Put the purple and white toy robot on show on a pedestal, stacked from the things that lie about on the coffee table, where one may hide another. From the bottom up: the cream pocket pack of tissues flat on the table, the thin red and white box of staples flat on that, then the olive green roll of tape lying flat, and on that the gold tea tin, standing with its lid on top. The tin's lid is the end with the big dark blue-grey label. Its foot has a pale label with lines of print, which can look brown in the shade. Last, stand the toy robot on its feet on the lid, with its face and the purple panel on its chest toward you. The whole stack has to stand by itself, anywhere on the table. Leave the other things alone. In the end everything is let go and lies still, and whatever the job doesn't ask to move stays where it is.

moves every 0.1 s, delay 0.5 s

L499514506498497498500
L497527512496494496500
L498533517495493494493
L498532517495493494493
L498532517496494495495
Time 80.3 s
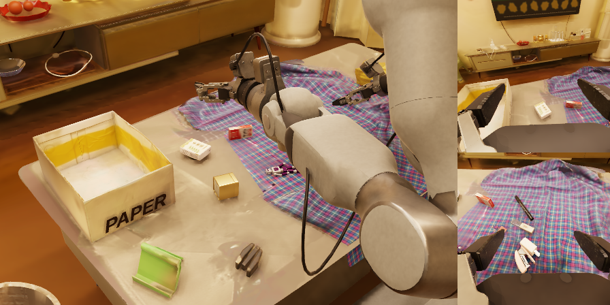C536 R575663544444561557572501569101e683605435 L489618487455525586589500546100e551595336

L499522512497496497500
L498523512496495496495
L497528514496494495495e492515524
L498532517495493495500e488516527
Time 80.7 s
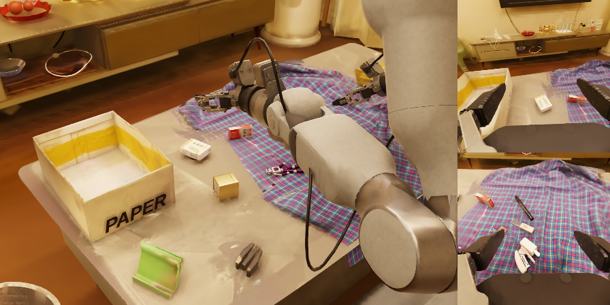C536 R575663544444561557572501569101e683605435 L487629491450533580584498554097e553601342

L499522512496496497500
L501521514497496496495
L498529514496494496495
L498534518495494495500e487513530
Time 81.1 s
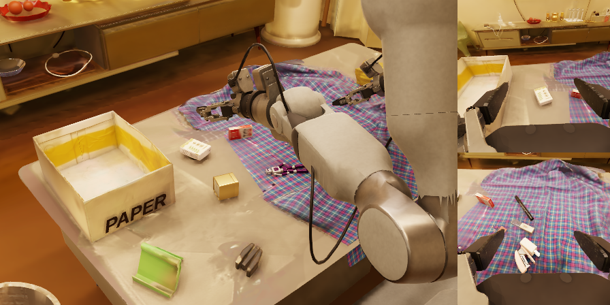C536 R575663544444561557572501569101e683605435 L486639496446541574579496561092e556608352

L498523512496496496500e478507517
L498521513496496497494
L498528514496494496495
L500530515496494495500e488508528
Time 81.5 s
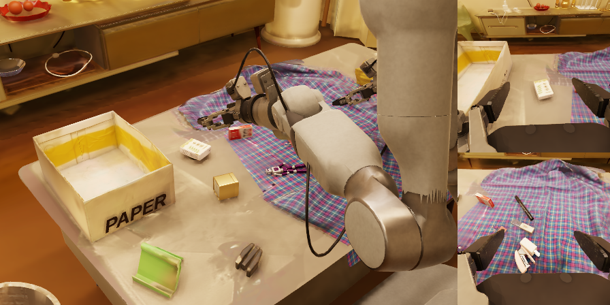C536 R575663544444561557572501569101e683605435 L486650501443548567574495567087e554613361

L498523511496496496500e479504520
L497516511497498499495
L497515509497497499495
L499514507498497498500e484501514
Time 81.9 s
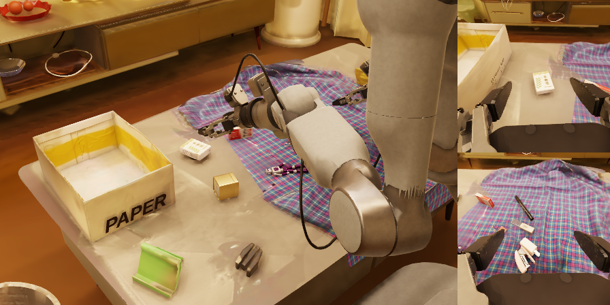C536 R575663544444561557572501569101e683605435 L485659505441554560569496572084e551616370

L499510506498498498500e478500510
L497507505498499500500
L499506506
L500507504499498499500e486499507
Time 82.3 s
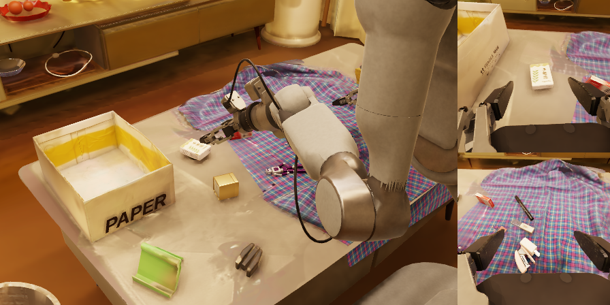C536 R575663544444561557572501569101e683605435 L484670510440561552563496577078e546619380

L500507504e482499507
L498504505499499500500
L498504502
L499501502e491499503
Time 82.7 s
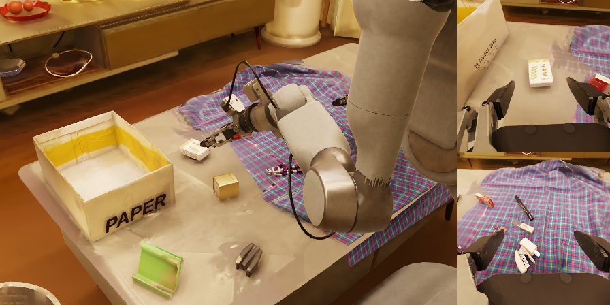C536 R575663544444561557572501569101e683605435 L484675512440564549561497579076e542619384

Le491499501
L498499501
hold
hold
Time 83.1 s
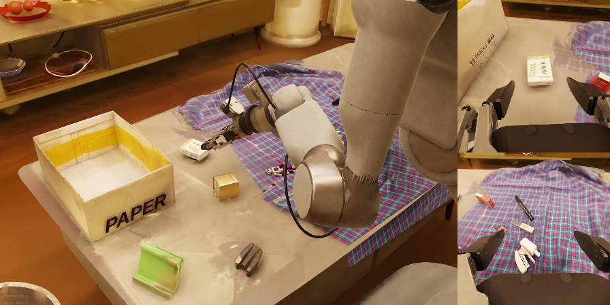C536 R575663544444561557572501569101e683605435 L484677513440565546559497581076e538619386

hold
hold
hold
hold
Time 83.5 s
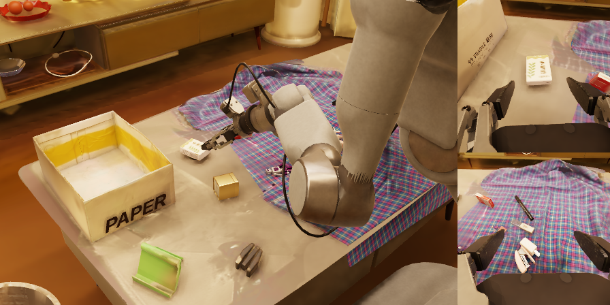C536 R575663544444561557572501569101e683605435 L484678513440566546559496581076e536619388

hold
L491510507
L483520514499500499500
L485517510
L484516511e482497516
L481521515e478496520
L484514510
L490510506
L493511507
L494508505500500500460e491497507
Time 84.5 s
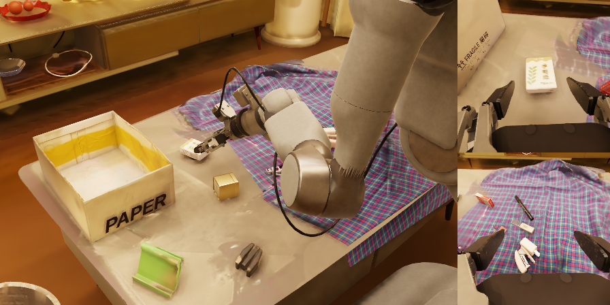C536 R575663544444561557572501569101e683605435 L479683517440566545559497581076e534619392

L499503502500500500460e493498503
L501500500499501500460
L501501499500500500460
L500501499500500500460
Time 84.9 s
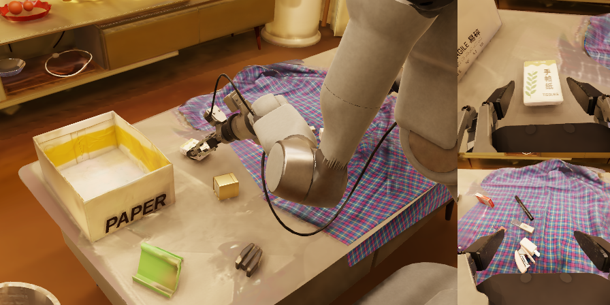C536 R575663544444561557572501569101e683605435 L473689521440566545558497581076e528617398

L501501500500500500460
L501500500500500500460
L502487499
L503474499
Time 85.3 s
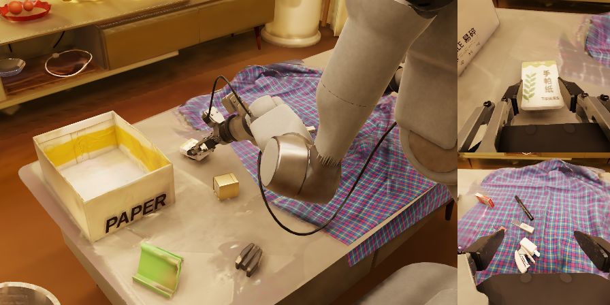C536 R575663544444561557572501569101e683605435 L472690522441566546559497581049e526617399

L512476498501506500490
L522485495501512500490
L531498489499516500490e484492465
L535501490500517501490e483490467
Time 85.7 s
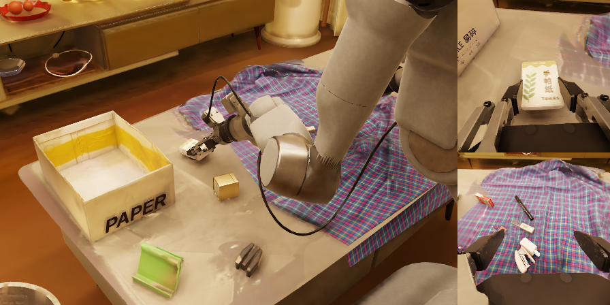C536 R575663544444561557572501569101e683605435 L472690522440566545559497581049e526617398

L535502489500518501490
L535503489500517501490
L521502493500510501490
L519502494500509500490
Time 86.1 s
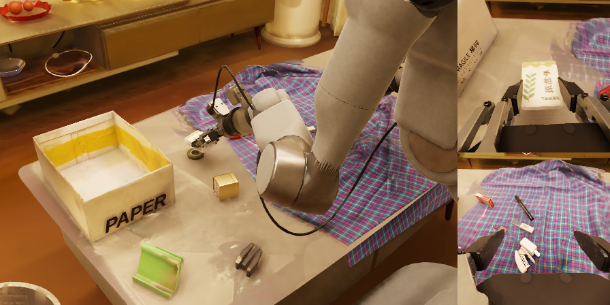C536 R575663544444561557572501569101e683605435 L478683520446566552567497574049e523615391

L519501495500511500490
L517502493500510500490
L512501496500506500490
L508504498500503500490
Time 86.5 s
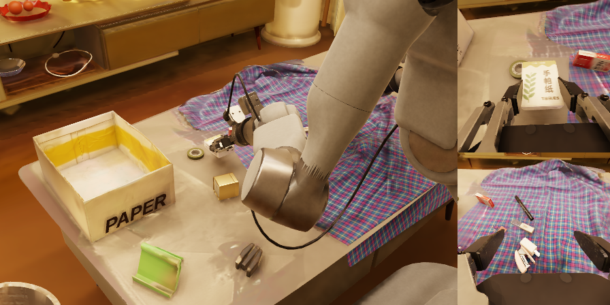C536 R575663544444561557572501569101e683605435 L491684516458566562582499557049e516611380

L506506499501502500490
L505508498500502500490
L504508498
L504507499500502500490
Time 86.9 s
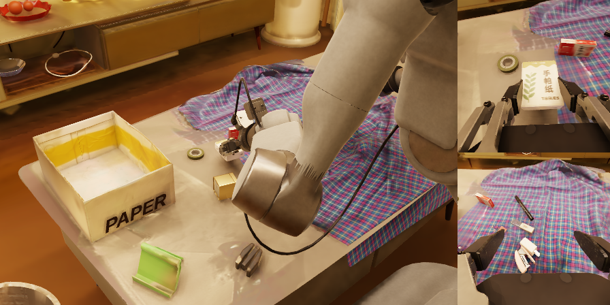C536 R575663544444561557572501569101e683605435 L497685514466566567589499546049e513608375

L504507499
L504507498
L502504499
L502502500
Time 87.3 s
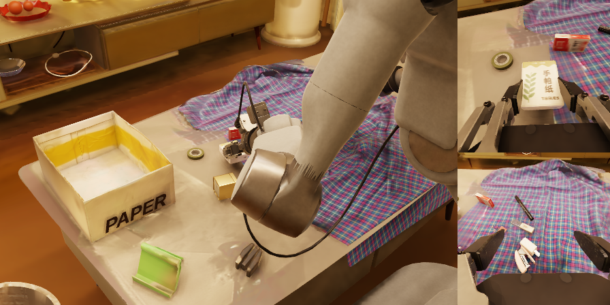C536 R575663544444561557572501569101e683605435 L500687513468566568590499543049e513608375

hold
hold
hold
hold
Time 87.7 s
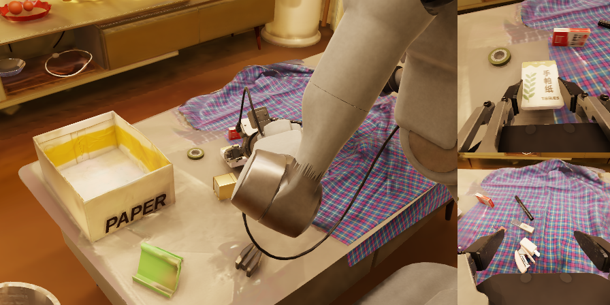C536 R575663544444561557572501569101e683605435 L500689512469566569591499542049e513608374

hold
L501504500
L502508501
L502508500
L500506500
L499502500500501501528
L499501501500501501528
L499500501500500500524
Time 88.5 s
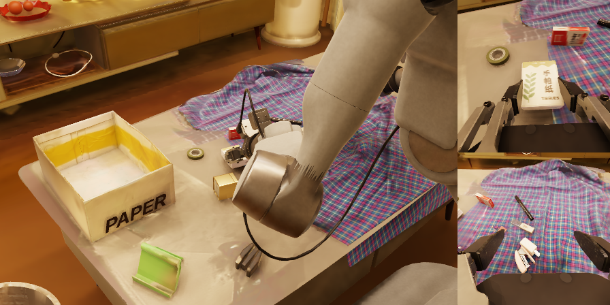C536 R575663544444561557572501569101e683605435 L501690513469565569591499542049e514608375

L498499501500500500508
L498499501
hold
hold
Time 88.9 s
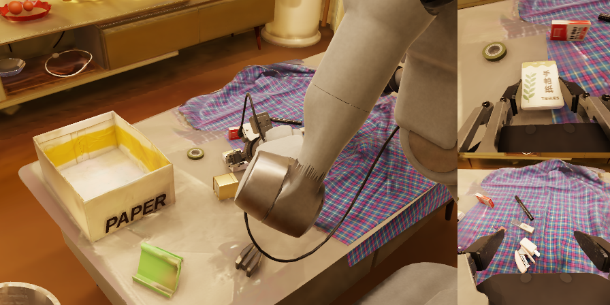C536 R575663544444561557572501569101e683605435 L502692512470566569591499541060e514609375

hold
L504491491
L508483482
L515477486502502501500
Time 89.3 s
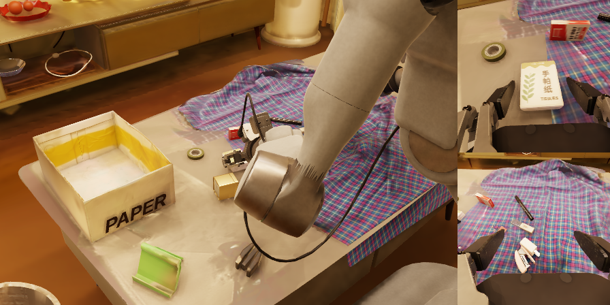C536 R575663544444561557572501569101e683605435 L502692513470565569591499541075e514609375

L519474495505504501500
L515481515506506502512
L510492526506507502512
L505497529506505502508
L502499520504503501500
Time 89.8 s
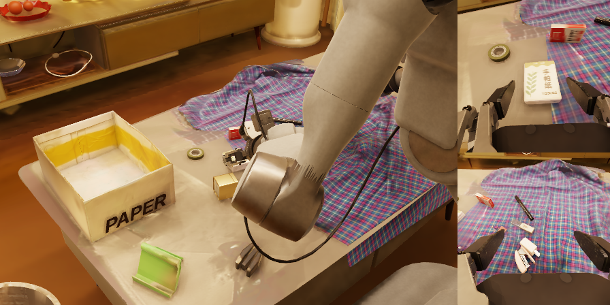C536 R575663544444561557572501569101e683605435 L503688509470565570591499540075e513607372

L503500515502503501506
L502499514502503501506
L503499514503502501505
L502500511502502501500e505504506
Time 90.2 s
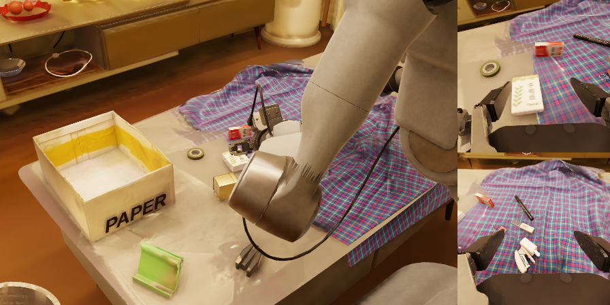C536 R575663544444561557572501569101e683605435 L508681515474558577594498533086e512606371

L503501508
L500500507501501501500
L501500508502501501500
L501499508
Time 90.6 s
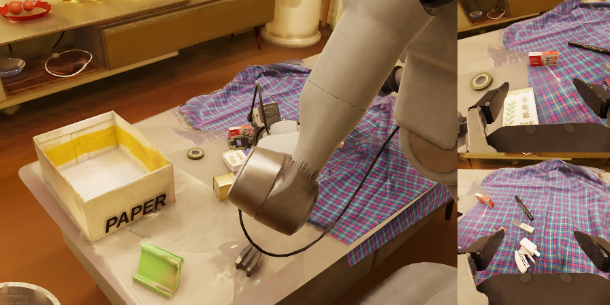C536 R575663544444561557572501569101e683605435 L509681521476555580596498529092e512608376

L503499506501501500500
L502499504
L501500502
hold
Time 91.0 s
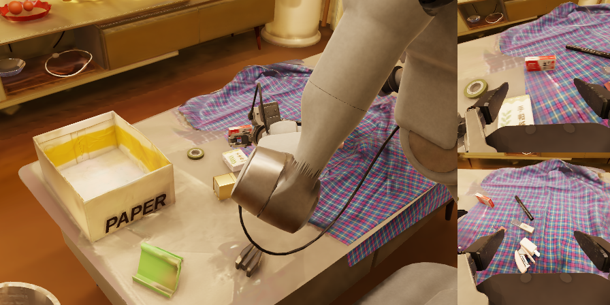C536 R575663544444561557572501569101e683605435 L509681525478553582596499527093e513609378

L502500501
hold
hold
hold
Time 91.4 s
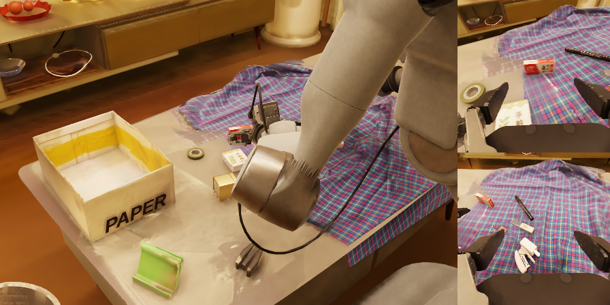C536 R575663544444561557572501569101e683605435 L510681527478552583597499526093e513609379

hold
L498505509
L495510519
L492515526
L490518529
L492514520
L493510514
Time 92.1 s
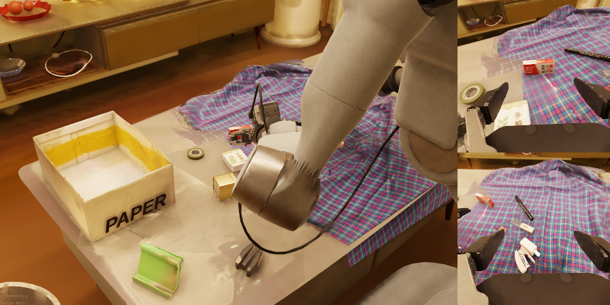C536 R575663544444561557572501569101e683605435 L510681527478551583597499526093e514610381

L494510512
L495509513
L495507511
L497504506500500500460
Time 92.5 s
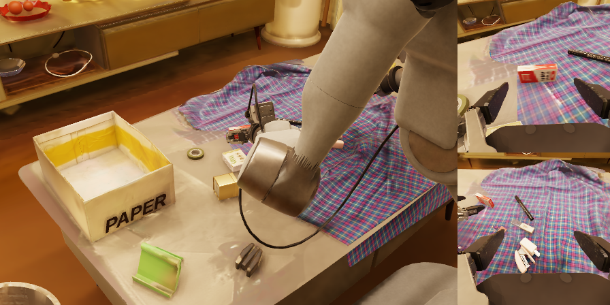C536 R575663544444561557572501569101e683605435 L508686537479551583597498526093e516612390

L499502502500500500460
L499501500500500500460
L500500500500500500460
L500500499500500500460
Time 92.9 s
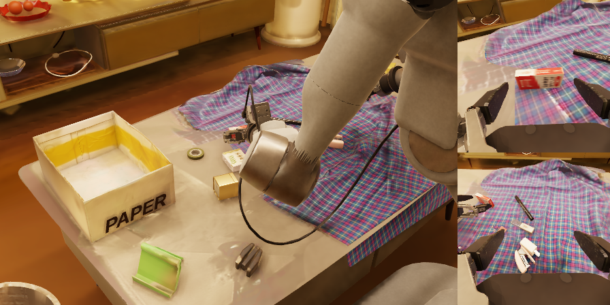C536 R575663544444561557572501569101e683605435 L506690543479551583597499526093e517613397

L500500499500500500460
L499485497
L499469495
L499471494498495495490
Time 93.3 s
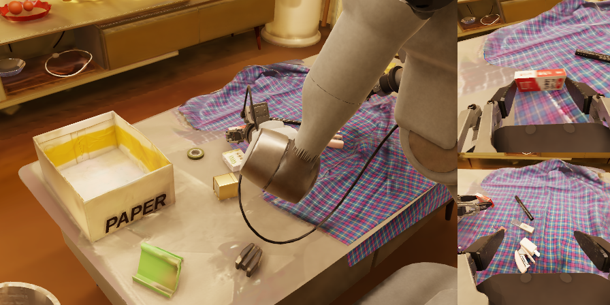C536 R575663544444561557572501569101e683605435 L506691544479551583597499526070e517613398

L500483493496491489490
L501490494495489486490
L499491494495488486490
L499490494495488486490
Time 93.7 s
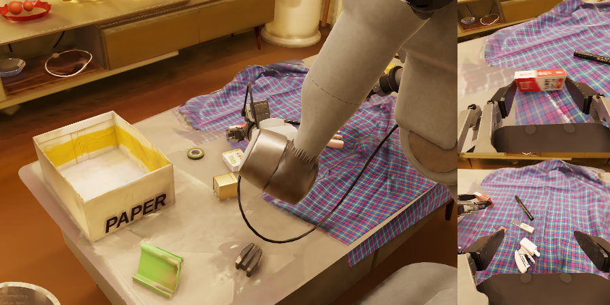C536 R575663544444561557572501569101e683605435 L506687543479552583597499525070e516613397

L499492492494488486490
L499492491494488486490
L499492491495488486490
L498493490495488486490
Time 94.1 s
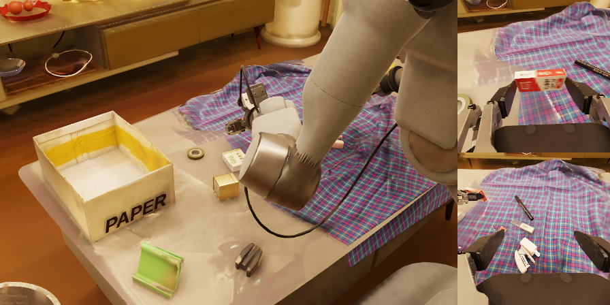C536 R575663544444561557572501569101e683605435 L505682540477561576591487538070e517613394

L497494490494488486490e497499508
L497494491494488486490e491497510
L495492493494489488490
L496493492494488487490
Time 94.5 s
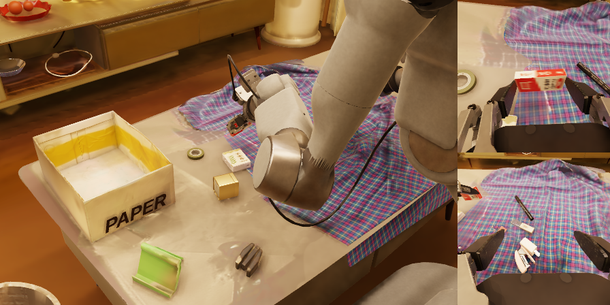C536 R575663544444561557572501569101e683605435 L505679536478573565579474555070e522615395

L498494492495488486490e495498511
L496495492495488487490e487495510
L492496491494489488490
L495497491494488487490
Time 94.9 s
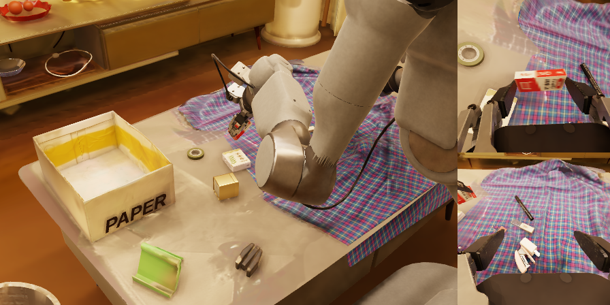C536 R575663544444561557572501569101e683605435 L505678531484583554562466571070e524616398

L496498491494488486490e489495511
L497499492494488486490e482492509
L492500489493488488490
L495501490493488487490
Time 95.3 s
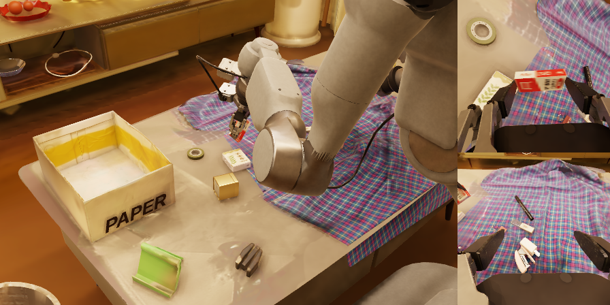C536 R575663544444561557572501569101e683605435 L505677528492589545544463582070e523616403

L496501491493488486490e484492508
L496501491494488486490e478490505
L492503488493488488490
L495504489493488487490
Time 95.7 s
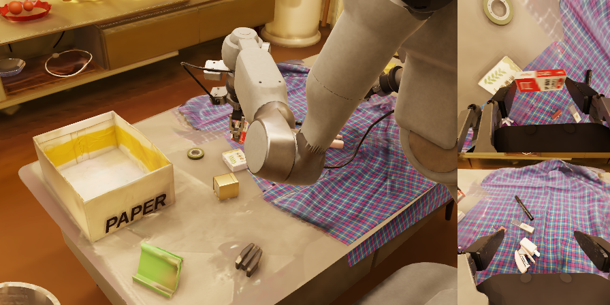C536 R575663544444561557572501569101e683605435 L504677524505594535519465592070e520614408

L497503491493488486490e484491504
L497502492494487486490e479489503
L493504489493488488490
L496505490492489487490
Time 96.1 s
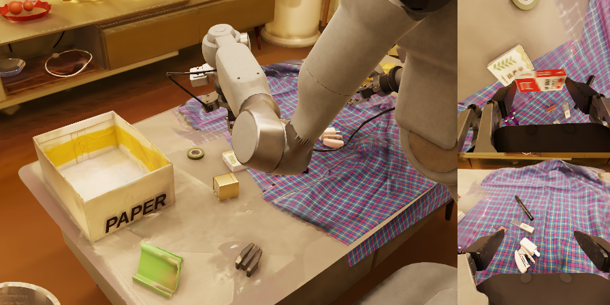C536 R575663544444561557572501569101e683605435 L504677520519594527496473596070e515611411

L497503493493488486490e486490506
L497505496496492491490e483490500
L493510493497497497490
L498509495
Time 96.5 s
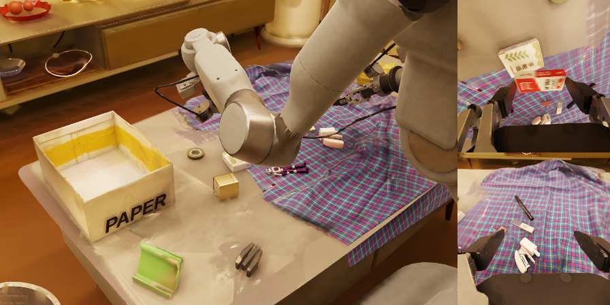C536 R575663544444561557572501569101e683605435 L504678516534591523475485596070e510608413

L499507497500498499490e491495495
L500506498500498498490e489494495
L497508494
L498506497499499499490
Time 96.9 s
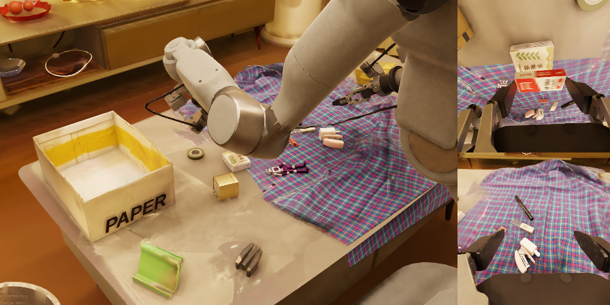C536 R575663544444561557572501569101e683605435 L503680513545587521461498592070e506606415

L499503498
hold
hold
hold
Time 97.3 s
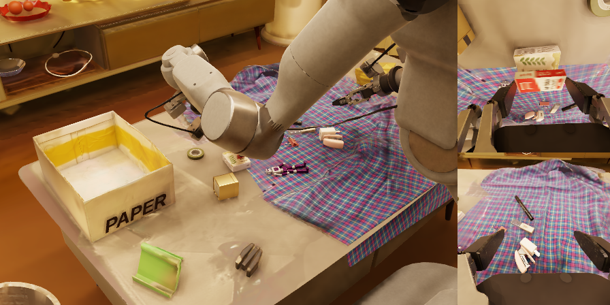C536 R575663544444561557572501569101e683605435 L503683512546586521459499591070e503604413

L499504501
L499508501
L500508500
L500506499
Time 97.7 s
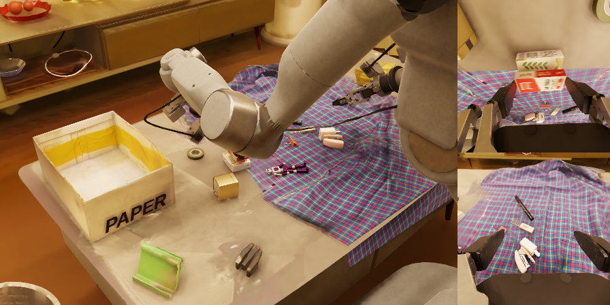C536 R575663544444561557572501569101e683605435 L503685511547586521459501591070e503604414

L500503500500500500524
L500501500500500500524
L501500500500501500521
L501500500500501500507
hold
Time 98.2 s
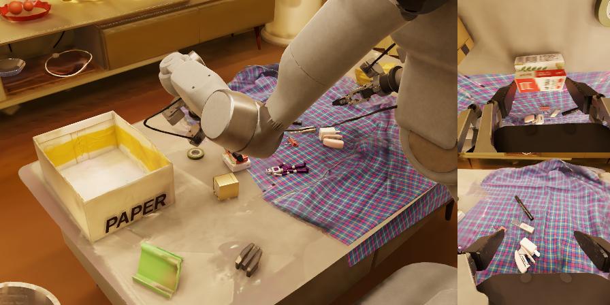C536 R575663544444561557572501569101e683605435 L502687512547586521458500591070e504604414

hold
hold
hold
L494490497
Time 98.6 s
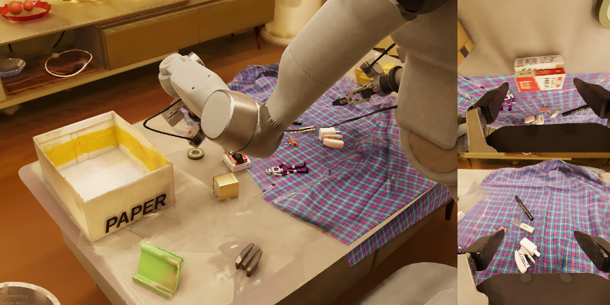C536 R575663544444561557572501569101e683605435 L502688512547586521458500591092e503604414

L489480495
L476474500499497504500
L468474504497495507500e481486501
L465480510496495509490e481483509
L463488512495494511490
L476494509496495508492
L480495509496496506490
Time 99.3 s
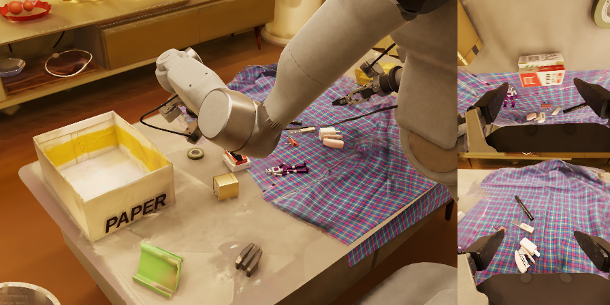C536 R575663544444561557572501569101e683605435 L501684510548586520460501591092e502603413

L478496508496496507492
L478494509497496507495e488484512
L484496507497497505500e487485508
L484498503497497505494
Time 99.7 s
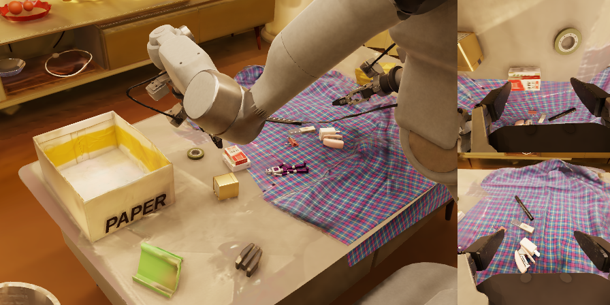C536 R575663544444561557572501569101e683605435 L486677513534592518451501587084e496597417

L486498503498497504494
L489498503498498503500
L492498503499498502500
L493498503499498502500e493491504
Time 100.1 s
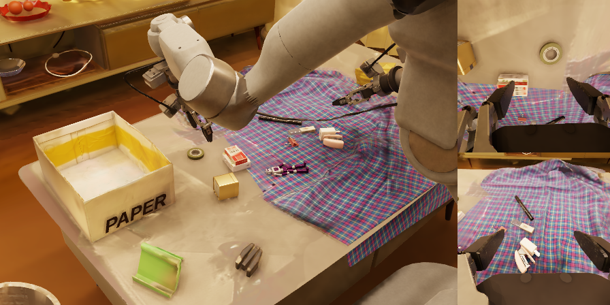C536 R575663544444561557572501569101e683605435 L480675517526595516447500585076e494594422

L492499502498498502500e492490504
L489498501498499503500
L491498502499499503500
L496499501
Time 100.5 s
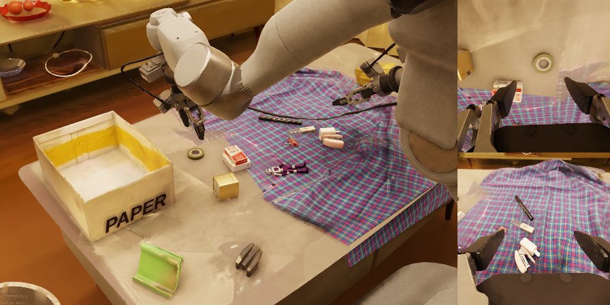C536 R575663544444561557572501569101e683605435 L474674518519597513444500583070e492590425

hold
hold
hold
L501511502
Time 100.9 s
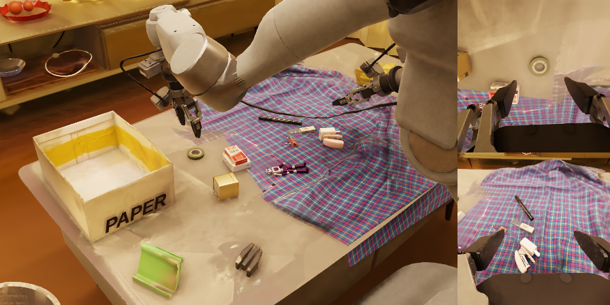C536 R575663544444561557572501569101e683605435 L471674519516598511443500582070e490587427

L503521503
L506532501
L506538500
L505528498
L504520497
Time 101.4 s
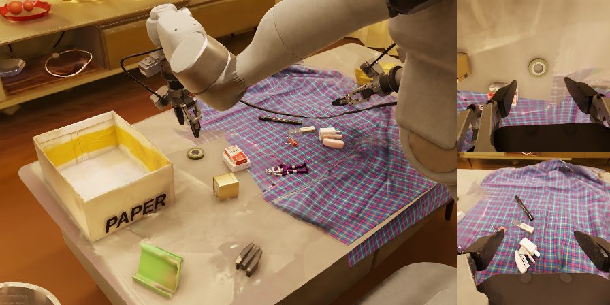C536 R575663544444561557572501569101e683605435 L470674520515598511442500582070e490587428

L502517500
L503517501
L503515500
L501509499500499499460
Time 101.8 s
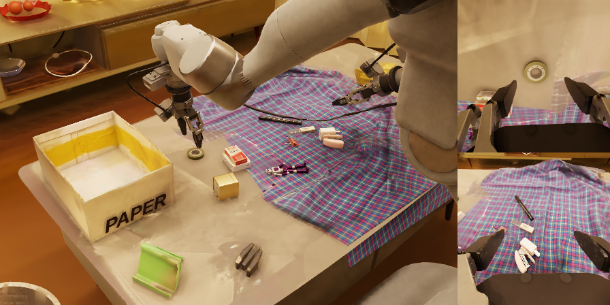C536 R575663544444561557572501569101e683605435 L472685521515598511442499582070e494589431

L500503499500499500460
L500500500500500500460
L500500500500500500460
L500501499500500500460
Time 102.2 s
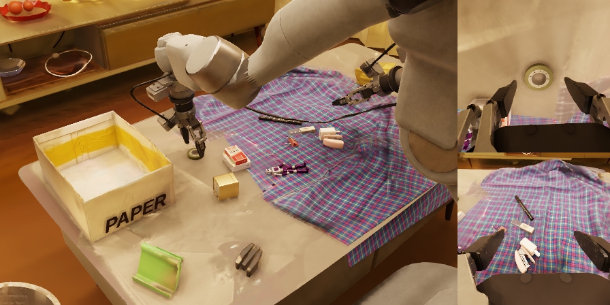C536 R575663544444561557572501569101e683605435 L473692522515598511442500582070e496590434

L500501499500500500460
L502485499
L505470498
L516471496
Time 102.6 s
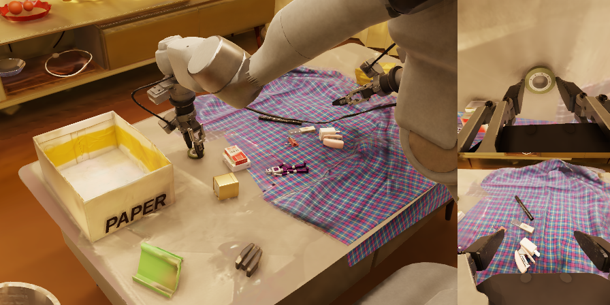C536 R575663544444561557572501569101e683605435 L473693522515598511442500581047e497590435

L528480494
L536488489
L523492493
L523493493
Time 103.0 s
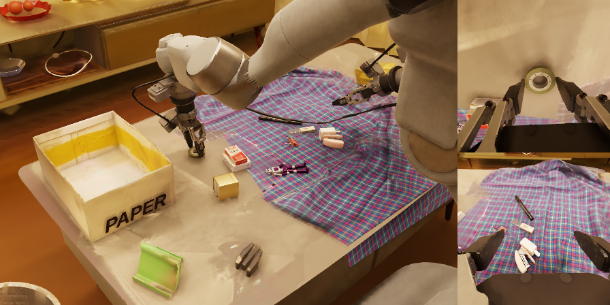C536 R575663544444561557572501569101e683605435 L474690521515598510442500581047e496591432

L526493490
L529494490e495501484
L523494492e494498488
L512496494
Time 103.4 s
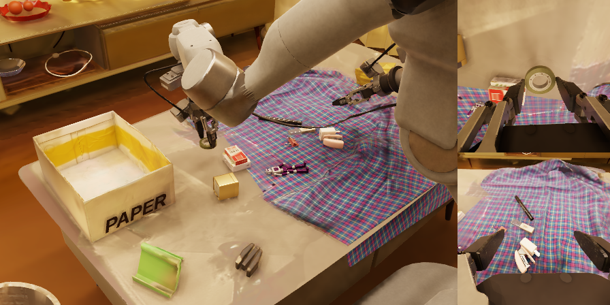C536 R575663544444561557572501569101e683605435 L483682518515598511441500581047e494593423

L511500496
L511505495
L511507495
L508505496
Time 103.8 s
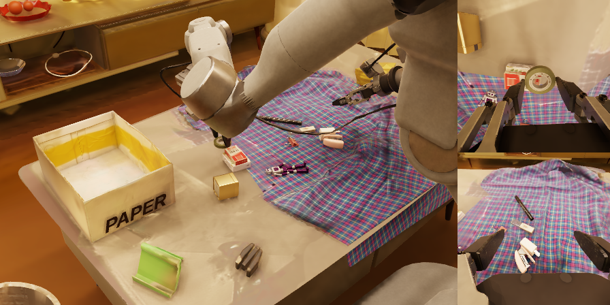C536 R575663544444561557572501569101e683605435 L493679515515598511441500581047e493595418

L507504497
L507504497
L507504497
L508504497
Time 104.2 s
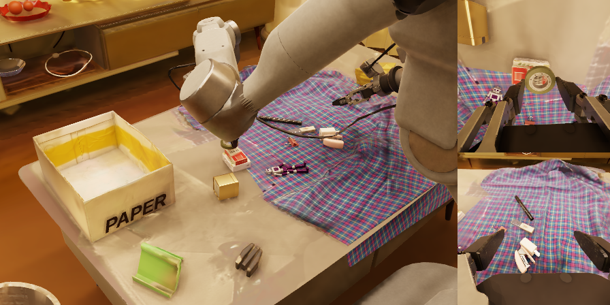C536 R575663544444561557572501569101e683605435 L497679513515598511442500581047e493595416

L504502498
L502501499
hold
hold
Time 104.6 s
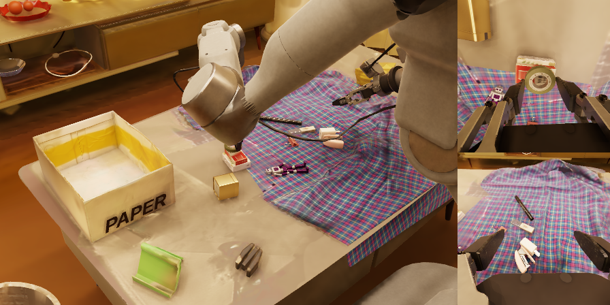C536 R575663544444561557572501569101e683605435 L499680512515598511442500581047e494596415

R490502492500495500500 L501505500
R481504484500491500500 L501509499
R475506478500488499494 L502508498
R472506476500487499494e509500525 L501506499
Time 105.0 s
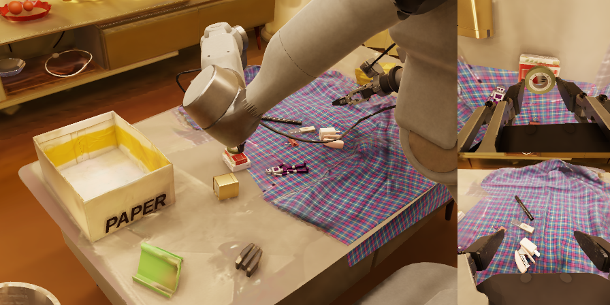C536 R575663544444561557572501569101e684605435 L501681511515598511442500581047e494597414

R472506477500487499495e508500527 L501504501
R473506477500487499495 L501502500500500499524
R472506476500486499500 L501501499500500499524
R473507477500487499500 L500501499500500500521
R474507478500487499495 L498491499500500500507
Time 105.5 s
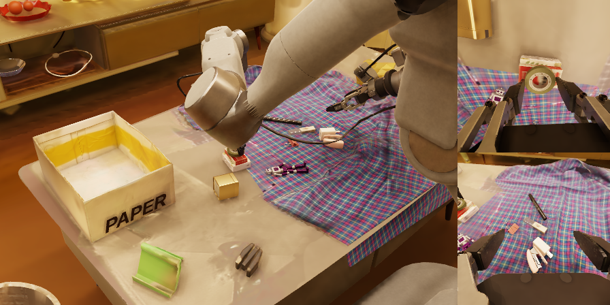C536 R567665537438561549563501578098e685605439 L501684511515598511442500581047e495597414

R473507476500486499500 L497481498
R474506478501487499500 L495476498
R474507477500487499500 L491476497502503502500
R473507476500487499500 L487477494502507503500
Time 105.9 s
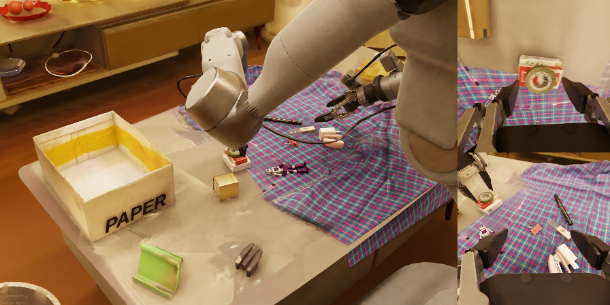C536 R557667528431562538549501587093e687606448 L501684511515598511442500581063e495598414

R474507479500487499500 L486479492502508503500
R474507477500487499493 L484482492503509505500
R474507478501487499493 L484486489503510505500e484484483
R474507477500487499495 L484487489503510505500e483483482
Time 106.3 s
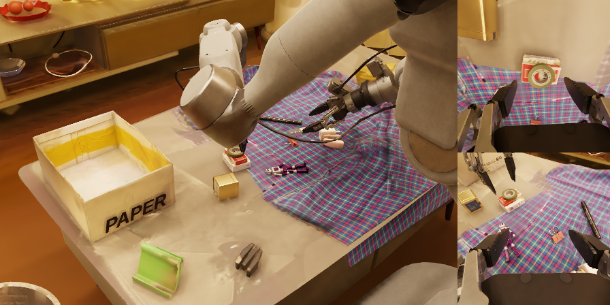C536 R544669517425562523529500596089e684608458 L500678510515598511442500582069e493596412

R472506478500487500495 L482487489503511506500
R471506478500487500500 L483487489504511506500
R473506477500487499500 L484487489504511505500
R473506477500487499495 L484488488503511505500
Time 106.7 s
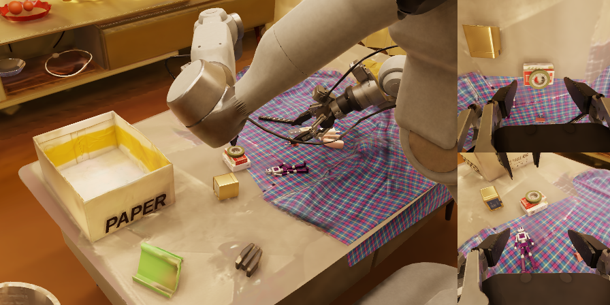C536 R534672508423563509511500599085e678611467 L495671506511599513452494588069e488592407

R472506477500487499500 L483488488503510505500
R473506478500488499500 L484488488503510505500
R473506478500487500500 L482487486503511506500
R473507478500487500500 L480486486504513506500e490479475
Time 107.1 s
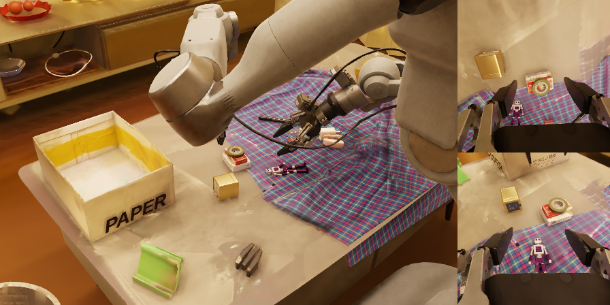C536 R523674498423564494492500600080e669613475 L488666502506598517467486594069e482586400

R480506485501491499500 L484489489503510505500e492482480
R490503494501496499500 L486490489502508505500
R498502499e498497508 L487489491503509504500
Re501497507 L485489489503509504500
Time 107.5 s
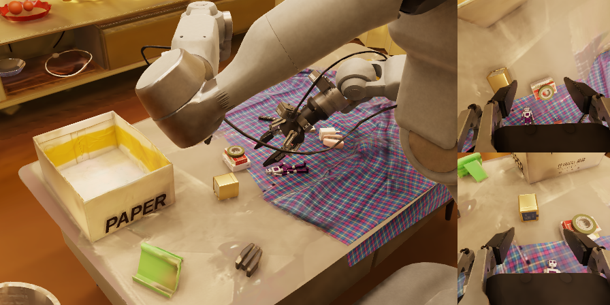C536 R512676488426565480474501597076e658615482 L481661498502598520484480597069e479581392

L490493492502506503500
L493494494501505503500
L494495495501505502500
L493496494501504502500
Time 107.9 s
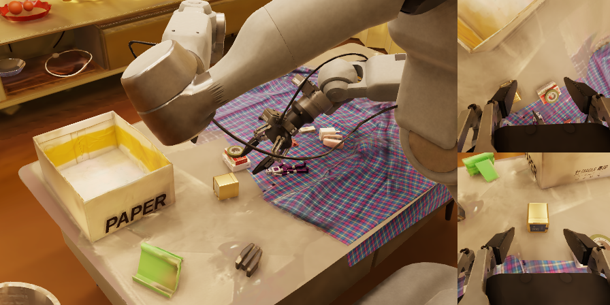C536 R505678483429565472464501593076e649615487 L475657493498597525500475597069e476574384

L494496495501503502500
L495496496501503502500
L494496496501503502500
L494496496501503501500
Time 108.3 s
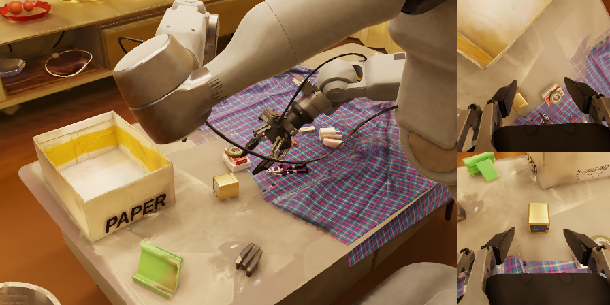C536 R505678483429565472464500593076e649615488 L471654490497596528510472596069e475570379

L497497497
Re501498505 L499499498
Re501498505
hold
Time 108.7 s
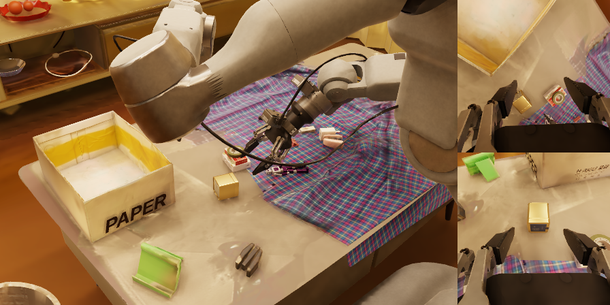C536 R505678483429565472464500593076e649615488 L468652489495595530515471595069e475568376

hold
hold
hold
R492507496
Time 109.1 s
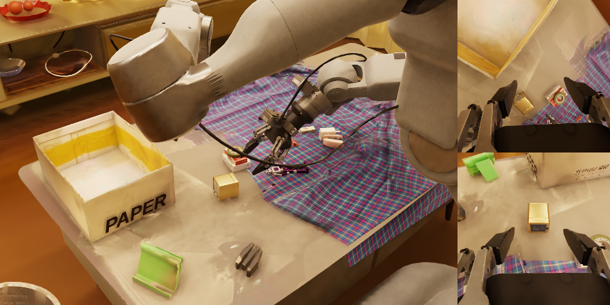C536 R505678483429565472464501593076e649614489 L467651488495595531517471594069e475567374

R485514493
R478519489
R475523489
R483517493
R489512495
R489511497e487497507
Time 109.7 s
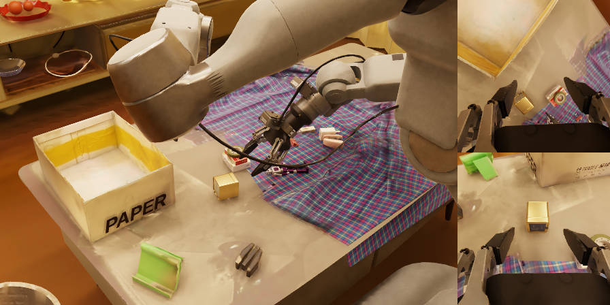C536 R504680482430565472464500593076e647614489 L467651488495595531517471594069e475567374

R487509494e486497508
R489510496
R493505497500500500460
R498501499500500500460
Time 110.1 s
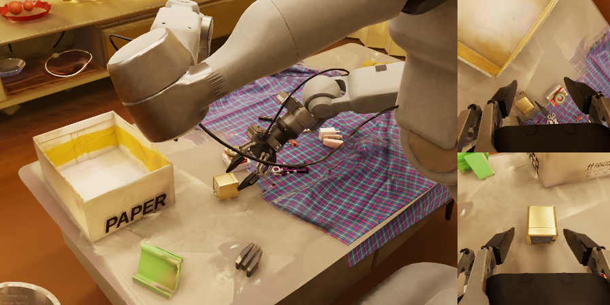C536 R496687479430565472464501593076e638616487 L467651488495595531517471594069e475567374

R499499500500500501460
R499499500500500501460
R499500500500500500460
R499500500500500500460
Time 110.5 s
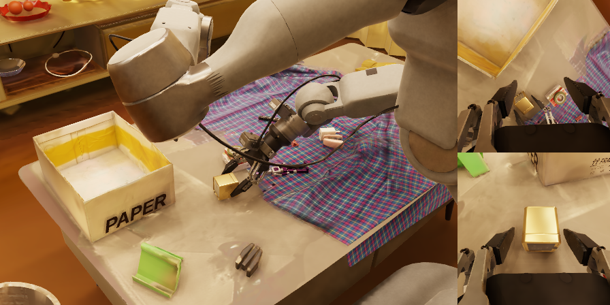C536 R492691477430565472464500593070e634615488 L467651488495595531517471594069e475567374

R500483502
R500467504
R499469505506494501490
R498479507512489501490e496487529
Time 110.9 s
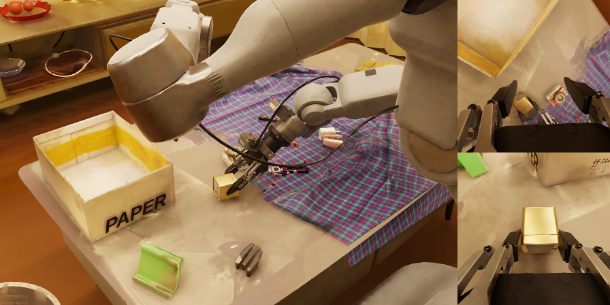C536 R491691477429565472464500593046e634615488 L467651488495595531517471594069e475567374

R500489508514487500490e492484533
R501491507515486499490
R502492507515486499490
R501491508515486500490
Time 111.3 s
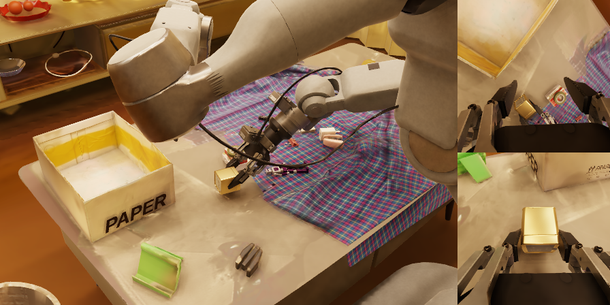C536 R492685478430566472463500593046e635614491 L467651488495595531517471594069e475567374

R502492510515486500490
R501492509515486500490
R501492509515486500490
R501492509515486499490
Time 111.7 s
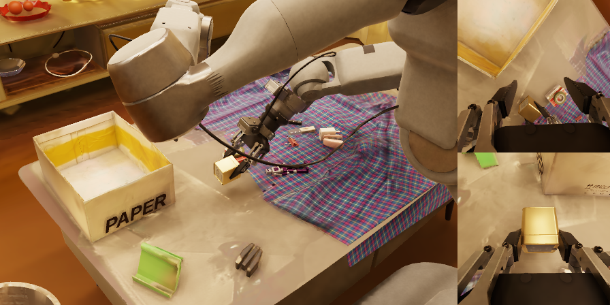C536 R493681481436572474446483583046e633609501 L467651488495595531517471594069e475567374

R502492510515486499490
R501492509515486500490
R502494509515487499490
R502494509515487499490
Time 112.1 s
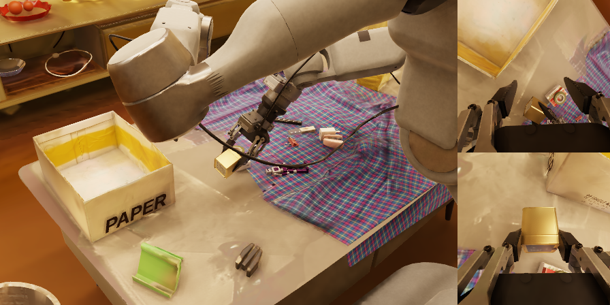C536 R494678485442578478431467565046e629603510 L467651488495595531517471594069e475567374

R501493508515486500490
R501494507515486500490
R501495508514486499490
R501495507514486499490
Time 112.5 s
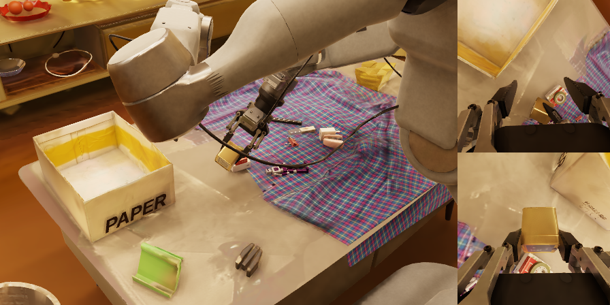C536 R495676489447583485420457542046e624596517 L467651488495595531517471594069e475567374

R500495508515486499490
R501496506515486499490
R501496507515486499490
R502497507515486499490
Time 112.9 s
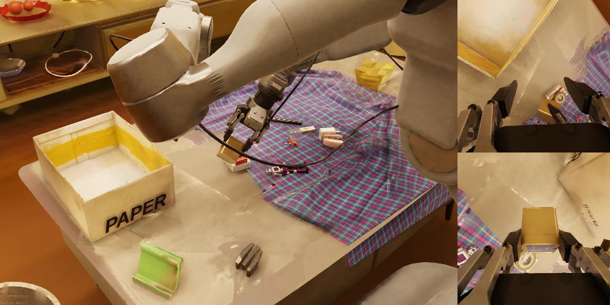C536 R496674493450586493414451516046e621589522 L467651488495595531517471594069e475567374

R501498507514486499490
R501498506514486499490
R501498508515486499490
R502499507515486499490
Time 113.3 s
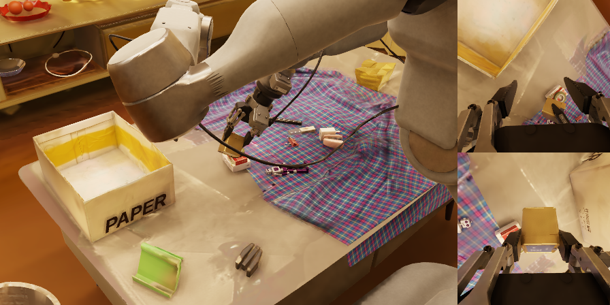C536 R496673498452588503413453488046e616583526 L467651488495595531517471594069e475567374

R502499507515486499490
R502500507515486499490
R502500506514486499490
R502501506514486499490
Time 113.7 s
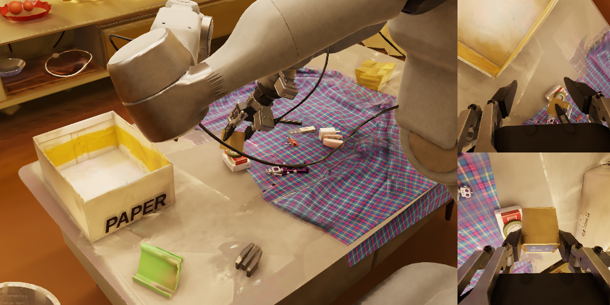C536 R497672502452587512417459462046e613578528 L467651488495595531517471594069e475567374

R501500506515486499490
R501500505515486499490e497498499
R502501504515486499490e498501499
R503503503514487499490
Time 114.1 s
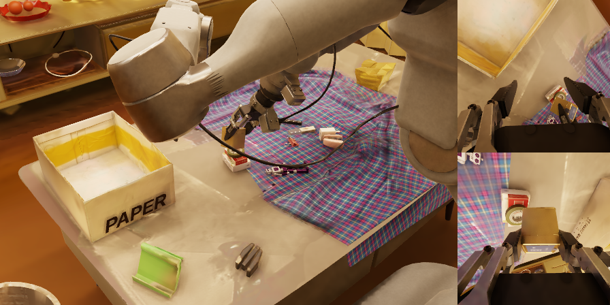C536 R498672505450584520425470441046e610573530 L467651488495595531517471594069e475567374

R503507502509491498490
R501506502504496499490
R500506504502498500490e505509498
R500507504502498500490e507511497
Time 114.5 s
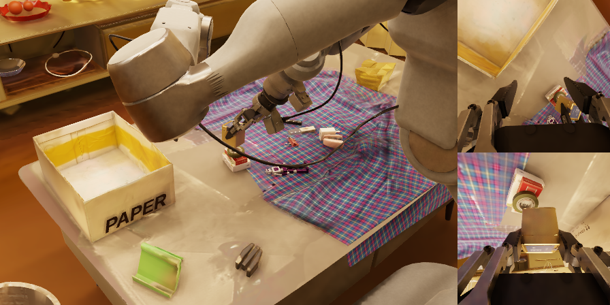C536 R498672509446579529440488421046e607570531 L467651488495595531517471594069e475567374

R502509503
R501507504502499500490
R501505504
R501503501
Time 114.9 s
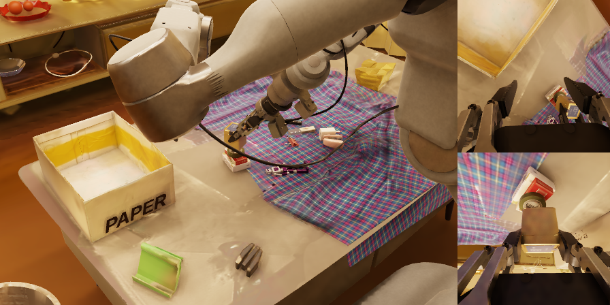C536 R499674510444577531449498414046e606570530 L467651488495595531517471594069e475567374

Re503505499
Re503505499
hold
R500500502
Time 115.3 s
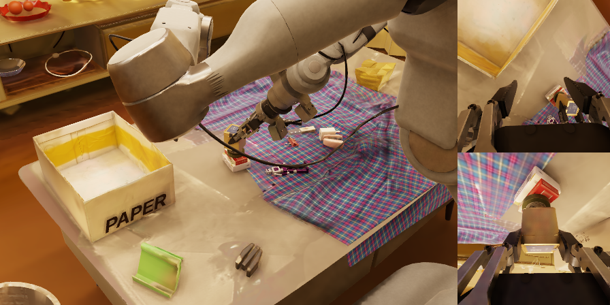C536 R499676512443576532451500413046e608572529 L467651488495595531517471594069e475567374

hold
hold
hold
hold
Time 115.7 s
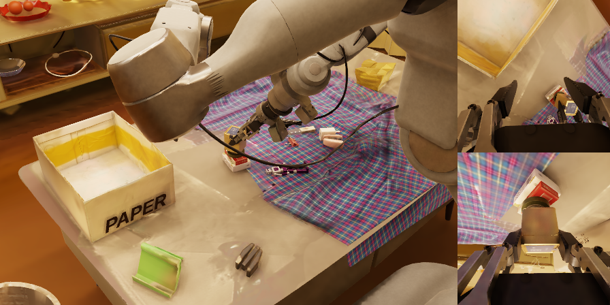C536 R499677511443576532451500413046e608574529 L467651488495595531517471594069e475567374

hold
R501504502
R501508504
R501509503
R501507501
R500504499500500500527e504507498
R500501498500499500527e504506498
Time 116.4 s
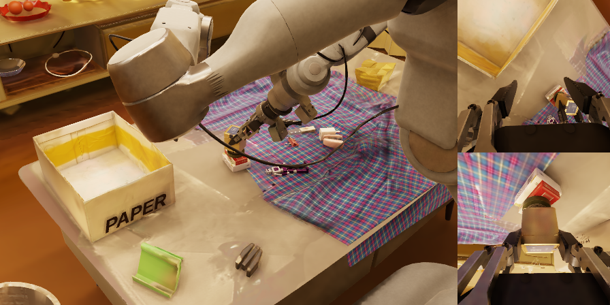C536 R499677512443576532451500413046e608574529 L467651488495595531517471594069e475567374

R500500498499500500523
R500500499499500500508
R499500498
hold
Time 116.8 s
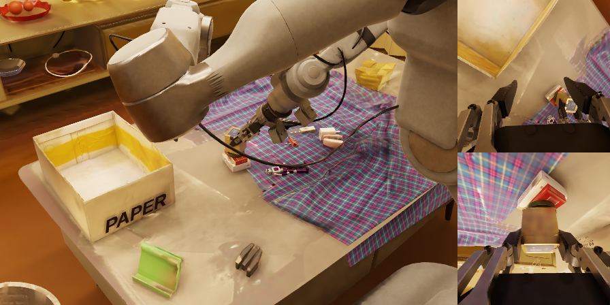C536 R499680514443576533451501413047e609575529 L467651488495595531517471594069e475567374

hold
hold
R508489495 L511504503498499498500
R516478491 L523508505497497496500
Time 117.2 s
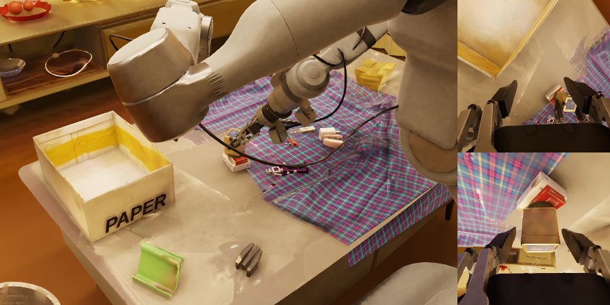C536 R499680513443576532451500413071e610576528 L467651488495595531517471594069e475567374

R521472490 L532511509496497495500
R522471491 L534512509496497495500
R522473492e521494509 L534511510496496494500
R524483502e527495509 L532511508496496494500
R528492512 L532511509496496494500
R531498518 L532511508496497494500
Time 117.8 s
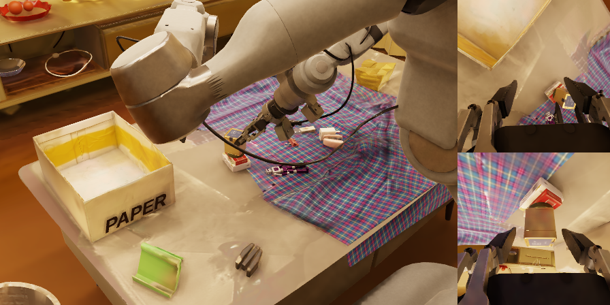C536 R503677512444576532451501413072e612575530 L471653488497596528514472595069e475569376

R529499519 L532511509496497495500
R529501521 L532512509496496495500
R530502522 L533512509496496494500
R530502522 L533512507495496494500
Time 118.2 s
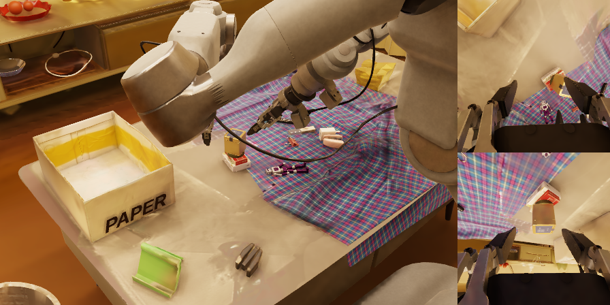C536 R513667511443576532451500413072e623571535 L486658491505598521506478597069e477576385

R529502522 L533513507495496494500
R529502523 L533512508496497494500
R529502522 L532513507496496494500
R528501521e533493498 L532513506495496495500
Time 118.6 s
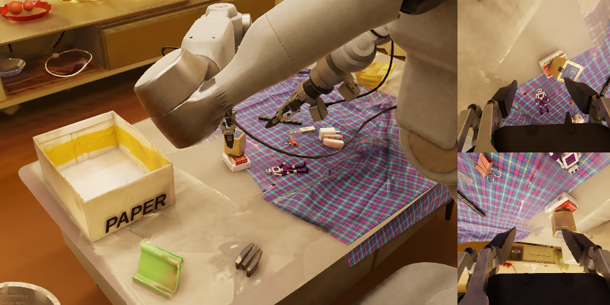C536 R524666518443576532451500413072e634567538 L498662494510598517500483599069e479581392

R525501519e529494496 L529511504495497495500
R519502513 L521508504497498496500
R514501510 L515507503498498497500
R513501508 L514506502498498498500
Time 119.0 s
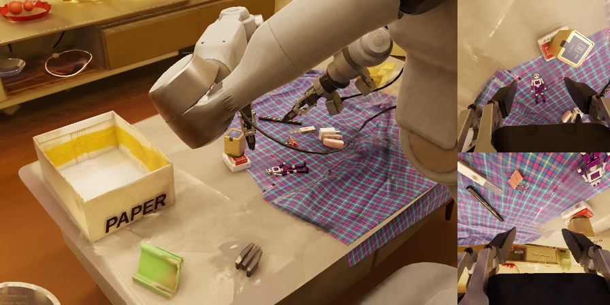C536 R537667528443576532451500413072e648562539 L513667498519598511493490599069e483587400

R512501509 L513506502498499498500e502501509
R510501507 L511505501498499498500e501500508
R508501506 L507503503
R507500505 L507502503499499499500
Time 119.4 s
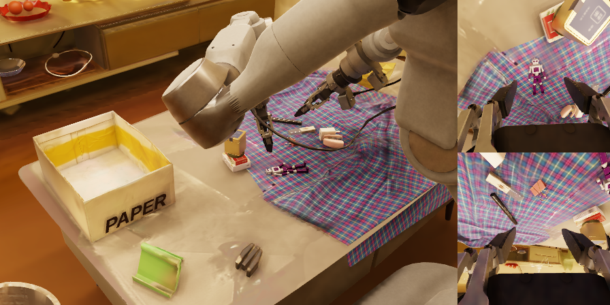C536 R546668534443576532451500413072e659559538 L522671500524597507489495599069e487591406

R507501505 L507502503
R507501505 L506502502499499499500
R507501505 L506502502
R504500504 L504502501
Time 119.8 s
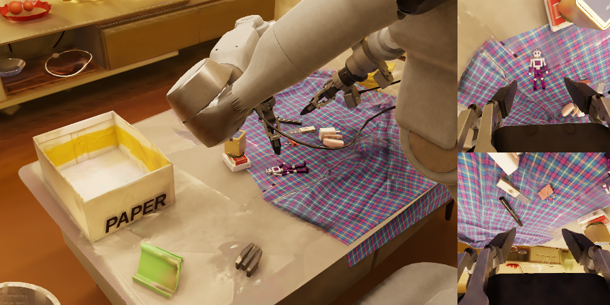C536 R550668537443576532451500413072e663557537 L527673500527596505487498599069e488592408

R502500502 L502501500
hold
hold
hold
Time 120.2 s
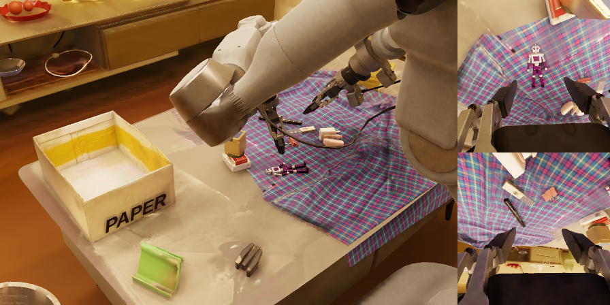C536 R552668539443576531451500413072e665556537 L530674501528596505486499599069e489593410

L504511500
L507522500
L510532498
L511536499
L508525499
L505518498
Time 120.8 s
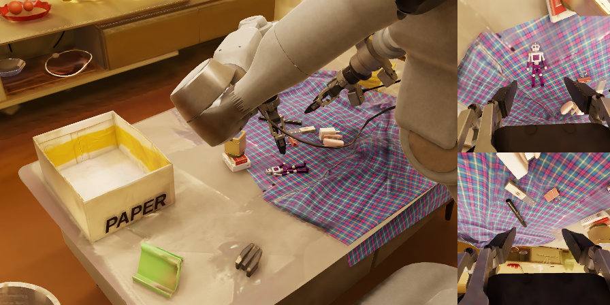C536 R553668539443576532451500413072e665556537 L530674501528596505485499599069e490593410

L503516501
L505516500e512510501
L505515499e512510501
L504508500499500499460
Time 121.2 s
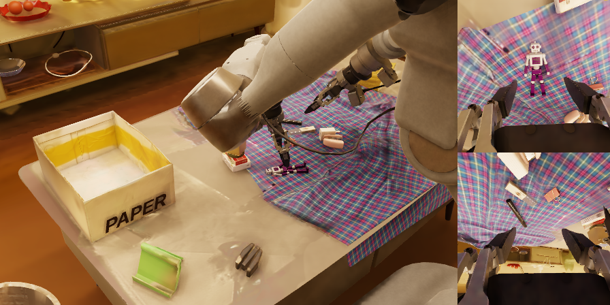C536 R553668539443576532451500413072e666556537 L534686501528596505485499599069e494597411

L501503500499500499460
L500500501500500500460
L499499501500500500460
L500499501500500500460
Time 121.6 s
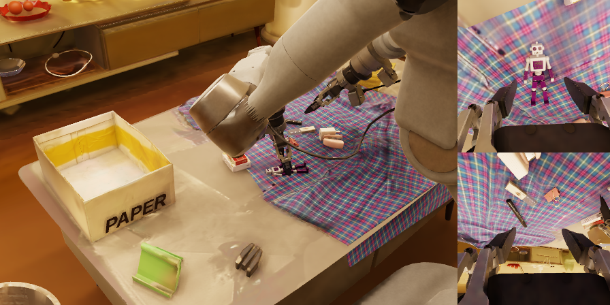C536 R553668539443576532451500413072e666556537 L536692501528596505486499599069e497599412

L500499501500500500460
L499484502
L497468502
L492467505504503506490
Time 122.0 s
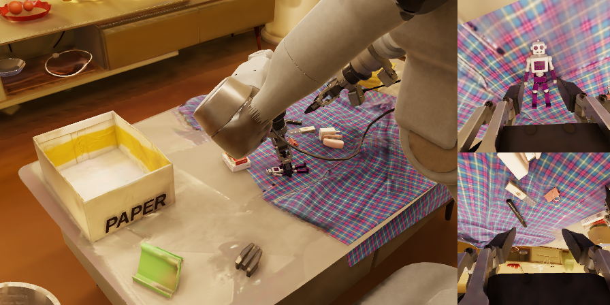C536 R553668539443576532451500413072e666556537 L536694501529596504485501599047e498601412

L489474505506506512490
L492480502506509514490
L492481503507510515490
L490482503507510515490e482481505
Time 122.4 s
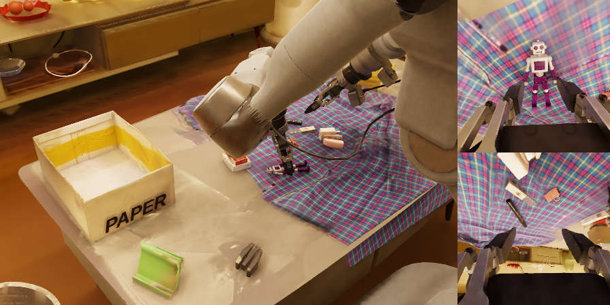C536 R553668539443576532451500413072e666556537 L537690501529596503486502599047e497600412

L490482502506510515490e481479507
L486482503507509516490
L488482503507509515490
L490483501506509515490
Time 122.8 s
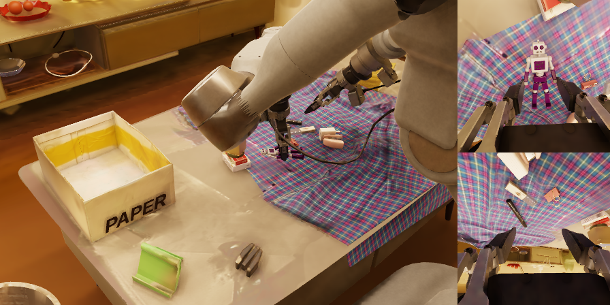C536 R553668539443576532451500413072e666556537 L532680503513599509495492599047e492596412

L489483502506509515490
L490485502506510515490e491486506
L488486501506509516490e492487506
L488486501506509516490
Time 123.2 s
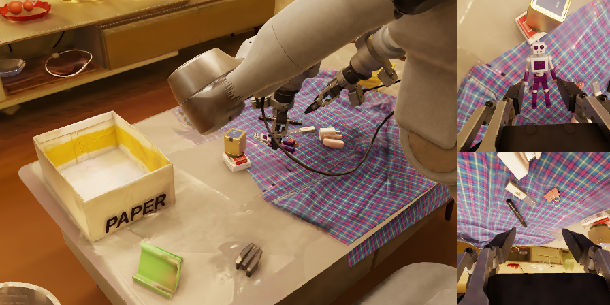C536 R553668539443576532451500413072e666556537 L527674505495598518508483598047e487590414

L489488501506509515490
L489489501506509515490
L488489500505509515490
L488490500505509515490e502506490
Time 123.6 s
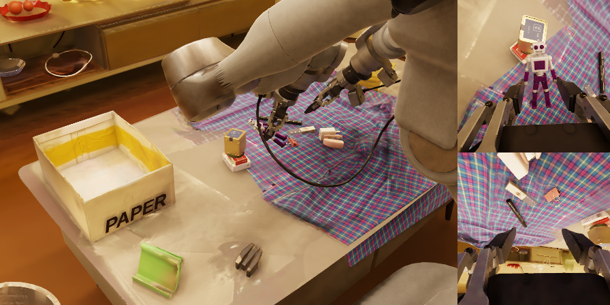C536 R553668539443576532451500413072e666556537 L521666507474591531527476593047e484585415

L488491501506509515490e504511484
L490496497505508514490
L489496498505508515490
L488495499505508516490e504510482
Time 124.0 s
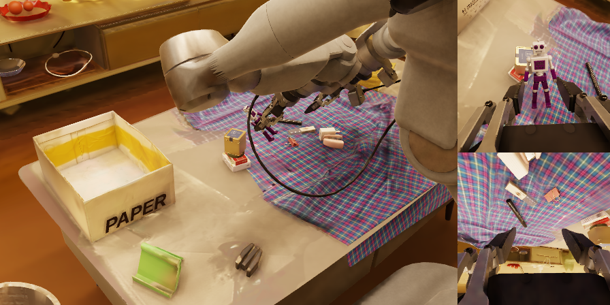C536 R553668539443576532451500413072e666556537 L516660509459580544545476586047e482582416

L487496499505508515490e506513476
L488499497504507514490
L487497499505507515490
L489498500505508516490e505508478
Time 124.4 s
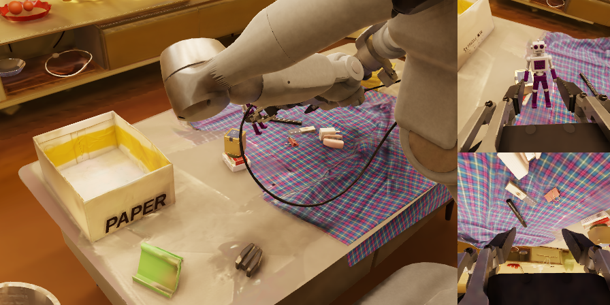C536 R553668539443576532451500413072e666556537 L511655511449564558561479577047e482584412

L490501498505508516490e507511473
L492506494502504508490
L494509496500501503490
L495506500501501502490e507508488
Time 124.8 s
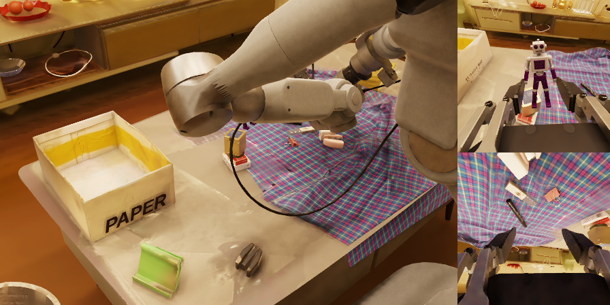C536 R553668539443576532451500413072e666556537 L506651512444545569573487567047e483587405

L496508500501502503490e509510485
L494509497
L494509498500501503490
L496505500
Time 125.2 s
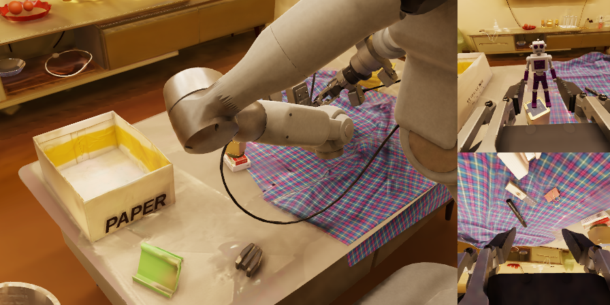C536 R553668539443576532451500413072e666556537 L503651512444532577580496560047e485589399

L498504498e506506492
L501502499e505505492
L499502498
hold
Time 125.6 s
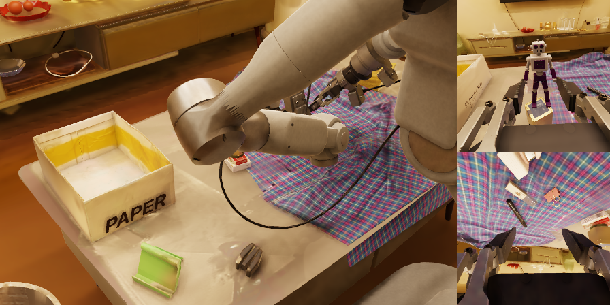C536 R553668539443576532451500413072e666556537 L502653513445528579582498558047e487592395

hold
L498506500
L498510502
L498510501
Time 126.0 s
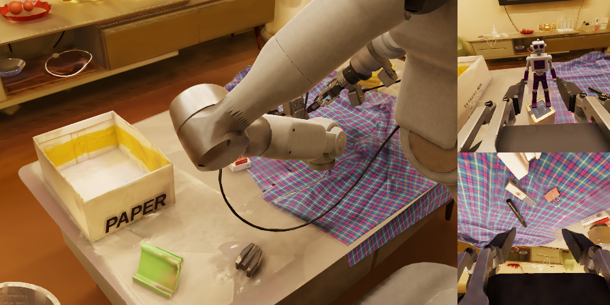C536 R553668539443576532451500413072e666556537 L501654513445527579582499557047e488593394

L501507500e509508493
L501504500500500500523e508507492
L501503499500499499523
L501501501500500500521
L501500501500500500507
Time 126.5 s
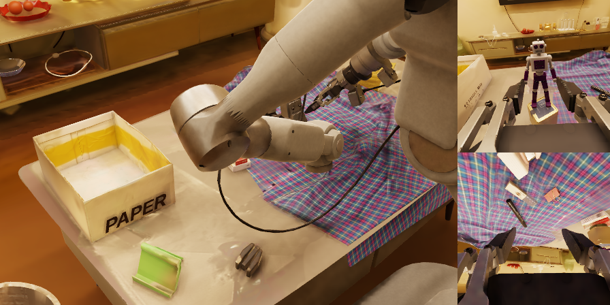C536 R553668539443576532451500413072e666556537 L500656513445527579582499557047e489593394

hold
hold
hold
hold
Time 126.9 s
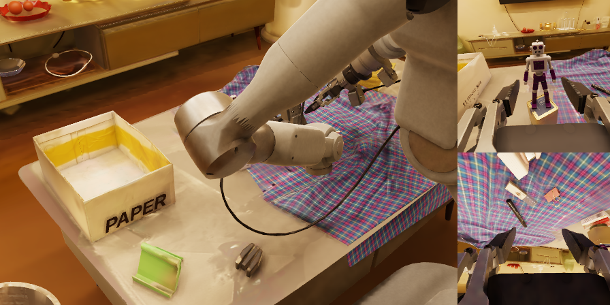C536 R553668539443576532451500413072e666556537 L500657513445527579582499557062e490595392

L506498492
L512495484
L516493477
L516492478e507502476
L514492481e509504476
L509495485
L510489483
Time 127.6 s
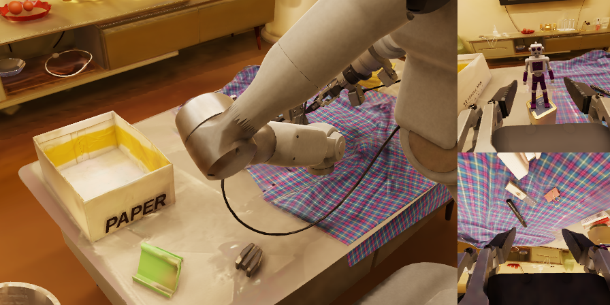C536 R553668539443576532451500413072e666556537 L501656513445527579582499558069e491595392

L513483480
L511489486e507500481
L505497495e507503486
L498500497
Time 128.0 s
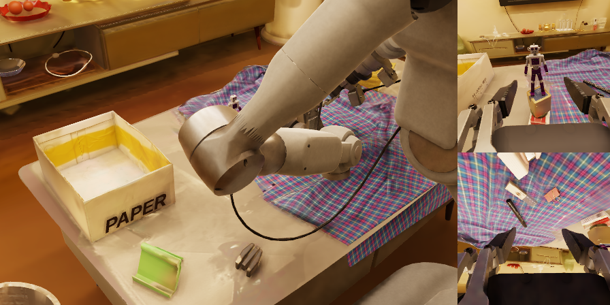C536 R553668539443576532451500413072e666556537 L508653504445527579582499557069e493596383

hold
hold
hold
hold
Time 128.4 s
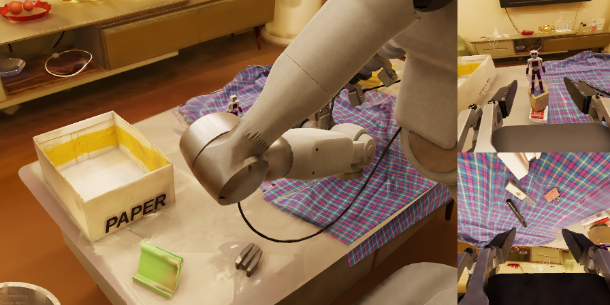C536 R553668539443576532451500413072e666556537 L512649498445527579582499557069e494596378

hold
hold
hold
hold
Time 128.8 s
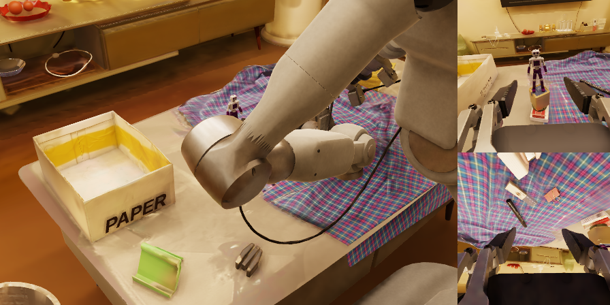C536 R553668539443576532451500413072e666556537 L511649498445527579582499557069e495596377

hold
hold
hold
hold
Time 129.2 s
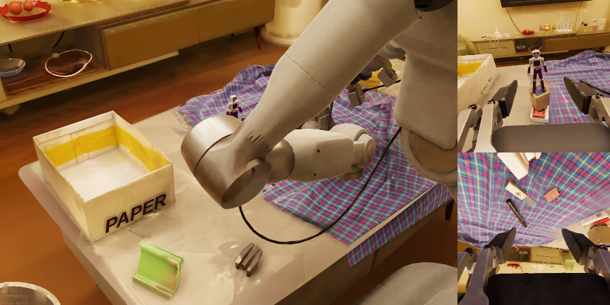C536 R553668539443576532451500413072e666556537 L511649498445527579582499557069e494596377

hold
hold
hold
hold
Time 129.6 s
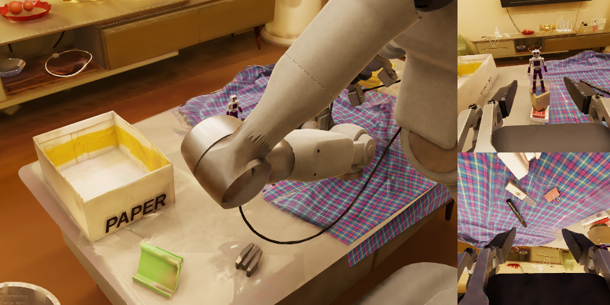C536 R553668539443576532451500413072e666556537 L511649498445527579582499557069e494596377

done
